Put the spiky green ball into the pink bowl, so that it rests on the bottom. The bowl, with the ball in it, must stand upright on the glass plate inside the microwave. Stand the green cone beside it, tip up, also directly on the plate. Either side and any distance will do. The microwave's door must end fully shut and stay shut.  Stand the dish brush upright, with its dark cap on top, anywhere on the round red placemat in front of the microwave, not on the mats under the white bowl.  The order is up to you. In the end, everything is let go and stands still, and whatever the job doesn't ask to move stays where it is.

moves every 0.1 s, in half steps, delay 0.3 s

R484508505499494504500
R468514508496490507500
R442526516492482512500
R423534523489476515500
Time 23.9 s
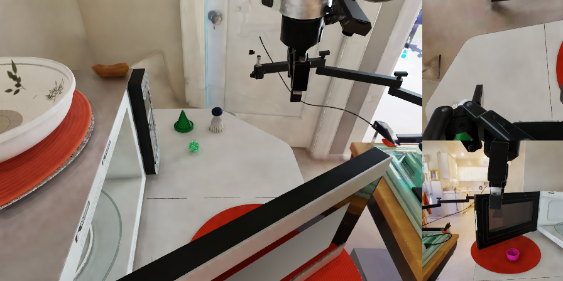C538 R547573389511598514488516402088e646463347

R427532522489478513500
R418532523489476513500
R410534525487474515500
R403534525486472516500
R399536530488472517500
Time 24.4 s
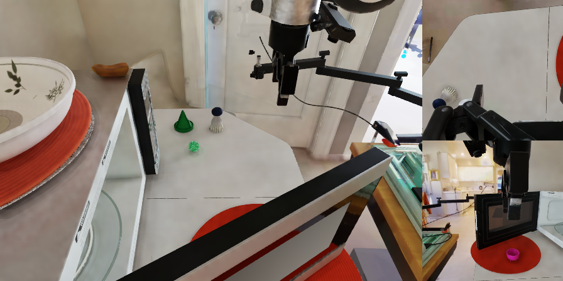C538 R539578391502599512497512401088e640463349

R399538532488470517500
R403536531491472516500
R424526525494478513500
R431522523494482511500
R439516520494484511500
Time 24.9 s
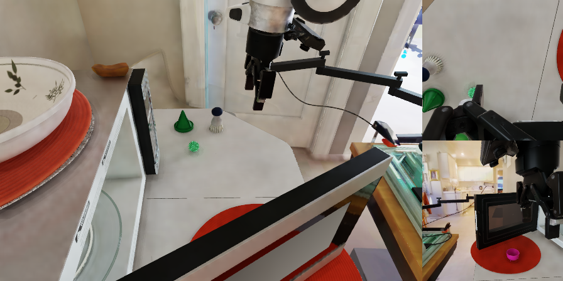C538 R524584395491600503513504401088e628464352

R441514518494484511500
R448512518497486509500
R454510518497488508500
R461510516497490508500
R465508516497492508500
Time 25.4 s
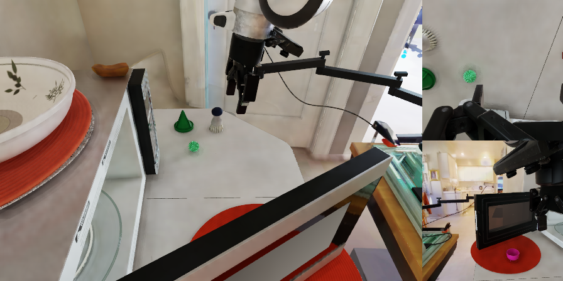C538 R514589397485599497523501403088e617467354

R467506516497492508500
R469506517499492508500
R471504518499494508500
R475502517500496506500
R480500515
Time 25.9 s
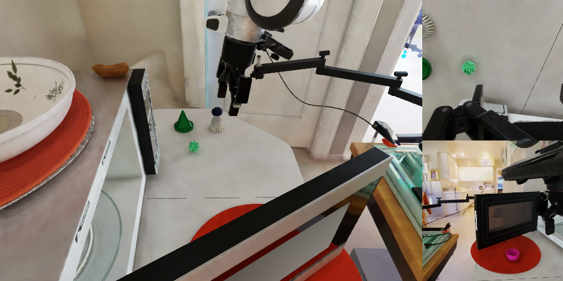C538 R510591398483598494528499404088e613468355

R485498514
R486498510
R488498511
R491498509
R494500506
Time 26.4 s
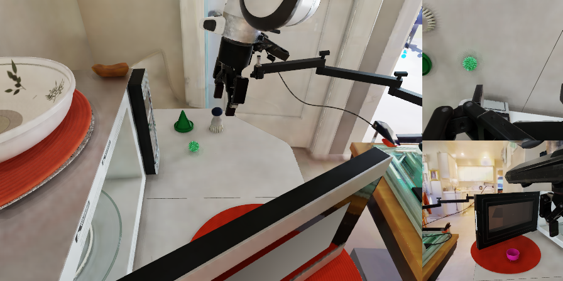C538 R508591399482598494530500405088e611469355

R497500503
hold
hold
hold
hold
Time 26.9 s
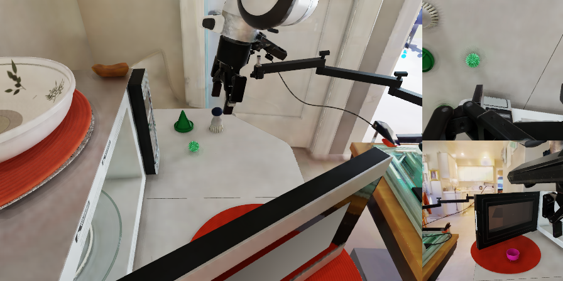C538 R506591400480598494530500405088e610469356

R493516508500492500478
R484532518499486502478
R473554531497478501481
R463570542497472501491
R460572544499472502500
R454576542499470502500
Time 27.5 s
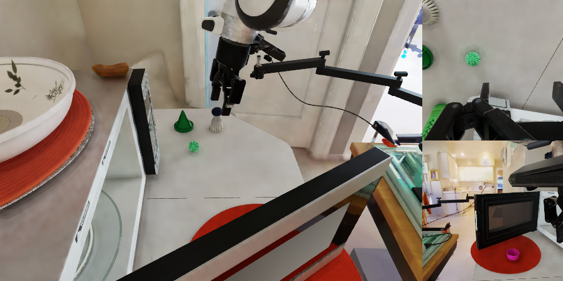C538 R505593401480598493535500406070e608471356

R451578540497468501500
R449574540497466501500
R458560530497474501500
R462552525496476501500
R467542516494478500500
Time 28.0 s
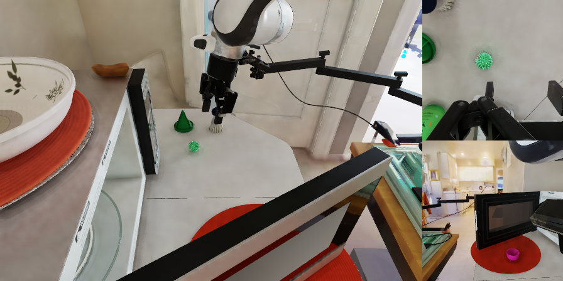C538 R500606410480597489551501414066e596478362

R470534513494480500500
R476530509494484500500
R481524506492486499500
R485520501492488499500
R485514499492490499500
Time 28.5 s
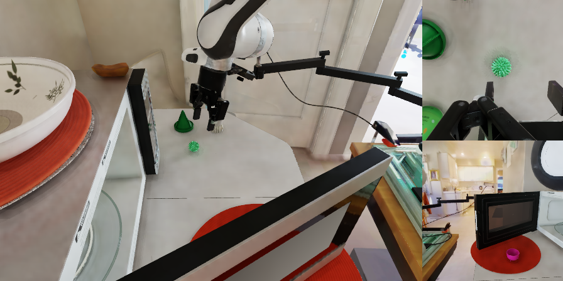C538 R494616416480597487563502422066e587487368

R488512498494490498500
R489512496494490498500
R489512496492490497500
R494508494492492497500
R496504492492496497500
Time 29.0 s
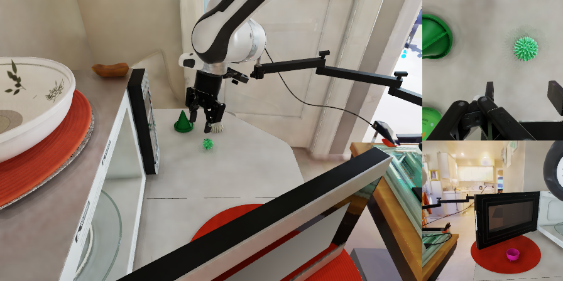C538 R492620419480597485568503426066e584491371

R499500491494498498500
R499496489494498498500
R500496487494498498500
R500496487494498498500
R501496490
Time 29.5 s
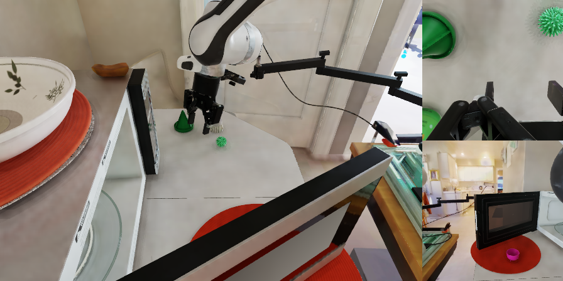C538 R490622420481597484569502428066e583493372

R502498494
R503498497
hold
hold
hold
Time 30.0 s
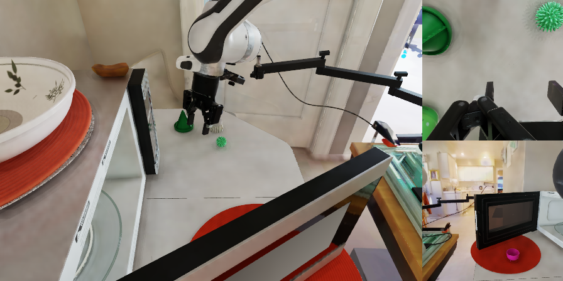C538 R490621418481597482570500429066e583493373

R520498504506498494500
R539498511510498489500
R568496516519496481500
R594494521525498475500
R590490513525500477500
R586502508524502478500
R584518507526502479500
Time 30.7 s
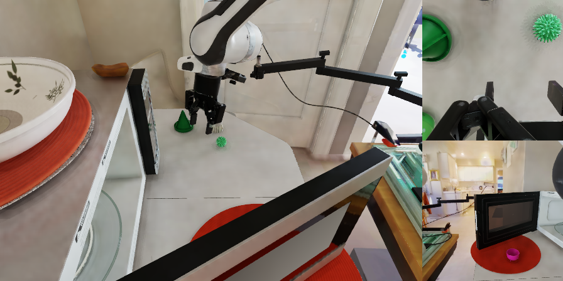C538 R494622420486598485572500431066e583493372

R565518507522504486500
R543534504515504492500
R522540503511506497500
R513544506511506499500
R506536508510504501500
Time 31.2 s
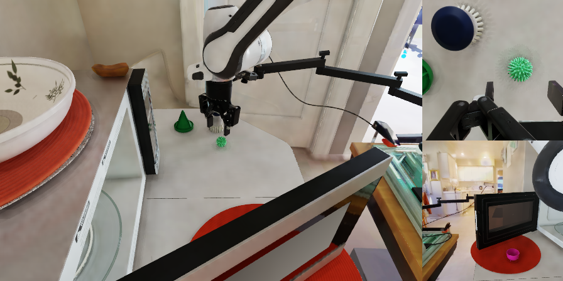C538 R507626422500600495574497433066e583490368

R502536507510504501500
R498532506509504503500
R496530505508504503500
R495526503508504503500
R494524504507504504500
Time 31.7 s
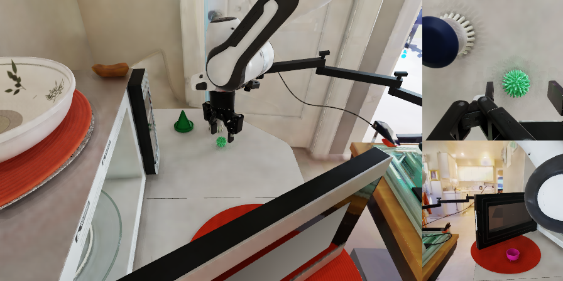C538 R510633422502600496574496432066e581493369

R492522506507506504500
R492522506507506504500
R492522506505506504500
R492516506505506504500
R489510507505506504500
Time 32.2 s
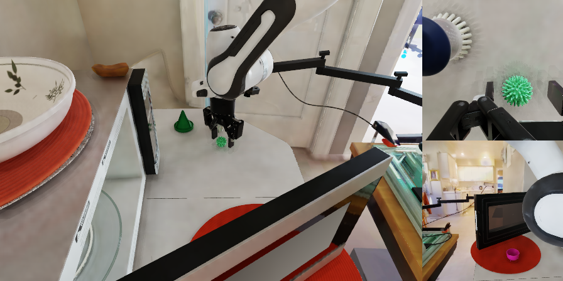C538 R510637422502600497574497433066e580495369

R489506509506506506500
R487504508506506506500
R489502507504506506500
R490504505505506504500
R494504504503506503500
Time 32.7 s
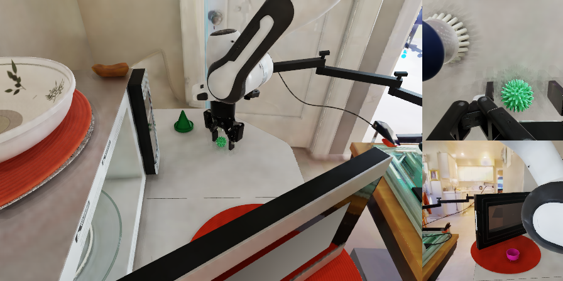C538 R511639422502600498574497433066e579496369

R497502503
hold
hold
hold
hold
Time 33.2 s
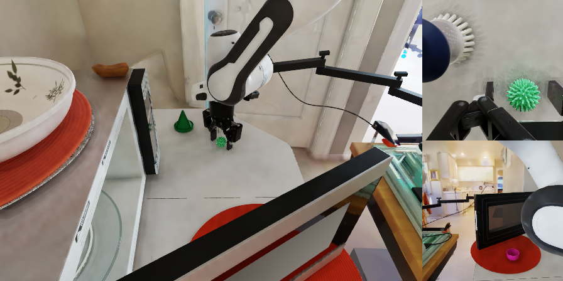C538 R509639423500600499572499431066e579496369

R503500499500498500460
R503500499500498500460
R503500499500498500460
R503500499500498500460
R503500499500500500460
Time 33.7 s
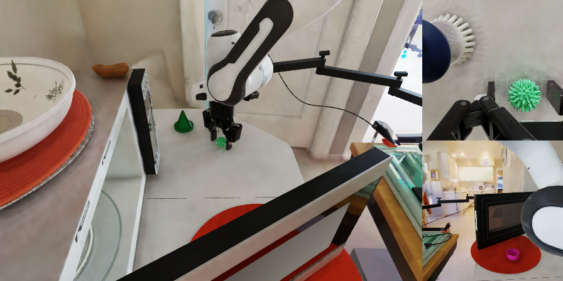C538 R509639423500600500572500431058e579496369

R503500499500500500468
R503498499500500500469
R503498499500500500469
R501498498500498500469
hold
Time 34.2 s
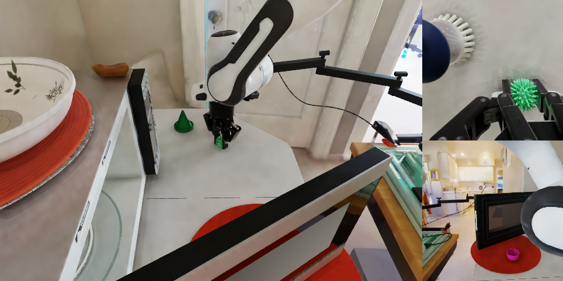C538 R509640423500600500572500431031e579496369

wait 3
R501480498
R500462500
R504430495
R508402490498498499490
R519388456488490504490
R530384423480484508490
R537412401475480513490
R542440387470478515490
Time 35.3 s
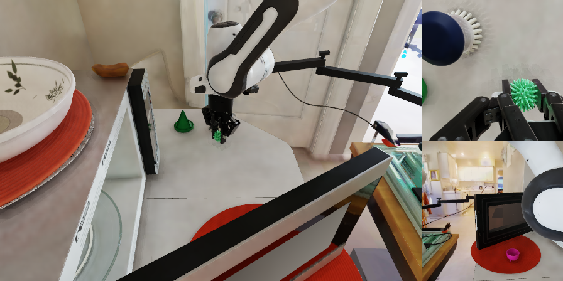C538 R507632423497600500573502431031e582492368

R541464396472480514490
R540478399472480514490
R533482401472480516490
R528484410472482514490
R526484410472482516490
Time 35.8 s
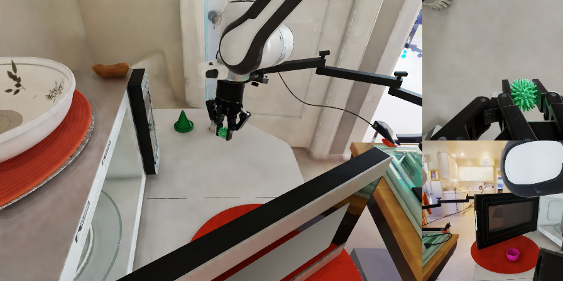C538 R511620407490599486580500441031e593481366

R525486405470480515490
R523486413470482513490
R521488410466482512490
R518490407464482513490
R515490417466484512490
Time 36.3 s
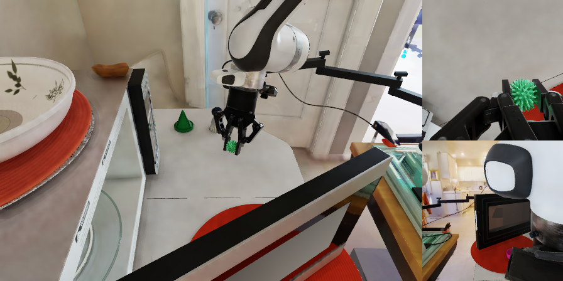C538 R515620390483594470587499451031e598477366

R516492415466484514490
R515494410463484515490
R509496421466486514490
R508498418464486513490
R508502414462484513490
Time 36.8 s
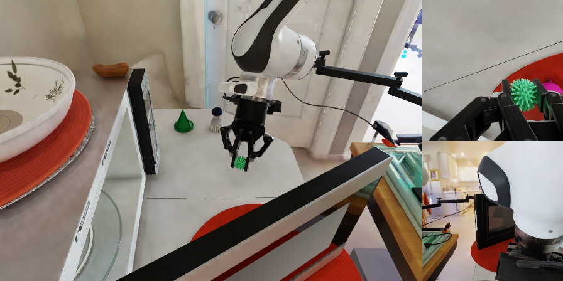C538 R519621374482586452592497461031e600477367

R503502423465486511490
R503506421464486513490
R501506422464486513490
R500504424464488513490
R494500448473492510490
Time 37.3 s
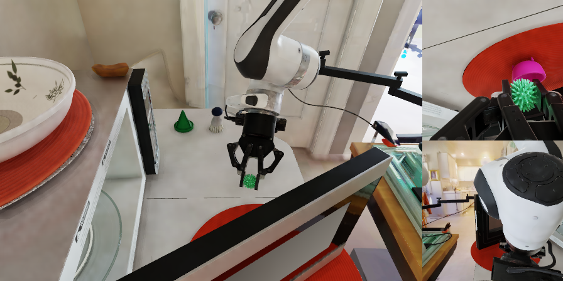C538 R524622359483574435596496471031e599478369

R491498457475494511490
R487494462478494509490
R487492462478496509490
R486492466478496509490e489524532
R484492472480498508490e491524535
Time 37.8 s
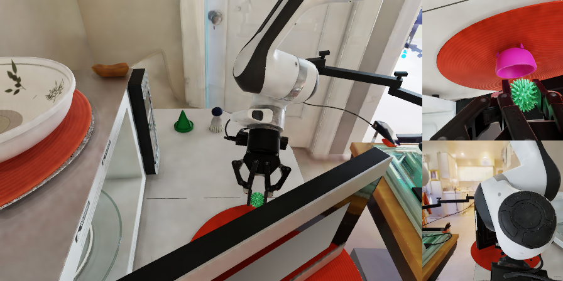C538 R527624348485564424598497479031e595482372

R485492476480498508490
R485494480483498507490
R485494480483496507490
R486494478483496507490
R482492484485498506490
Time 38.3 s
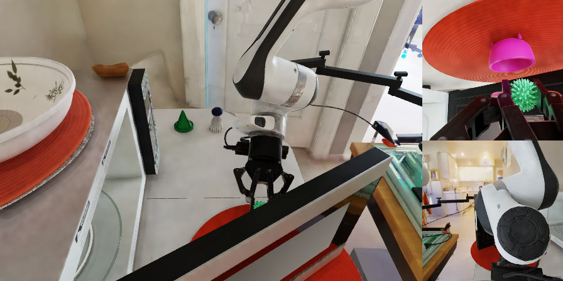C538 R527624342486558420598498481031e595483375

R480490491486500504490
R478490495488500504490e496516524
R477488499488502504490e497514522
R479490499490502505490
R480492502491500503490
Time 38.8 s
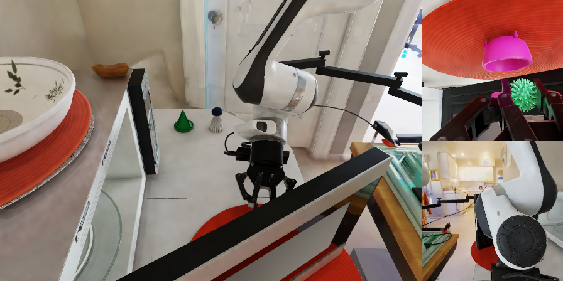C538 R529625339487555417599499484031e594485377

R483494501492500504490
R488496498495500503490
R494498498
hold
hold
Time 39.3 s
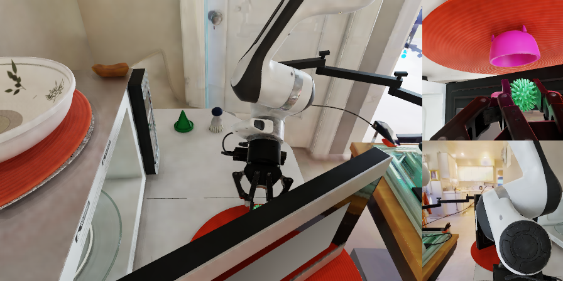C538 R526624339486552416599500483031e594486379

hold
hold
R496506507503510499490
R491512514503520499490
R494522513503518499490
R501534509504512499490
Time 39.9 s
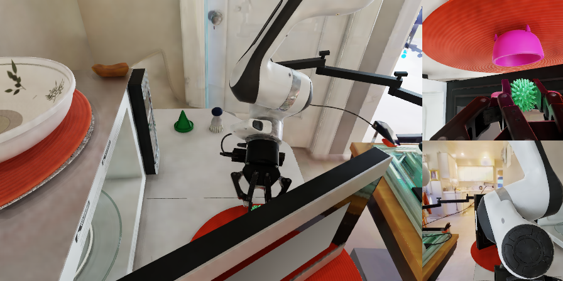C538 R526624339485550415599500483031e593487380

R507536504507506498490
R506534500507504498490e499514521
R504526501507504498540e503510518
R504520501506502500540
R507516504507502498540
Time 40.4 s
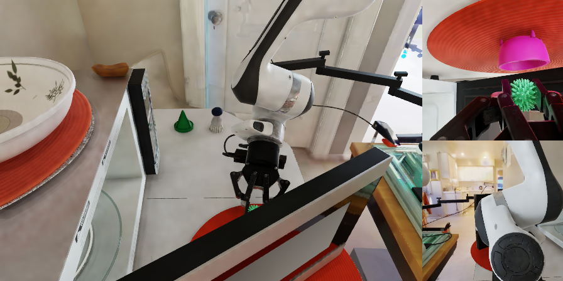C538 R524625340479549415597500476031e593488381

R507516504507500498540
R508514503507500498533
R508514503507500498523
R508512501505500497514
R508508501
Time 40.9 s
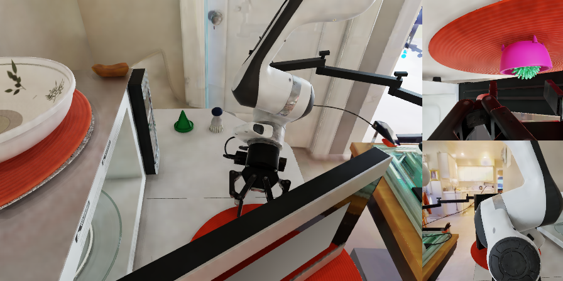C538 R524627340478549416597500475063e593489383

R506504500
R504502501
hold
hold
hold
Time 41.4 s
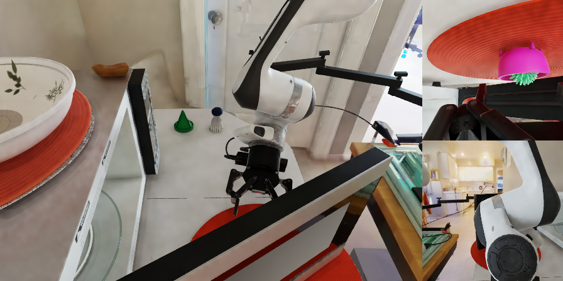C538 R524628340478551417597500474082e593490383

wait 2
R500508500
R500514500
R500518500
R498522499
R497524501e497524528
R495524503e497526533
R491524503
R491518503
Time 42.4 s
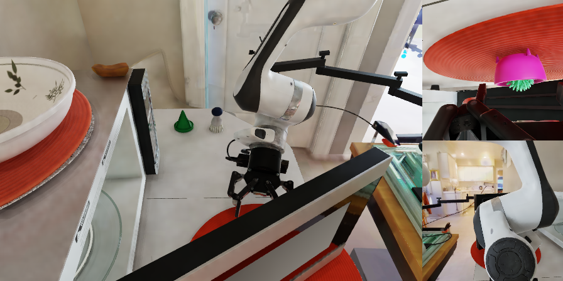C538 R525630340479552417597499475082e593491384

R489514503
R487508502e499516516
R487504502e499512515
R489502503
R491504503
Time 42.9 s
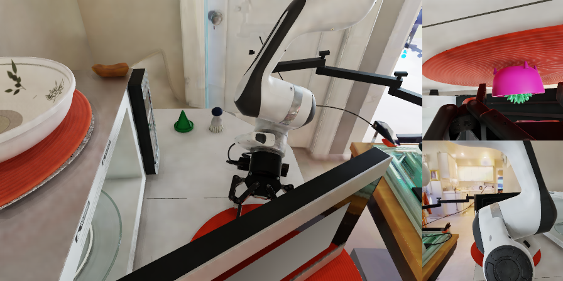C538 R526633340479552417597499475082e593493388

R493504502
R494504500
R496502499
hold
hold
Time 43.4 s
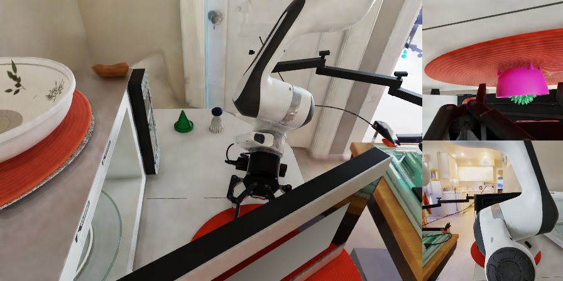C538 R525634340478551417597500475082e593494389

hold
hold
R502498501500500500460
R502498501500500500460
R502498501500500500460
R502500501500500500460
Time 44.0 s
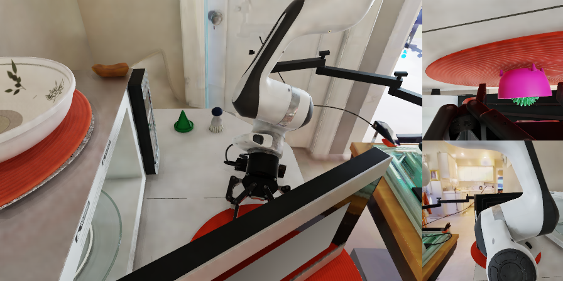C538 R524634340478551417597500475081e593495390

R502500501500500500460
R502500501500500500460
R502500501500500500460
R502500501500500500460
hold
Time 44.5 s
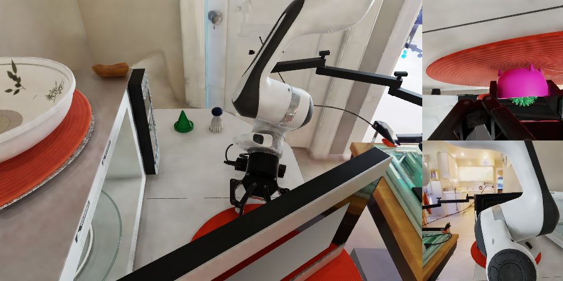C538 R524634340478551417597500475058e593495390

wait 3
R502480501
R501462503
R492428499503510499490
R484396497503520499490
R474382489503534497490e569402432
R468380483503544497490e572398416
R459398478506552496490
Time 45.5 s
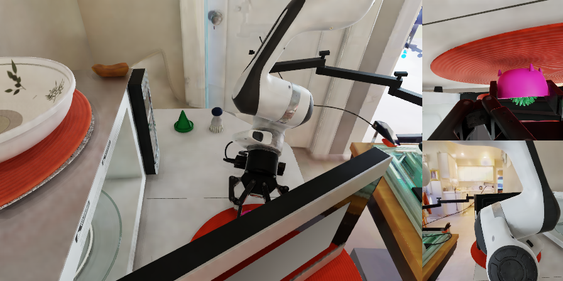C538 R523631341476551417596501473058e595493389

R449416475506554494490
R438444471506546494490
R429464468504538495490
R418478468501532496490
R436488477501522498490
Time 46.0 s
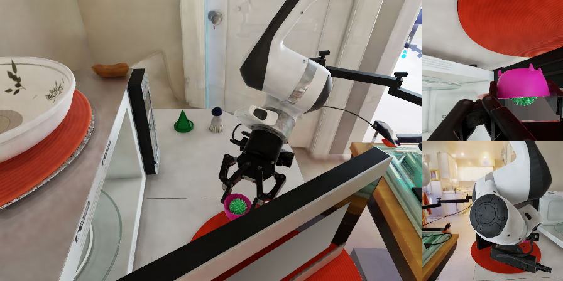C538 R512613337455551427585501448058e603480379

R423492477500520500490
R411498475497522501490
R397502468495524503490
R415506470497518503490e449530494
R414510467497518503490e443534487
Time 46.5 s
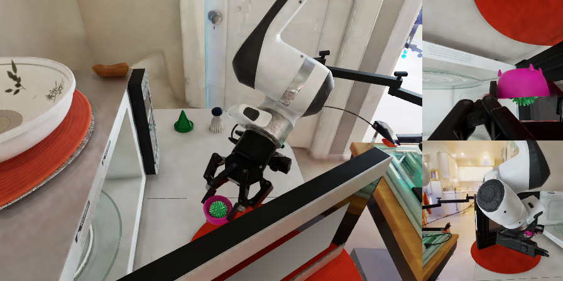C538 R501609332445554436576500435058e601479373

R408512472499520504490
R402510472499520504490
R415510478501516503490
R422512480501516503490e449526462
R431514485501516503490e454522455
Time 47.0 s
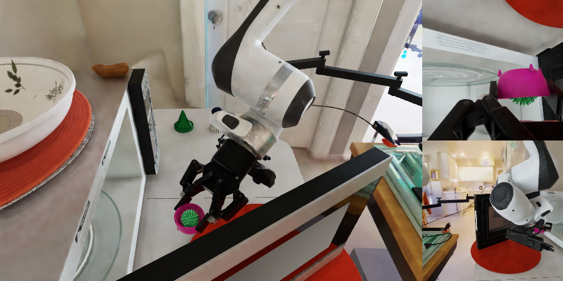C538 R488609327438552441568499427058e594483372

R437512485501514503490
R442506483501512503490
R449504487501510503490e470512456
R456506494501510503490e475510456
R462506494501508503490
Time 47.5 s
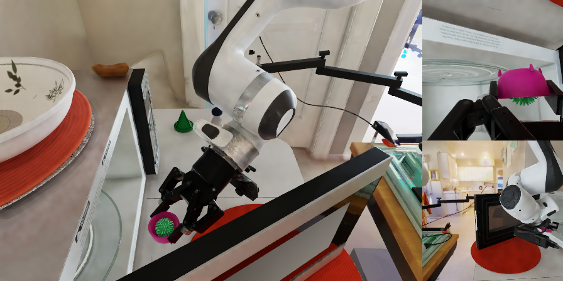C538 R477610323433551446563499422058e587487368

R464500488499508502490
R464498488497508503490
R465500492497510503490e483506456
R470502494497508501490e484504454
R475502492497506501490
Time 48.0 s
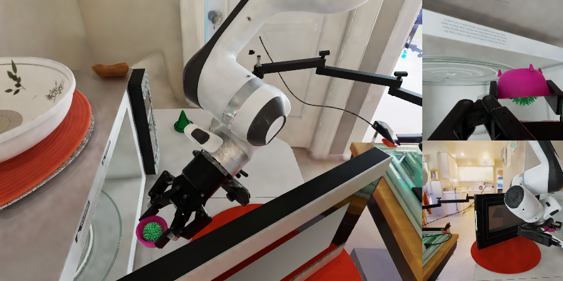C538 R472610321431551448560501420058e584488362

R480494489496504501490
R484490492495506503490
R485490495495506503490
R486490497495506503490
R489490494
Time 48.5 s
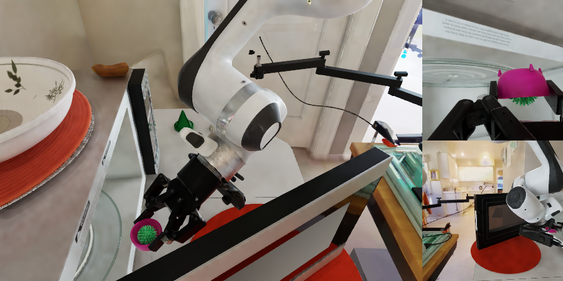C538 R469612321431552450559501419058e582489358

R494492494
R497494495
hold
hold
R503498503
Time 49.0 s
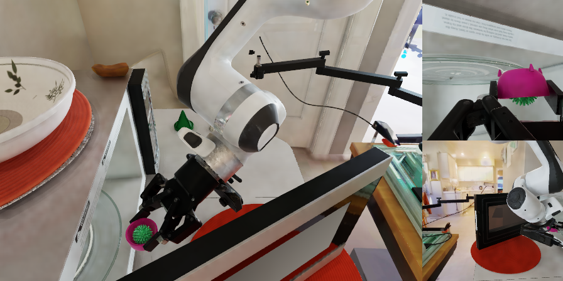C538 R468611320429550451557500418058e581489357

R503498503
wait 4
R504500499
R504500499
R486502491
R468504483500504500490
R440506472499506502490
R415512463499510502490e455544451
R420524469503508499490e453548446
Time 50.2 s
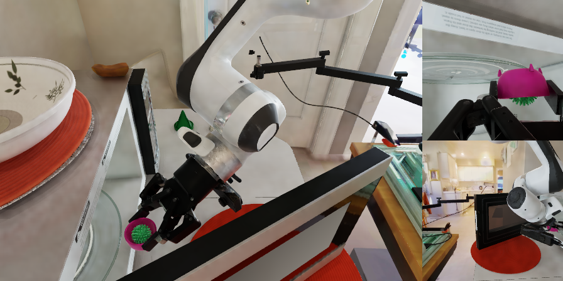C538 R467610320429550451557500418058e581489356

R418534468503508497490
R422538470503508497490
R428538482503510497490
R435546491505510497490e456556456
R444550496506508496490e461554453
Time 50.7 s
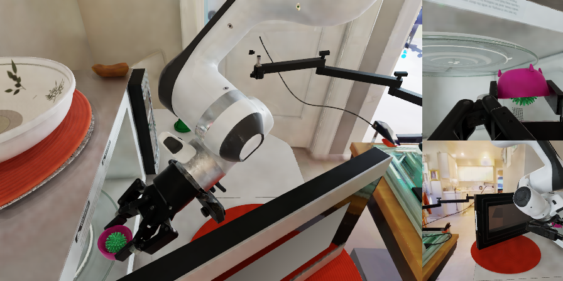C538 R457608314426547452554499416058e578492350

R452550492506506496490
R461542489503504497490
R468544494503504497490
R472546501503504497490e477540469
R476548503506504496490e478540465
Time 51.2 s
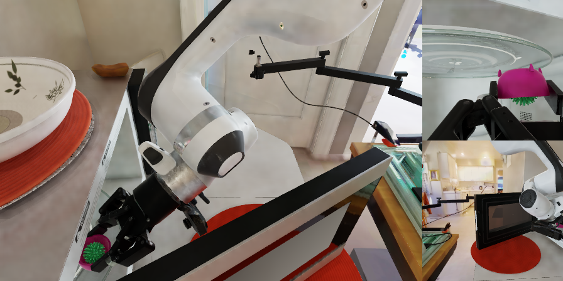C538 R448610311424547455551499414058e573497343

R477546499
R480544491
R481546494
R484542499
R485538501e483532482
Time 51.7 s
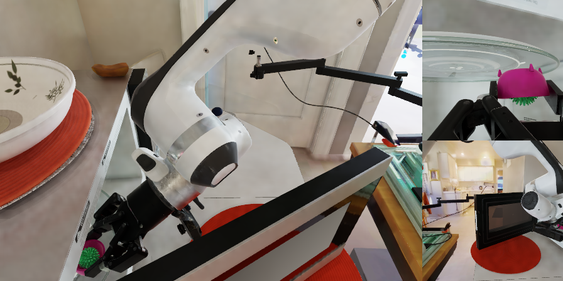C538 R446613310424548456550499413058e572500339

R487534502503502499522e485528482
R488530498503500499522
R489530496503500499522
R490530499503500499515
R492530499501500498506
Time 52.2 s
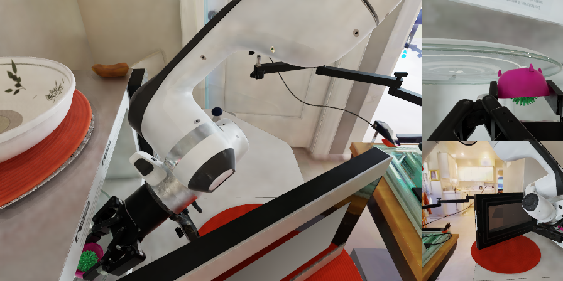C538 R445615310424548457549500413061e571502338

R494524500
R496512501
R496502501
R498496499
R502494501
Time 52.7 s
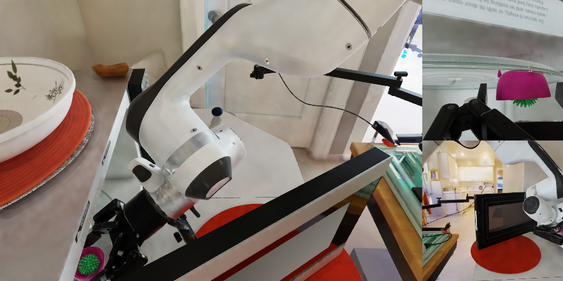C538 R444619310424549457549500413080e569504337

R504496499
R506498500
R506498502
R506498502
R506498502
R506498500
R506498500
R506498500
R506498500
R506498500
R504498499
R504496499
R502496501
hold
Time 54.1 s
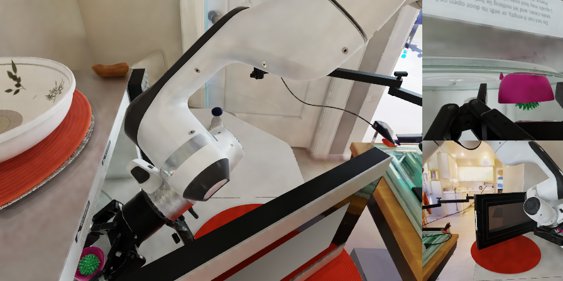C538 R443619310424549457549499413080e569505336

hold
hold
hold
hold
R516496509504496495508
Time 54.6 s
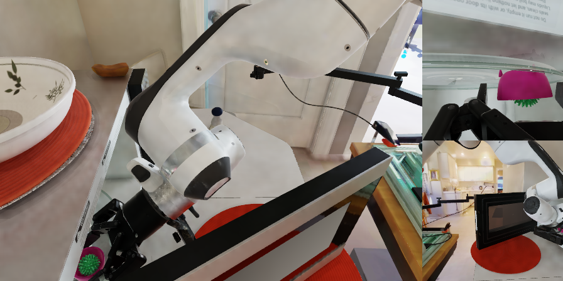C538 R443618310424549457549499413080e569505337

R532490517508494490508
R553478530511490485506
R569466540513488479500
R567464539513490481500
R575460542511492480500
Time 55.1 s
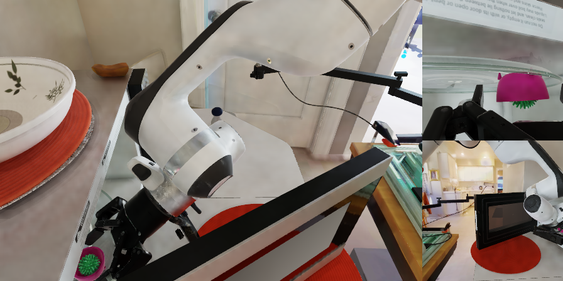C538 R446619311427552456552500414088e570503337

R580460539511492480500
R587462542509492478500
R570470530508494484500
R566468535506500483500
R568466542506506483500
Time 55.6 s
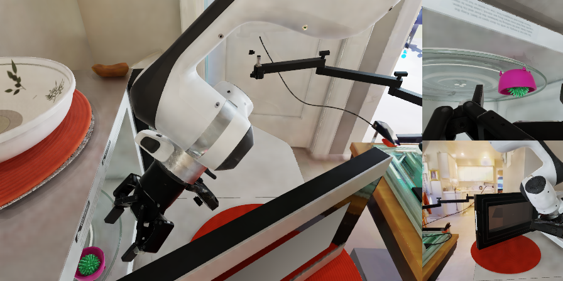C538 R457613319438566458557501418088e577493339

R572462549507510479500
R559468539505508485500
R558464542503512486500
R560464547503516484500
R563462557506520483500
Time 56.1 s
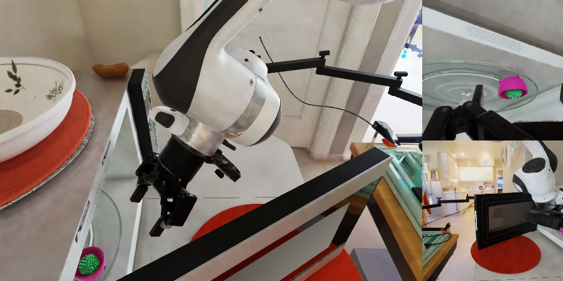C538 R468608327445575462556500417088e585484340

R551468542504516487500
R553464539504518487500
R558462542505520485500
R563460552506522483500
R551466538503516486500
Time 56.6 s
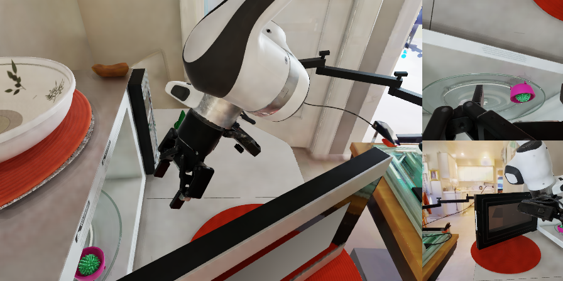C538 R478601338450581471546497411088e595476342

R554464541503518486500
R556464546503520486500
R563460552504522482500
R551468538502516488500
R553464537503516486500
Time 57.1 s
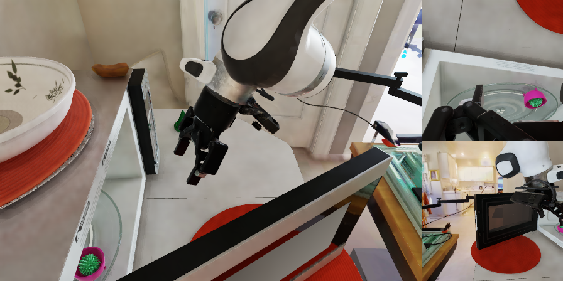C538 R487595348455587481534497406088e605471343

R558464540501518484500
R564460549503520480500
R553466539499516485500
R549464548500522487500
R546464558502530488500
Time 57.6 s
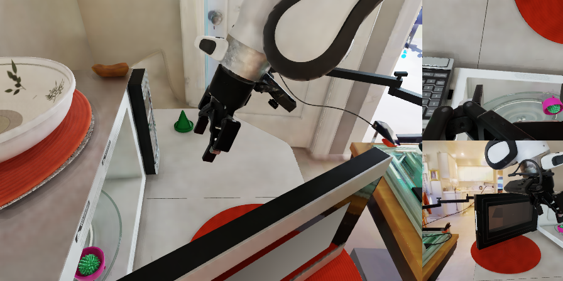C538 R496589358461592491521500402088e615467346

R540470558501528490500
R530472561502534494500
R522476566503540497500
R511480567504546501500
R501484566504550506500
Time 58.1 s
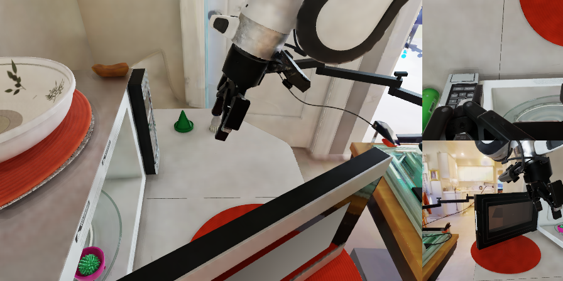C538 R504583367465594499505501400088e625464350

R490488562505550510500
R482490559506550513500
R479494558506550515500
R474498559506552515500
R469504561508552515500
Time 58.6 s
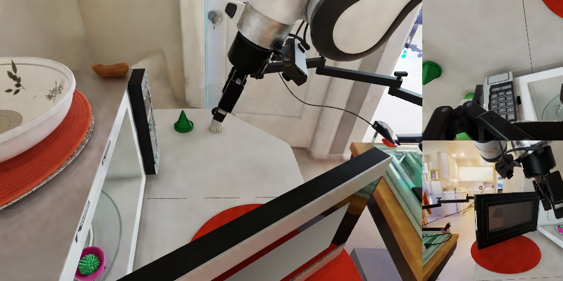C538 R505579379464592513475503403088e628464351

R465508566508552515500
R457512572508550515500
R451516577508550515500
R444528585512550515500
R440540592514550515500
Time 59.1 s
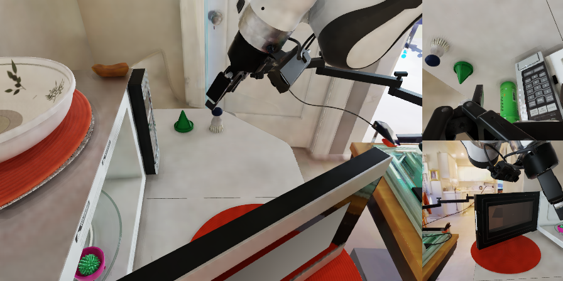C538 R505578388462588529444503417088e626464351

R439558594515544511500
R441568596516538508500
R441576596519532506500
R449558578516524503500
R448560573516520501500
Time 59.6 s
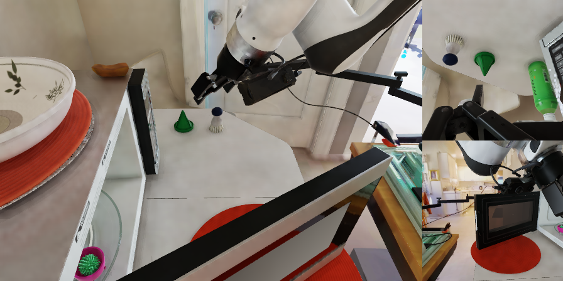C538 R499583399463582544423499437088e616467353

R448560573518520502500
R446566579522522505500
R452556568518516504500
R451562570518516502500
R450566574520518503500
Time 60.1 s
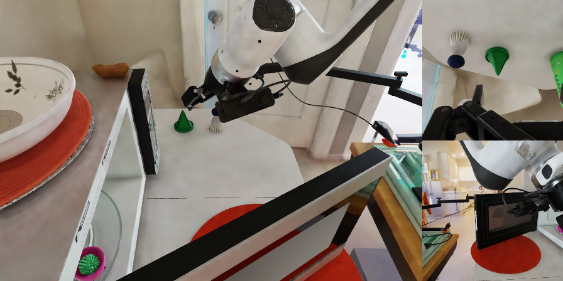C538 R495594410467577554414499448088e602473356

R446572579523520506500
R451560566520516504500
R451564566520516504500
R449566571520516503500
R449568576522518503500
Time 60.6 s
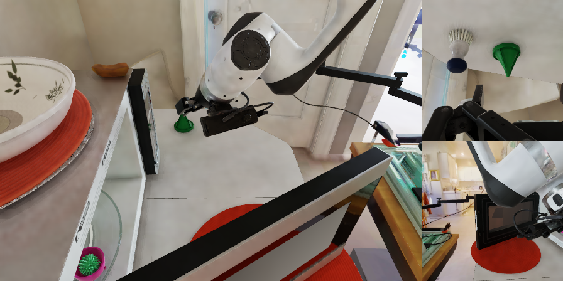C538 R490605419471572563409500458088e590481356

R453562566520514503500
R455560559518512504500
R459552554518512504500
R462544551516510503500
R466540546515508501500
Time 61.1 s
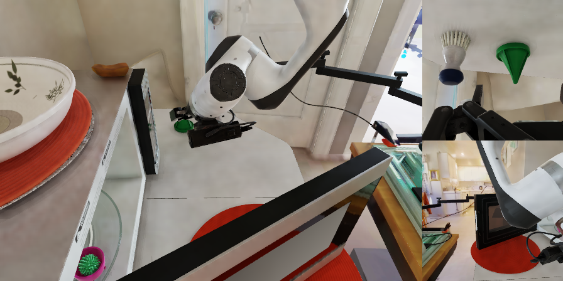C538 R486615428475566571406500467088e579491357

R470536540515508501500
R473532535513508500500
R477528532511508499500
R479528531511506499500
R482528530511508499500
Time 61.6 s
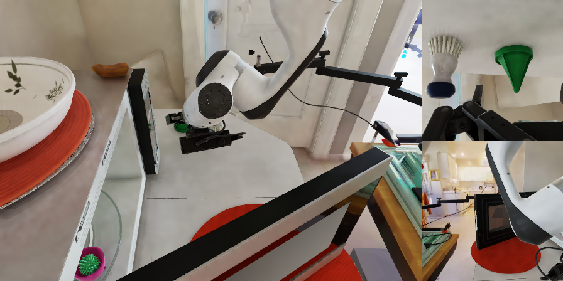C538 R482621434477562575404499472088e573499357

R484528528509508499500
R485526525509506499500
R489522522507506498500
R492518518507506498500
R492514516505504497500
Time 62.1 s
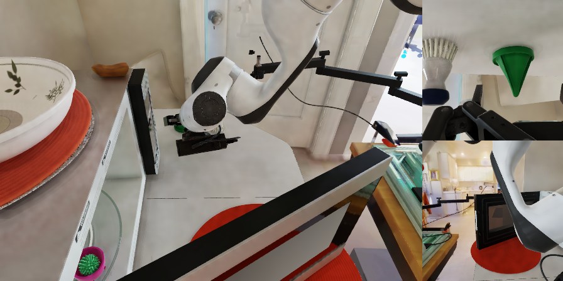C538 R480624436478560577404499474088e570503357

R493514515505504497500
R493514515505504497500
R494514513505504497500
R496512507
R497506503
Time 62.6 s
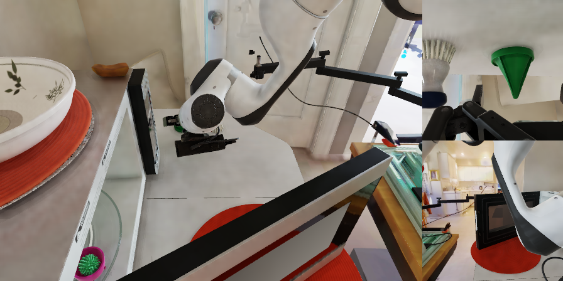C538 R480625437479559578403499474088e569505357

hold
R499496502
R502494501
R504496501
R504498499
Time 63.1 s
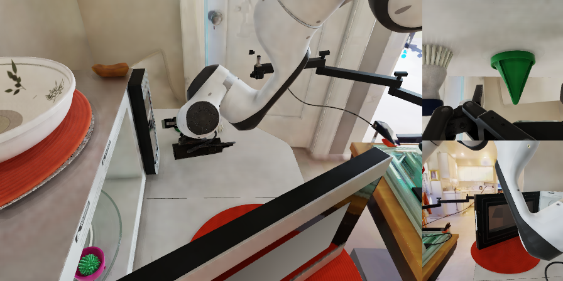C538 R479627439480557580403499476088e568508357

R505498497
R503498497
R503498497
R503498497
R503498497
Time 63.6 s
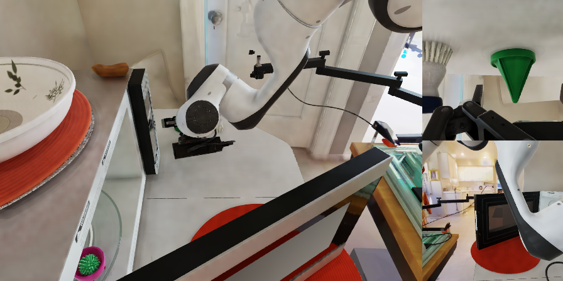C538 R479626439480557580403500476088e568508357

R501512511
R496524524
R493538540
R487550551
R480556552
R477548539
R475544532
R475538525
R475536523
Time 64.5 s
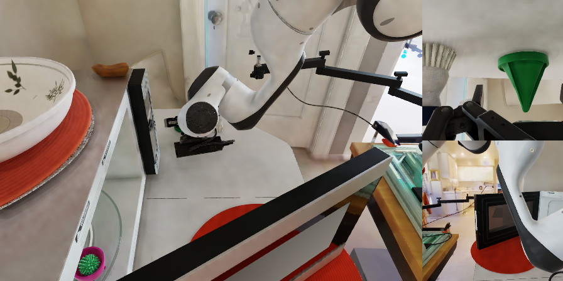C538 R480630445482556581403501478088e566512360

R478534522
R480534523
R480532521
R480532521
R481532519
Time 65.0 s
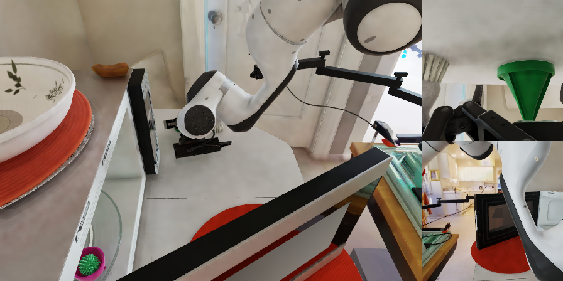C538 R479634449482556581403501478088e565517362

R482528515
R484524509
R485520508
R486518504
R486518504
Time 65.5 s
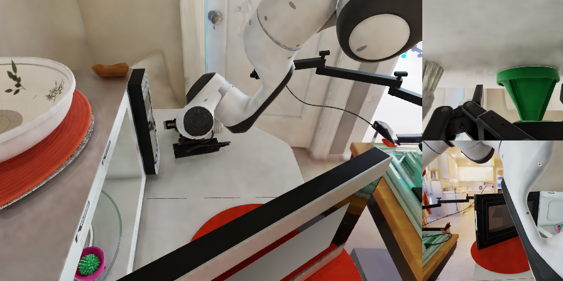C538 R478637452482556581403501478088e564520364

R488518504
R490516505
R494512506
R497506503
hold
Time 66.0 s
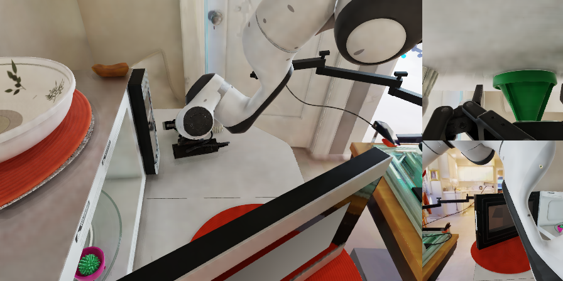C538 R477638452481557580403501477088e564521364

hold
R501496498
hold
hold
hold
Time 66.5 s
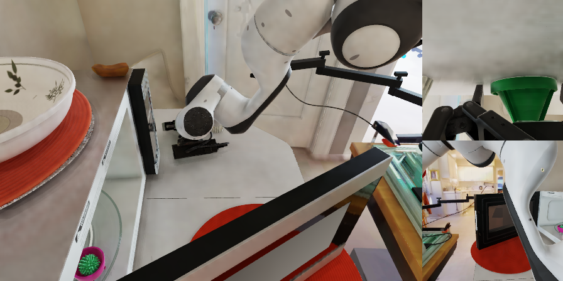C538 R476639453480557579403500476088e563523365

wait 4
R503498499500500500460
R503498499500500500460
R503498499500500500460
R503500497500500500460
R504502495498500499460
R504502495498500499460
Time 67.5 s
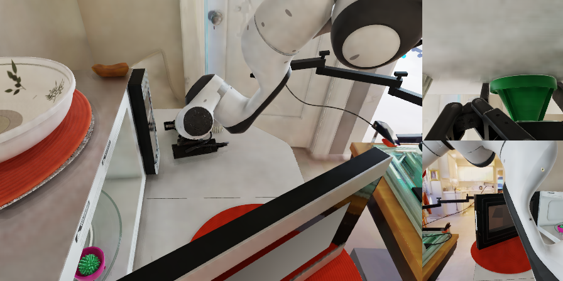C538 R476639453480557580403500476071e564523365

R504502495498500499460
R504502495
R504502495
R504502495
R503502497
R504486489
R506468481
R509442454500496500490
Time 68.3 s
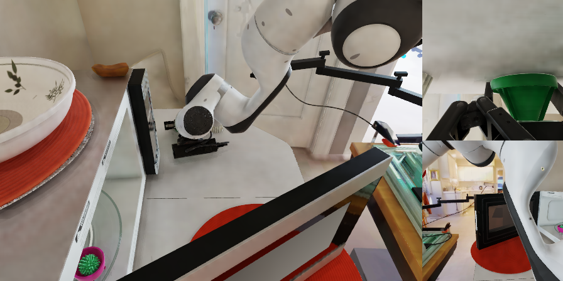C538 R476639453480557579403500476067e564522365

R511418434501492498490
R514418420501486498490
R516426413501482498490
R521440412499478497490
R520456439500484500490e529436476
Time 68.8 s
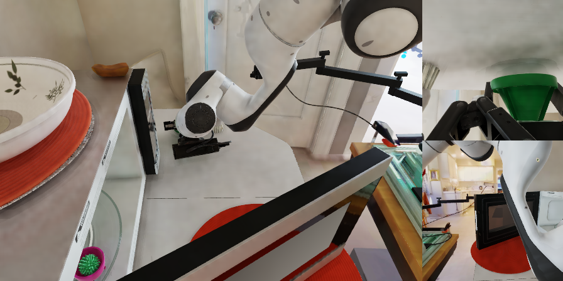C538 R476634445478559578404500473067e565516361

R520460441499482502490
R514462439499480504490
R510460425499478504490
R505462441501484504490
R503460435501482504490
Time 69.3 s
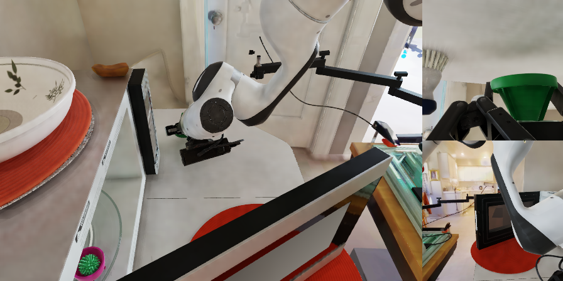C538 R479627429471562573408503461067e569504353

R497460432501480504490
R498458423498476506490
R496460442500482506490
R490460440500480506490
R486462434500478506490
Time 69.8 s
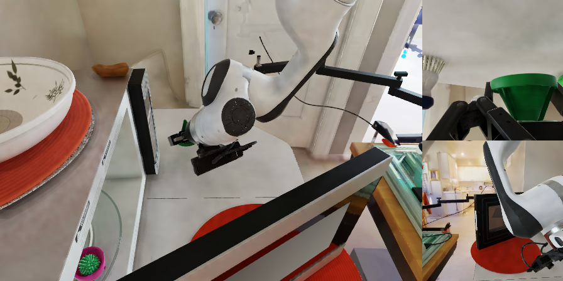C538 R481624414462565566414503449067e574497349

R481462424500474506490e530466504
R480464441502478507490e527472509
R475464441502478507490
R468462443503476509490
R465464435503472509490
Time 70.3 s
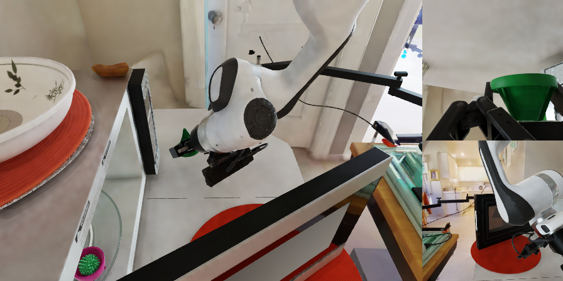C538 R482622398454567558423502436067e578491346

R466466451503478509490
R463468446501476509490
R461468441501474509490e511488516
R456468429501470509490e511490518
R461470447501478509490
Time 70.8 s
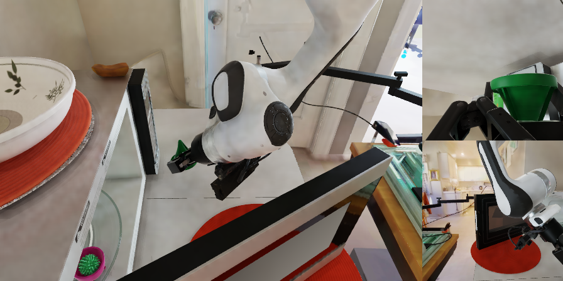C538 R480620383445567550435502424067e581488345

R460468451501476509490
R457466446501474509490
R453466434501470509490
R456468449499476508490e503498522
R451468446499476510490e500502525
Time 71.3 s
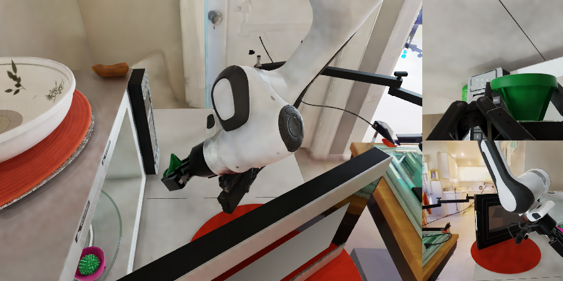C538 R477619369438568539449502414067e583486346

R447470442499474508490
R444468441501470509490
R446470453501474509490
R445470456501478509490
R449474464499482508490e489512526
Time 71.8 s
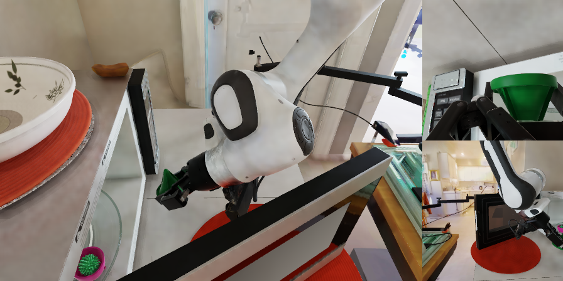C538 R475617354432568527464501407067e583486347

R449476468500484506490e488514530
R451478477500484506490
R449482487500486506490
R450484492500488506490
R452486492500490506490
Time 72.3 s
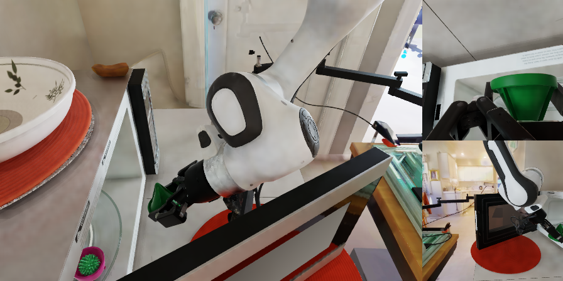C538 R472615342429568517477501403067e583485348

R452488492500492506490
R452490492500492506490
R451490494502492507490e482522523
R452492499502492507490e481520525
R453492508500496506490
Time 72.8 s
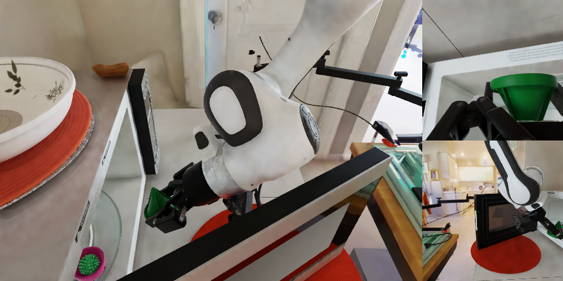C538 R471614338428568513483500401067e584486349

R453492516499498508490
R453490516501500509490
R453490516501500509490
R453490514501500509490
R458490513501500509490
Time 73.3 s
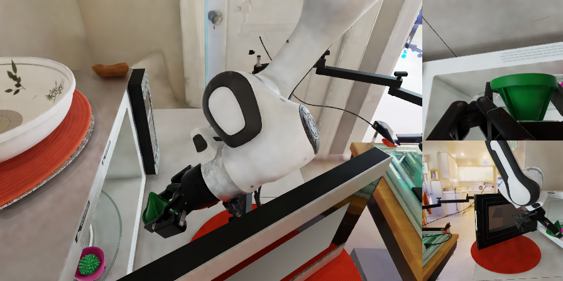C538 R471614336428569510486500401067e583486351

R467494510500500506490
R479496506
R491498501
hold
R503496497
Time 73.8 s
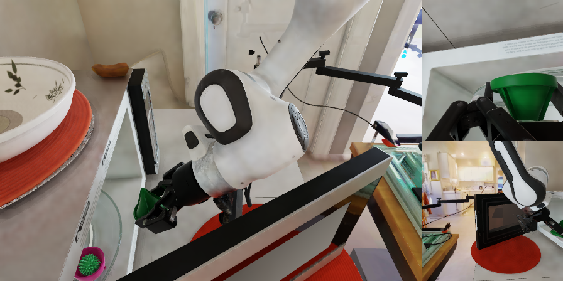C538 R466613337426567510487500401067e581488352

R504496499
R504496501
R504496501
R506496502
R506496502
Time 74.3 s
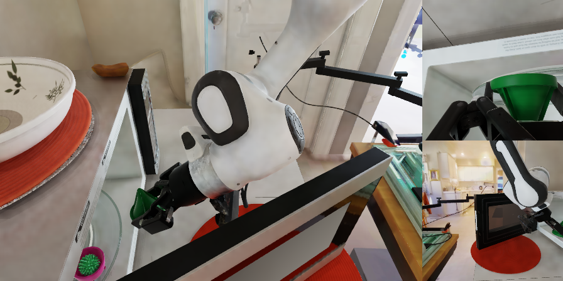C538 R465613337426566510487500401067e581489353

R506496502
R506496502
R506496502
R486500504501500503490
R466502506503498505490
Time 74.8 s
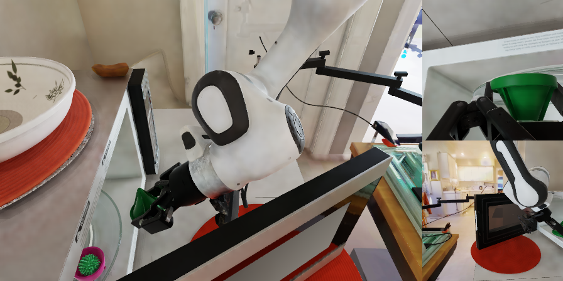C538 R465613337425566510487500401067e581489353

R437506506501498509490
R411512506501496511490
R410522504499496510490
R402532503499496508490e443578532
R396536501499496510490e440590535
R409534501499496508490
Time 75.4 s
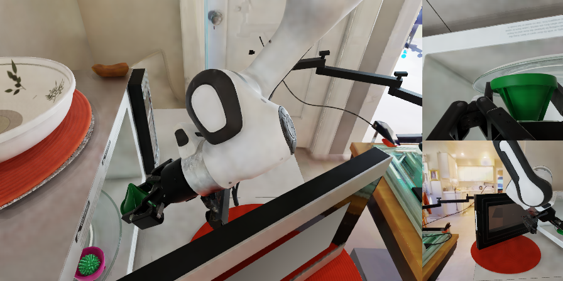C538 R458611339422562511487501401067e579491353

R412536504500494506490
R416534506503494505490
R425530504503494505490
R434534501501494503490
R445538501502494501490
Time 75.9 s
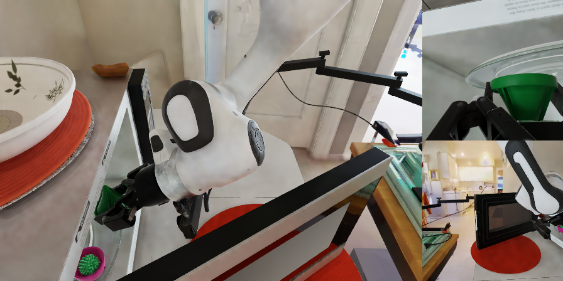C538 R445613340418556510488499401067e572500357

R454540499502494501490e472568527
R463540498503494499490e476562528
R470538501
R473538506
R475534506
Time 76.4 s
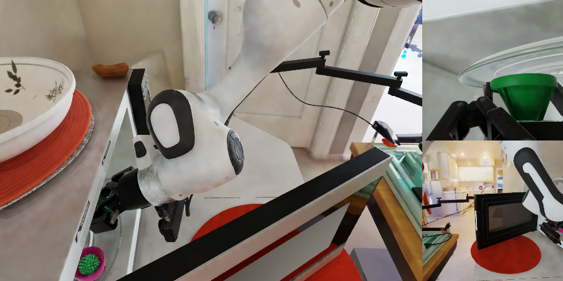C538 R436616340416553509489499401067e568508358

R478532503
R480532502
R483528501
R485524501
R487520502503496499517
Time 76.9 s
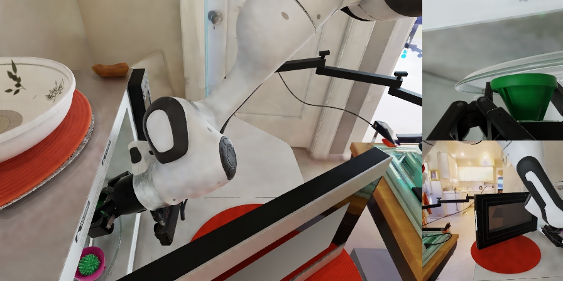C538 R434620340416553508489499401067e566513360

R489518503503496499517
R489516503503496499517
R493516502501498498511
R496514501
R498510499
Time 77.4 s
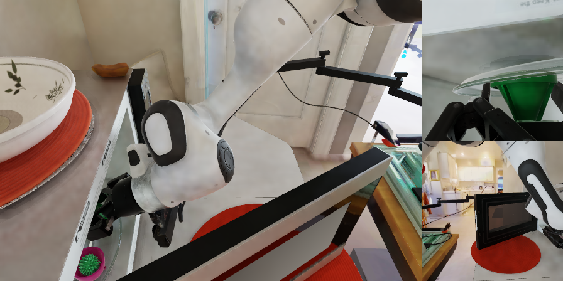C538 R432621340416553508490499400077e565515360

hold
R503502497
R505502497
R505502497
R505502497
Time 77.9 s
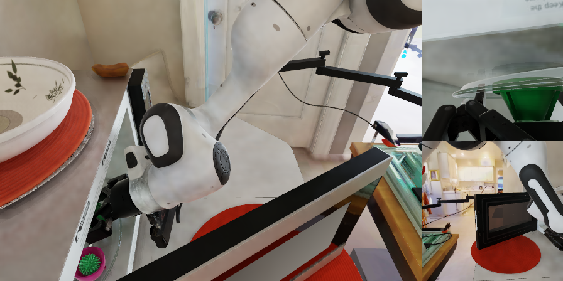C538 R431623341416553508490500400084e564518361

R505502497
R504502499
hold
hold
hold
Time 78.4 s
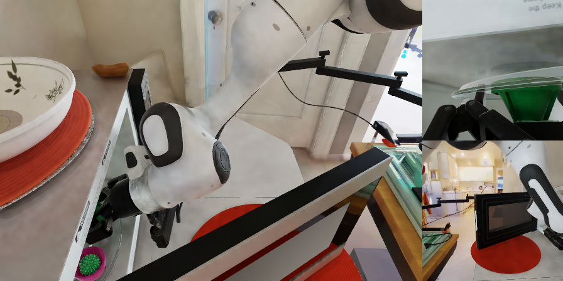C538 R431623340416553507491500400084e565517361

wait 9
R517486499
R528474497
R556462496501500496500
R577452496
R577446498501502498500
R583438503501506498500e554404514
R589436506501508498500e561402514
R594436508503510499500
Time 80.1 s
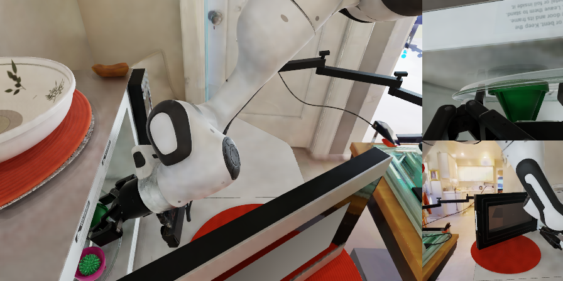C538 R438622339418557506493500400084e567512362

R571446513506508502500
R579424522506516502500
R590402528506526500500
R599374537504538499500
R604354547507542498500
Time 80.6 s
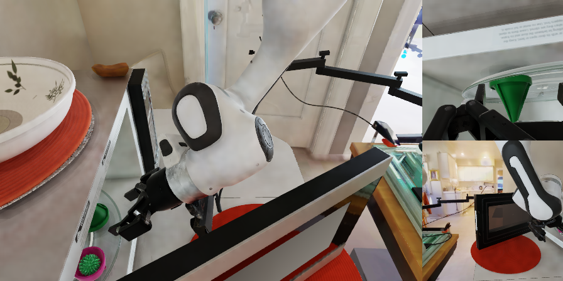C538 R453617337422562505491497400084e575498363

R577380547512532502500
R582378552513534500500
R587380554511538497500
R597372556510544495500
R609362553510546495500
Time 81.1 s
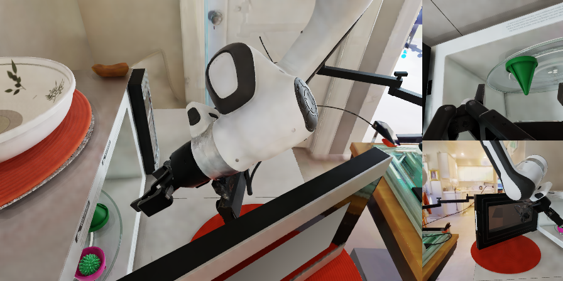C538 R468601340428567517472494404084e590481357

R584392545513532498500
R599398539512532496500
R613404535509536491500
R618412527508538490460
R619416516509534491460
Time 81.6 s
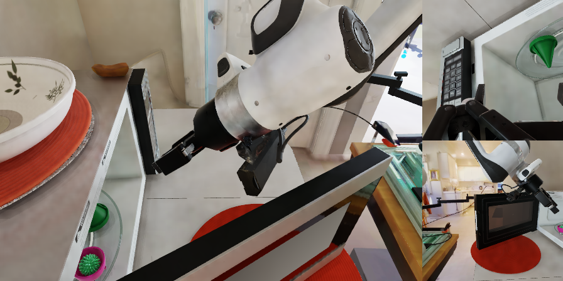C538 R482582346437571531450493414084e610469348

R620426508509530491460
R594446508509520492460
R592456503507518492460
R595462500505520491460
R603464494504522489460
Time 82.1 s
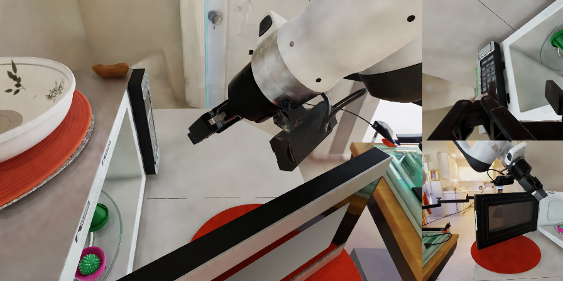C538 R499570347449576541433494426055e631464340

R583466496505518491470
R587466493503516491480
R594470491501518490490
R604470486500520487500
R583474490501514490500
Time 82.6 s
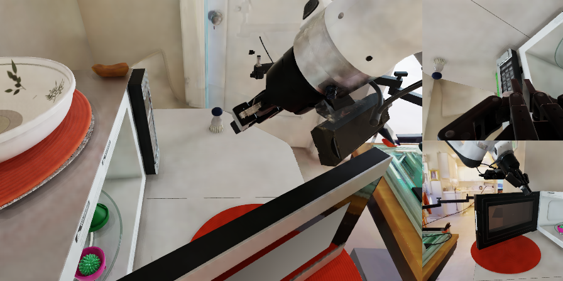C538 R513565344457579544424495435005e646464336

R587472487501514490500
R593474487499516489500
R603472482497518489500e587524504
R585474486499512489500e573522501
R586474482499512489500
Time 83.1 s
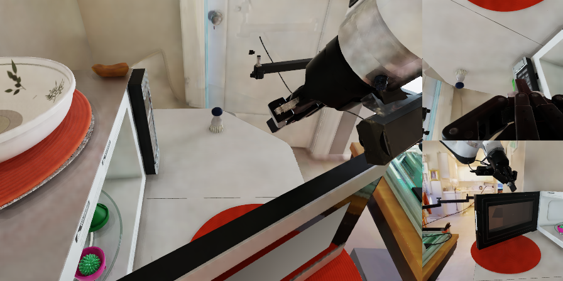C538 R527562339465582546417495445000e658466335

R592476476499512489500
R600476466497512489500
R583478473499508489500
R580480463499504491500
R578484454497502491500
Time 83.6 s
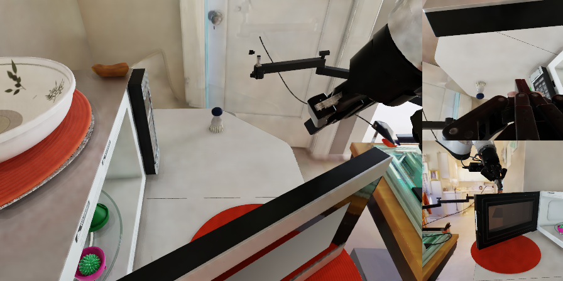C538 R540559334473586544412496453000e668469337

R575486451497500489500
R574488442496496488500
R573490434495494490500
R565490437495494490500
R565504437495492490500
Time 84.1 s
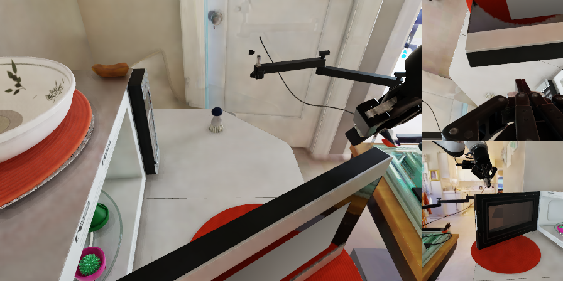C538 R552558325478589539411497455000e676472340

R563516437495492490500
R557520449497492491500
R544540470501496492500
R532552487502498494500
R520558496
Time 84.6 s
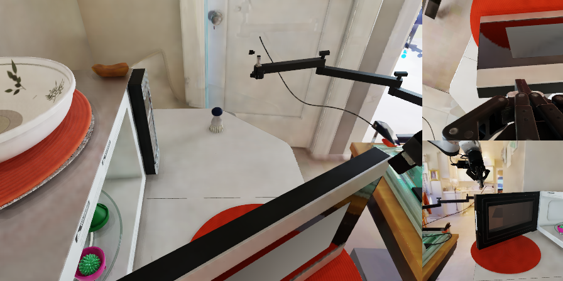C538 R560559312479593531413497450000e680473344

R514546496
R510540495
R506534494
R506532494
R506530496
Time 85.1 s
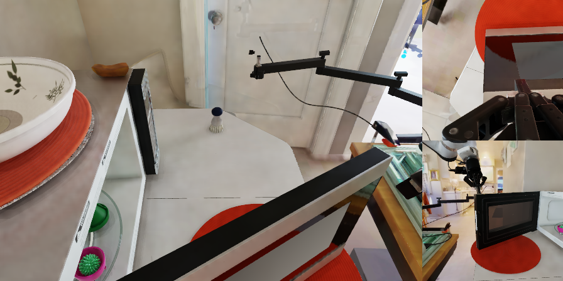C538 R564568310481593530414499449000e679473345

R505528497
R503524497
R503522497
R503522499
R503518499
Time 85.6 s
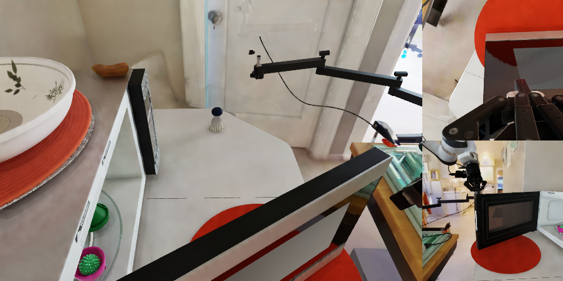C538 R564573310481594529414498449000e678472344

R502512501
R500506500
hold
hold
hold
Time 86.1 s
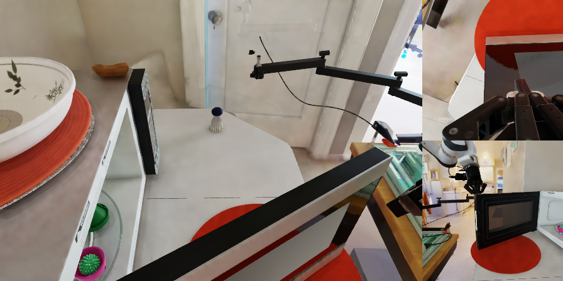C538 R565576310481594529414499449000e676472344

hold
hold
hold
R498496499
R498494499
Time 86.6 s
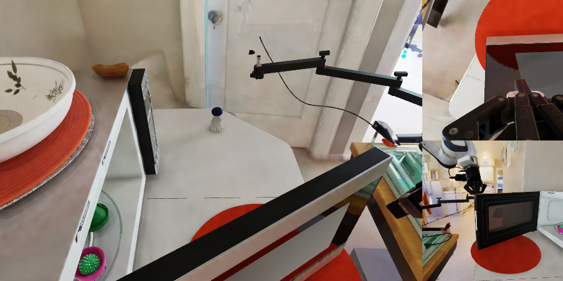C538 R565577310481594530414499449000e676471343

R499496502
R499496502
R501498504
R503498503
R503498503
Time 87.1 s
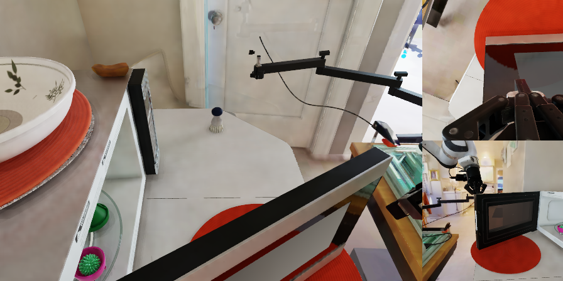C538 R564577309481593530414499449000e675471342

R503498503
hold
hold
hold
R491500516500496500500
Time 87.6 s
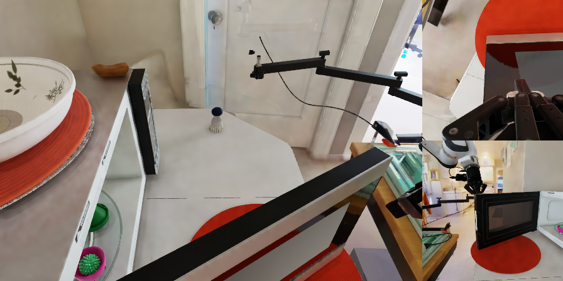C538 R564576310481593531414500449000e675471342

R480500534500492500500
R470500553498488499500
R463502568498484499500
R456506574496480499500
R456508576496478501500
R450508580495474503500
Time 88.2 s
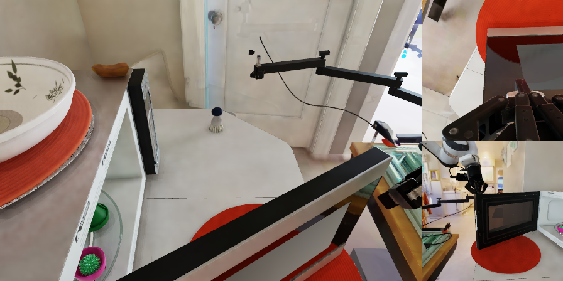C538 R562576314482593532415501448000e675471342

R442508592497472503500
R451508577498476506500
R447508577498474506500
R444508580499470504500
R442508580499470504500
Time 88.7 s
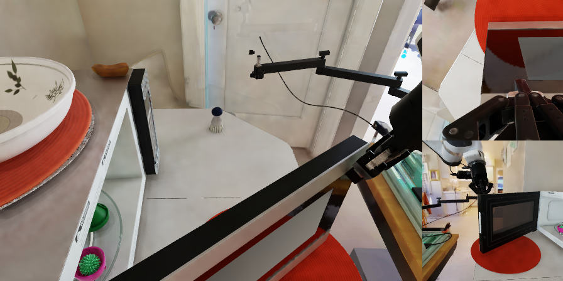C538 R555576326480594529420502440000e673470343

R432508583499470504500
R428508584499468504500
R425508585499468502500
R420508583497466501500
R413506583499466502500
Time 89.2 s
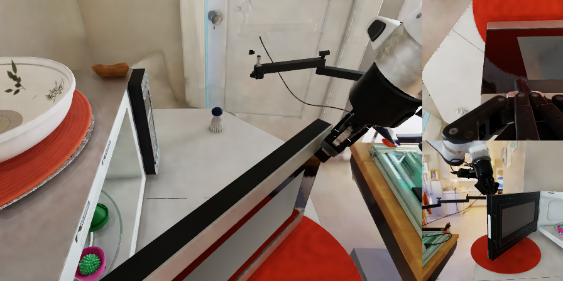C538 R546576338475593526430501429000e669469343

R410506580499466502500
R405506578499466502500
R399506574499466502500
R398504573501468503500
R393504568501466503500
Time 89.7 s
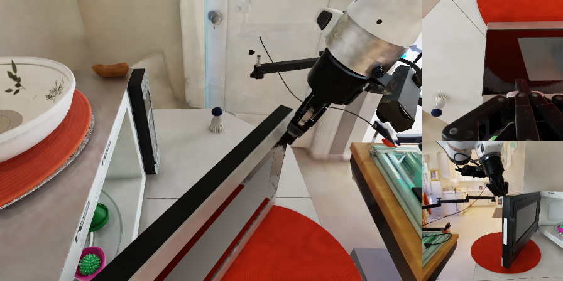C538 R534576350471594520443500418000e659465345

R389502562501466504500
R387500555498466506500
R380500549496468505500
R377500546498468506500
R375500545497468508500
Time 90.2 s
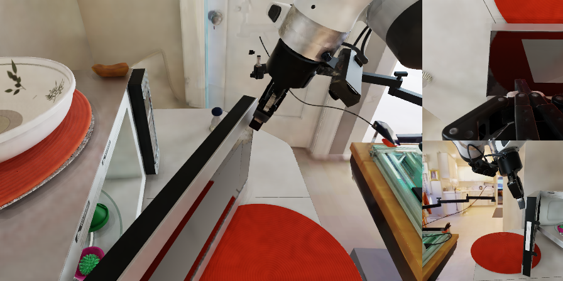C538 R521576361470594516459502409000e645463348

R371500539499466508500
R366500535499466510500
R365500533501468511500
R362500528503468509500
R361502523503468509500
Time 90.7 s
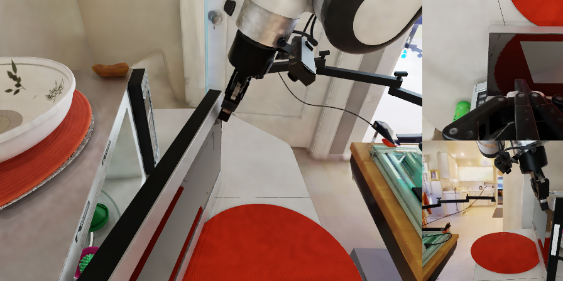C538 R505576368469595508476500403000e630464350

R380502517504472508500
R382500513502474507500
R379498510502474507500
R399498506500478506500
R402498503500482506500
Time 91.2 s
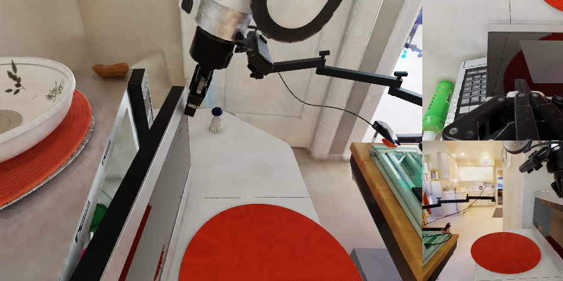C538 R488577372467594502493500400000e614467348

R407498501499484508500
R408498499499486508500
R410498497499488508500
R421498497499490508500
R444504496499492508500
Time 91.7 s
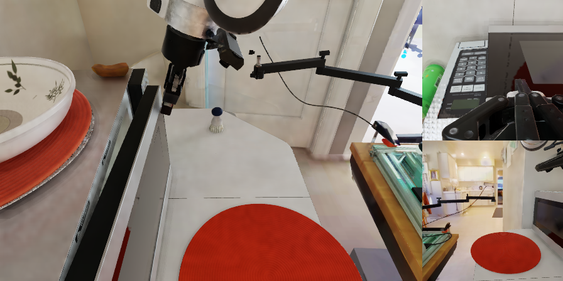C538 R476577373468595499504500400000e603472348

R465510497499494508500
R475510498499496510500
R480510497499496510500
R484510497499496510500
R488510498499498510500
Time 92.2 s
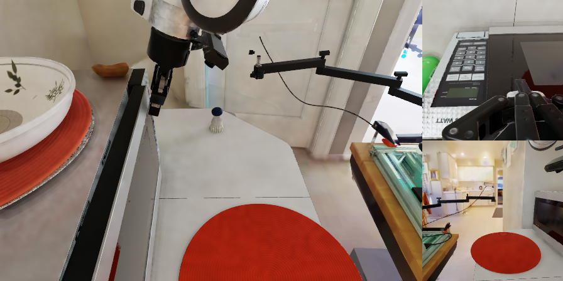C538 R470578374469595498507500400000e598475348

R494512498499498510500
R494508498501498511500
R494506498501498511500
R494502498499498510500
R494500498499496510500
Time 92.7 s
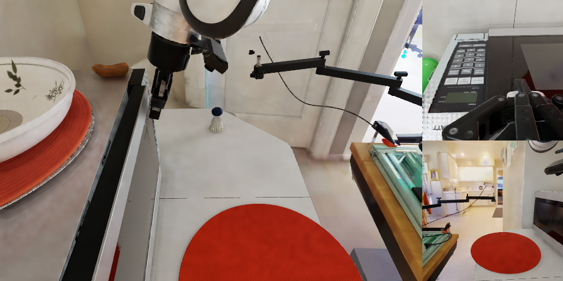C538 R470580374469595497508500400000e597475348

R494500498499496510500
R494498498499498508500
R494496498499500508500
R495492496
R495492496
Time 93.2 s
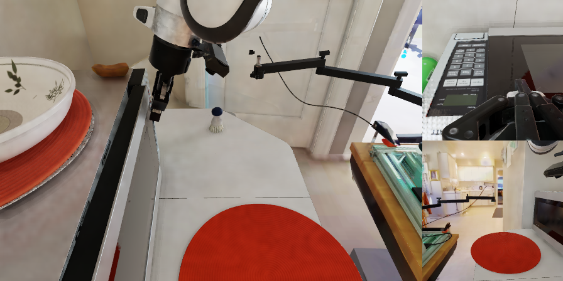C538 R470582374467594497508500400000e597475348

R495490496
R495490496
R495490496
R495490496
R495490496
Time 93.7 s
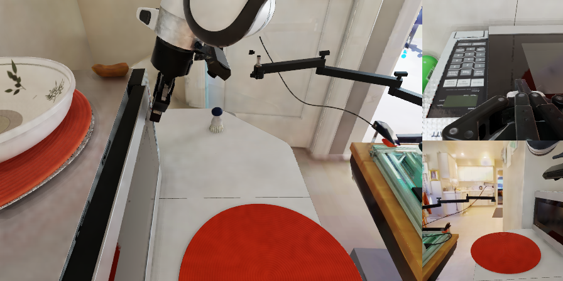C538 R470582374465594497508500400000e597475348

R513492506502498501540
R531492515502498501540
R552498534501496498540
R574508556503496492540
R585518560502496488540
R585530566504492482535
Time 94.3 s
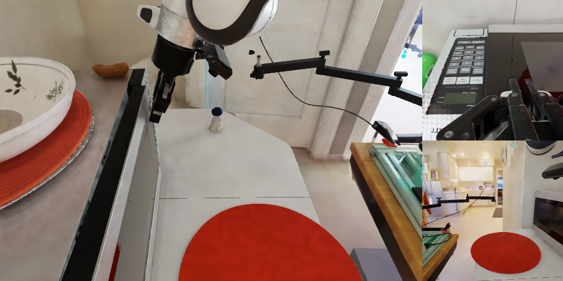C538 R470581373464593497509500400012e598475348

R582540571506488477525
R579546579506484470516
R567542564505486472506
R560546573508486469500
R551552580509482465500
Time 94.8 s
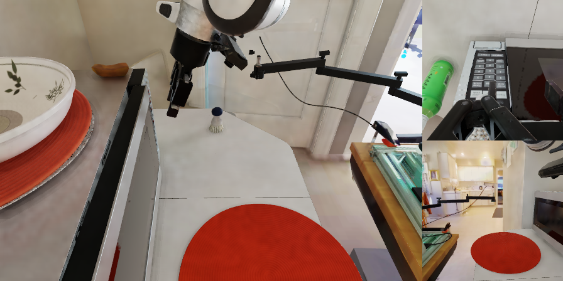C538 R479582385466594498514503401063e602473351

R549558592511480461500
R538552582509484467500
R536554588511484466500
R539556591512484464500
R543558599513482460500
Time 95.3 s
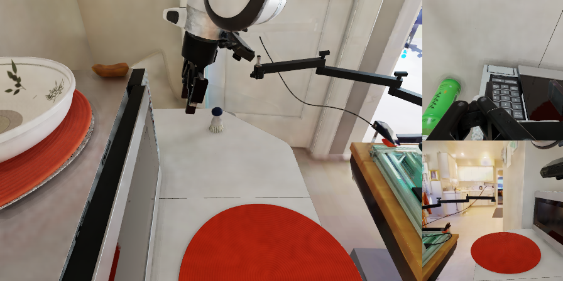C538 R486587396477597499524504403066e600474354

R537548584509486465500
R540548589512486464500
R542550594513484462500
R547554604513482460500
R542546590511486466500
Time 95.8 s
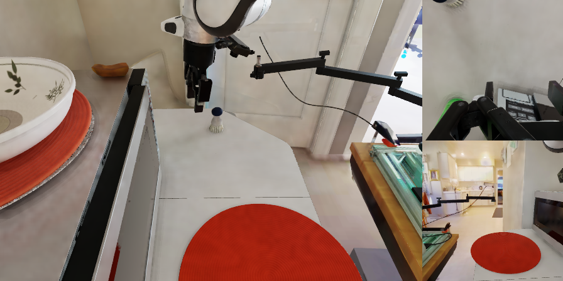C538 R490594408489599502535506406066e593479358

R542546594512486464500
R546546597513484462500
R548546602513484460500
R544542590512488464500
R541538585513490466500
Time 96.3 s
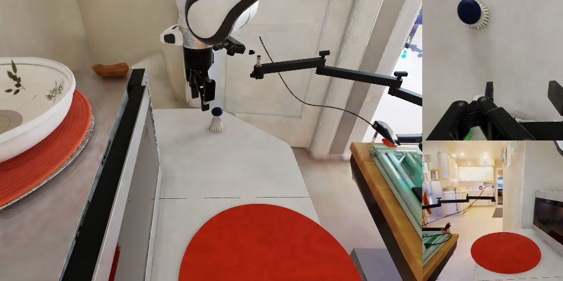C538 R493600421502600507546505411066e587485362

R540534577513490468500
R540528570512492470500
R542524565509492472500
R541520560509494473500
R540516556508496475500e473536504
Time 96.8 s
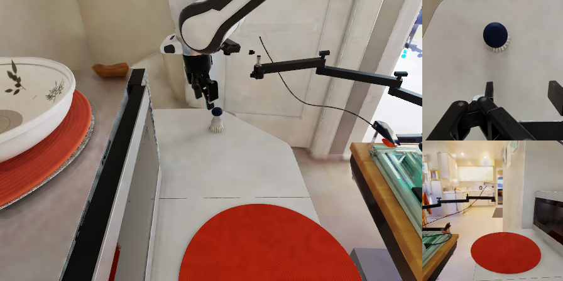C538 R496607432512599512554504416066e581492366

R538514551510498476500e474534502
R537512546510498476500
R535512539509498478500
R537510540510498476500
R539508536509500478500
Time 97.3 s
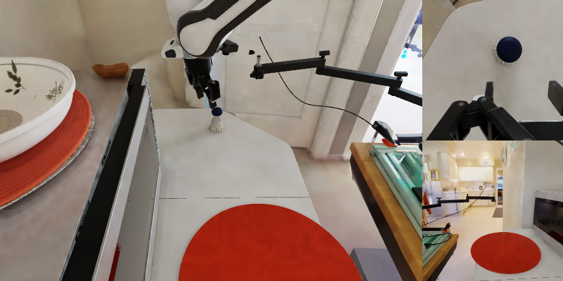C538 R498609439516597515558503419066e578496368

R535506533509502480500
R535504528509502480500
R535502527508502482500
R536500525508502482500
R536500525508502482500
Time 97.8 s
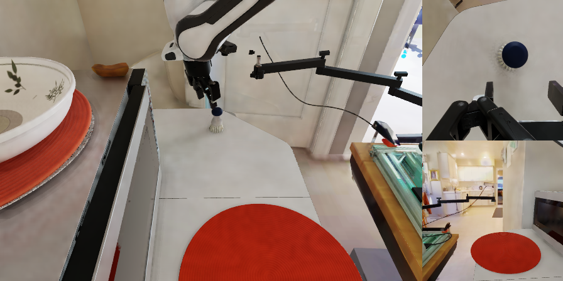C538 R498611441518597516560502420066e577498368

R529502520506502483500
R520504511504504489500
R509504505502504494500
hold
hold
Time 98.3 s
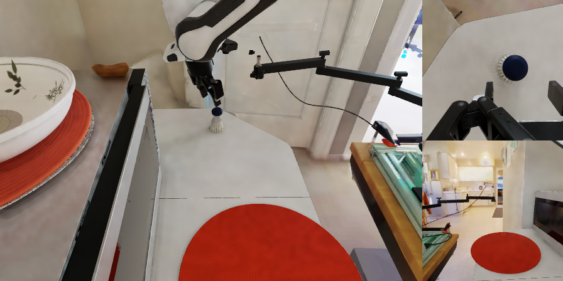C538 R502611444524595519560500420066e576499368

R501496498
R501496498
hold
hold
R503498497
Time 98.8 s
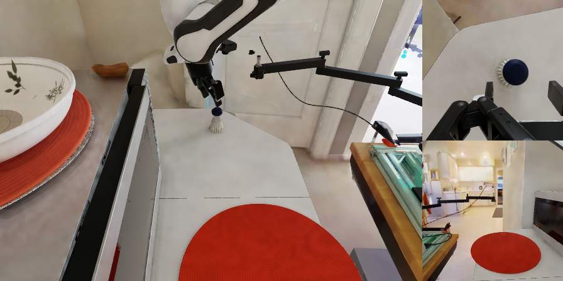C538 R502611444527594519559500420066e575501368

R503498497
R503498497
R503498497
R508514501
R511528504
R518546508
R517558512
R513562517
R505550516
R502544513
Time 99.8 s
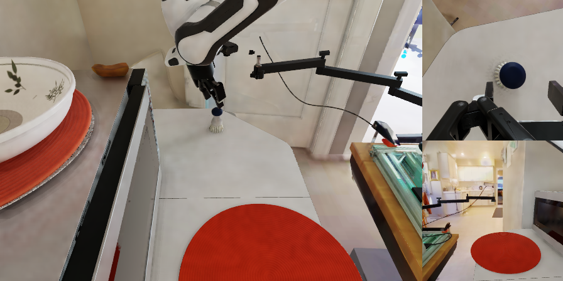C538 R504614444528594518559498419066e575501369

R498538512501498504500
R499534510500498506500
R496534511500498506500
R496534511500498506500
R497534509500498506500
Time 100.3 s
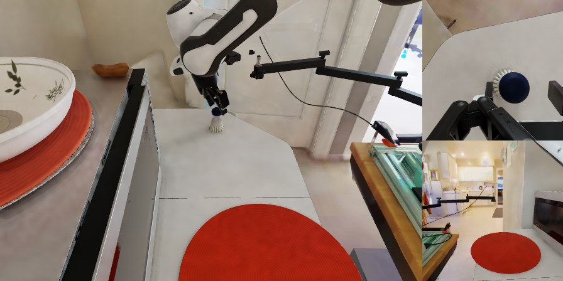C538 R507620446529594519558498419066e574503370

R497534509500498506500
R497530508500498506500
R496524507500498506500
R494520506500498506500
R492516506500498506500
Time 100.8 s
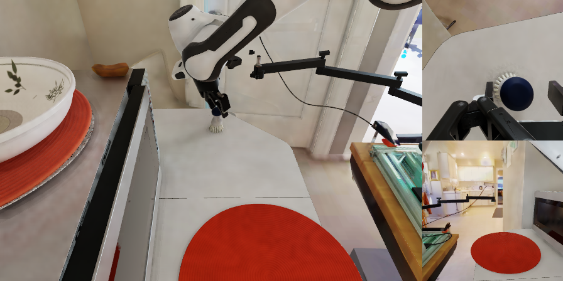C538 R508624447529594519558498419066e573505370

R492516506500498506500
R494514504500498506500
R496510501
R497506497
R497502495
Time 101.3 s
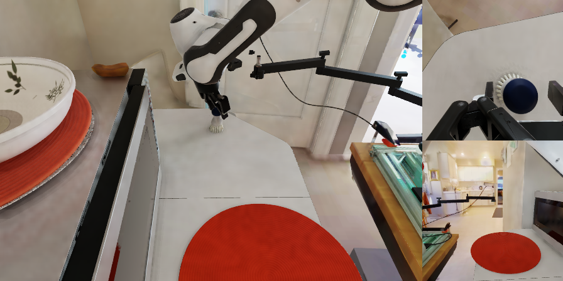C538 R508625448528594520559500419066e573505371

R497500495
R497498497
hold
hold
hold
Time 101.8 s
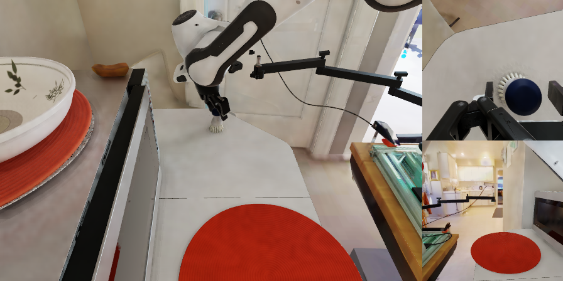C538 R508627448527594520559501419066e573506371

R501498498498500499460
R501498498498500499460
R501498498498498499460
R500496500498500499460
R500496500498500499460
R500496500500500500460
R501496498500500500460
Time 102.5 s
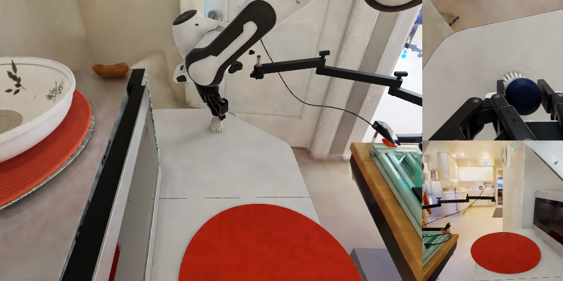C538 R508627448526594520559500419041e573506371

R501496498500500500460
R501496498
R500498500
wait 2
R501480498
R501460498
R503430480
R508406463499502497490
R518422434499504496490
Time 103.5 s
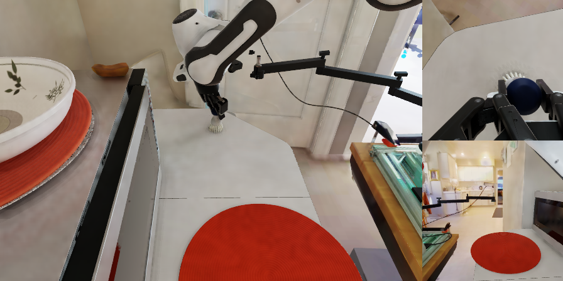C538 R507626448526595519559500419040e573505371

R527448412501506496490
R536476398502510494490
R540494418504510495490
R540502423506510494490
R542502425508510496490
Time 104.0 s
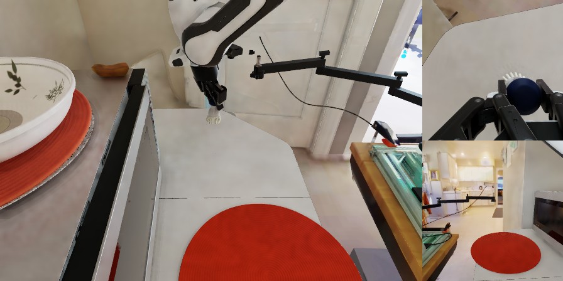C538 R506613440524596517559499419040e577497367

R540502418508512496490
R534498437509510499490
R530498436511510499490
R530498434510510501490
R531500426510510501490
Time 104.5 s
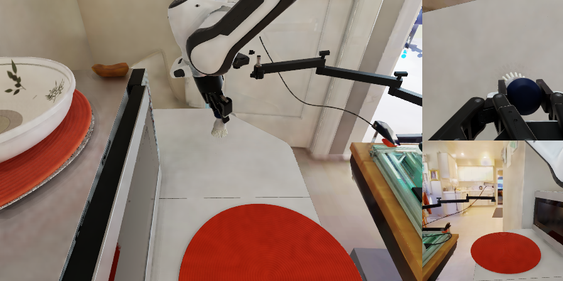C538 R510614423528595514555496417040e580491360

R528500442510508501490
R527500437510508501490
R527500433512510502490
R529502425512510502490
R524502441510508501490
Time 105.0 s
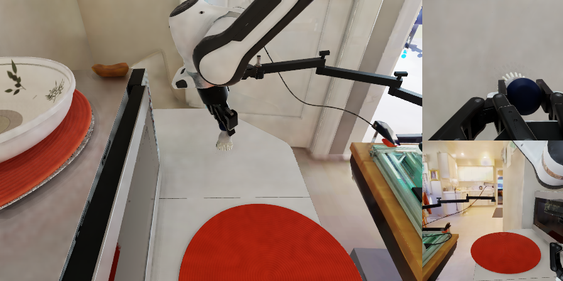C538 R513615408529595512551495414040e584486355

R523502436509508503490
R524502434509508503490
R525502424509510503490
R522500440509508503490
R521500437509510503490
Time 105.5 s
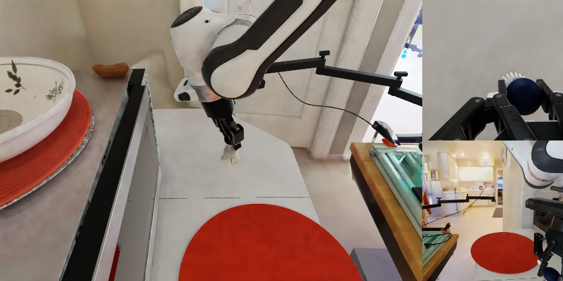C538 R517616394530595512548496412040e587483350

R522500434509510503490
R523502425509512505490
R520502441509510505490
R520502435507510504490
R521504431507510504490
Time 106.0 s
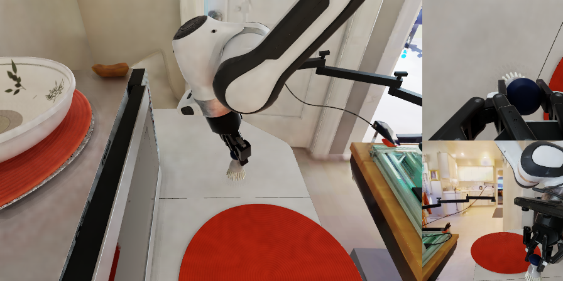C538 R520616379531594511544496410040e590480346

R522504421507512504490
R517504436507510504490
R518504432505512504490
R518504428504514506490
R520506422504514506490
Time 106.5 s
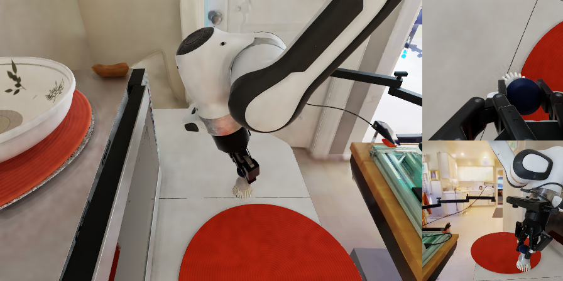C538 R523617365532594512541497409040e593478343

R518504434504512506490
R515514444504512506490
R513522456503512505490
R510528463503512505490
R508528469503510503490
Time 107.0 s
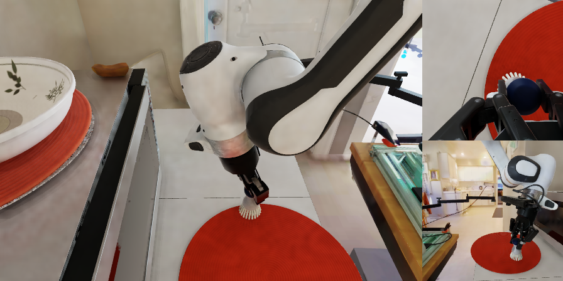C538 R526618351532594511538498408040e595477339

R504524480505510504490
R499528489505508504490e485510499
R497532497505508504490e483512501
R495534503505508504490
R495536509506506502490
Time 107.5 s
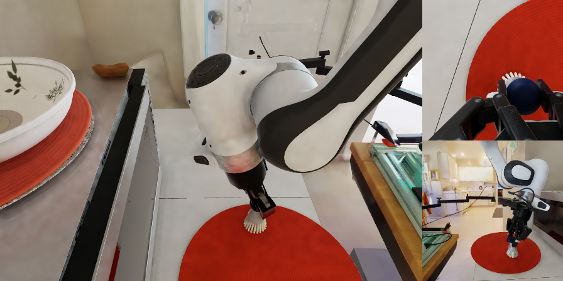C538 R528620344532594510536498407040e595476338

R495536509506506502490
R495536509506506502490
R493532508506506502490
R493526508505506504490
R491520508505506504490
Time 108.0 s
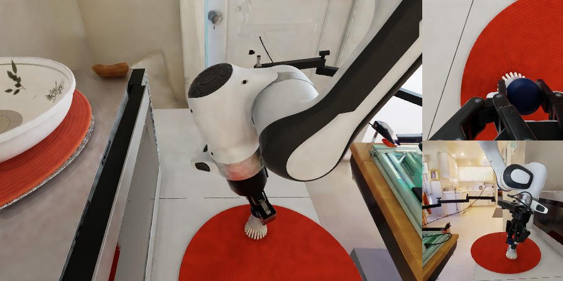C538 R529623343532594509535497406040e594477338

R491516508505506504490
R494514506506506502490
R494514506506506502490
R494514506504504501490
R494510506
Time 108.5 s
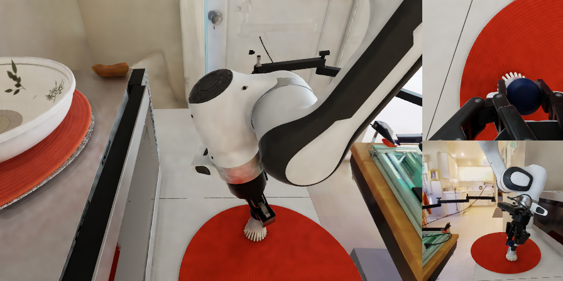C538 R529625343532594510535498406040e593478338

R496506505
R496502505
R496502505
R496502505
R496502505
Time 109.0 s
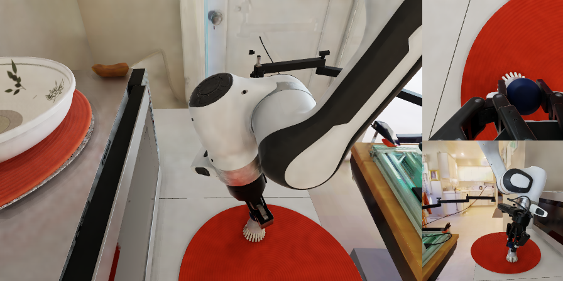C538 R529627343531594510533499405040e592479338

R497502503
hold
hold
hold
hold
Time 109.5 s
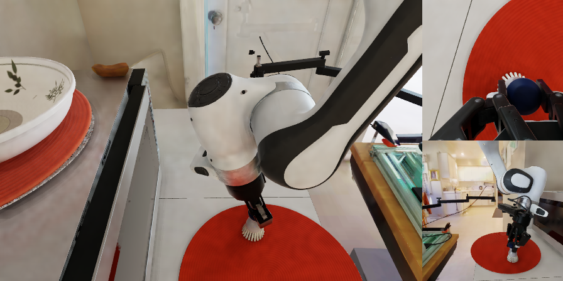C538 R528627343531595511533500406040e591479338

hold
R502502501500500500526
R502502501500500500526
R502502501500500500526
R501500498500500500519
R499494497499500502510
R497492497
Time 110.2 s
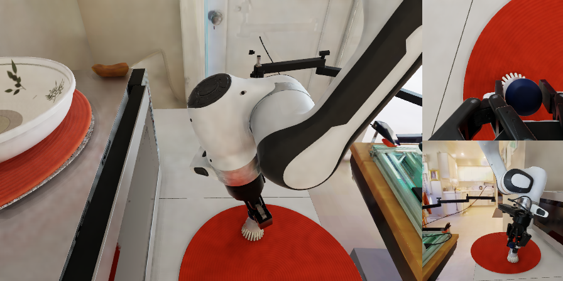C538 R528627344531594511533500406051e591479338

R499490497
R501492496
R503492497
R503492497
R505492497
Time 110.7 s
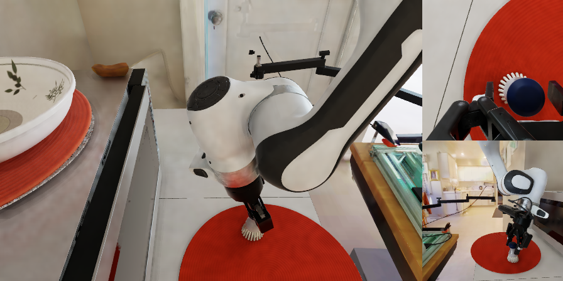C538 R528628344531594511533500406066e590480338

R505494497
R501480496500500500522
R497466495501500498522
R490440492501500498520
R486416491501500496510
R475390487
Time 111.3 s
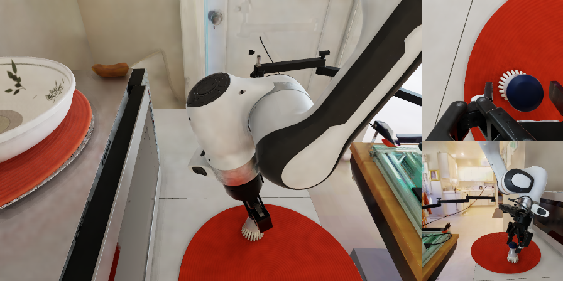C538 R526626344530595511533500406073e592479338

R469374485
R476404490
R489442494
R501480498502500494500
R506500500503500492500
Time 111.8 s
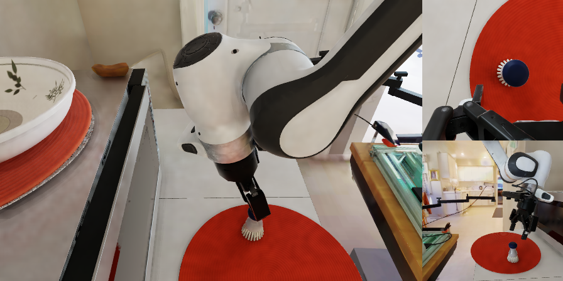C538 R522610342529595510533500406088e598475339

R506506500503500492500
R506506502503498492500
R502506501
R497504501
R494504500
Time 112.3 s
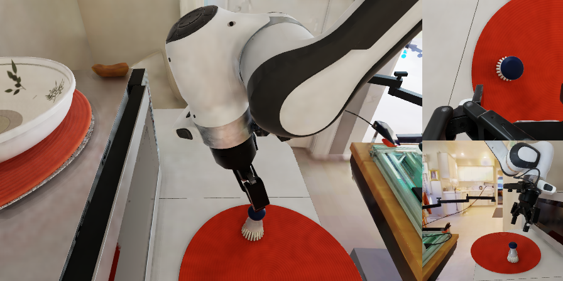C538 R521605341529595510533500405088e600473339

R493502502
R495500503
hold
hold
hold
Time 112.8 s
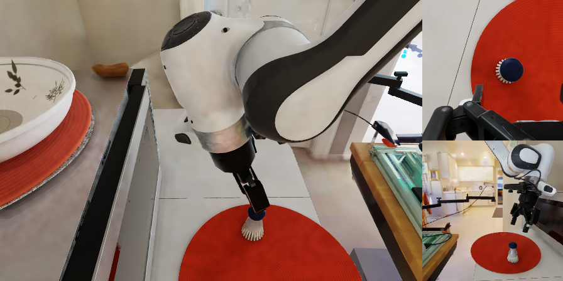C538 R521606341531594511533500406088e599474339

hold
hold
hold
hold
hold
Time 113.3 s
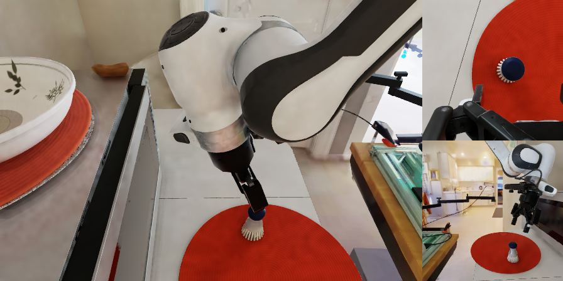C538 R521606341531594511533500406088e599474339

hold
hold
hold
hold
hold
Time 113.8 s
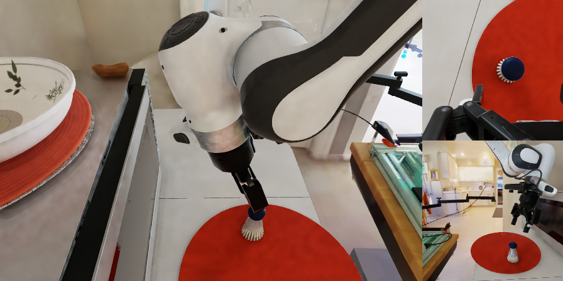C538 R521606341531594511533500406088e599474339

hold
hold
hold
hold
hold
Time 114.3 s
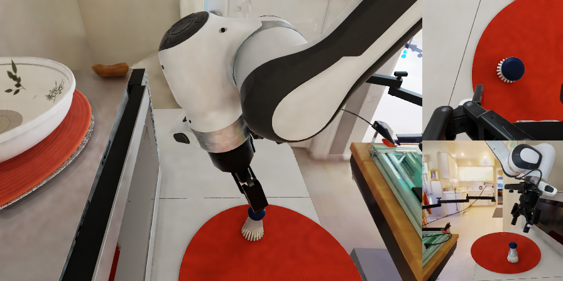C538 R521606341531594511533500406088e599474339

done
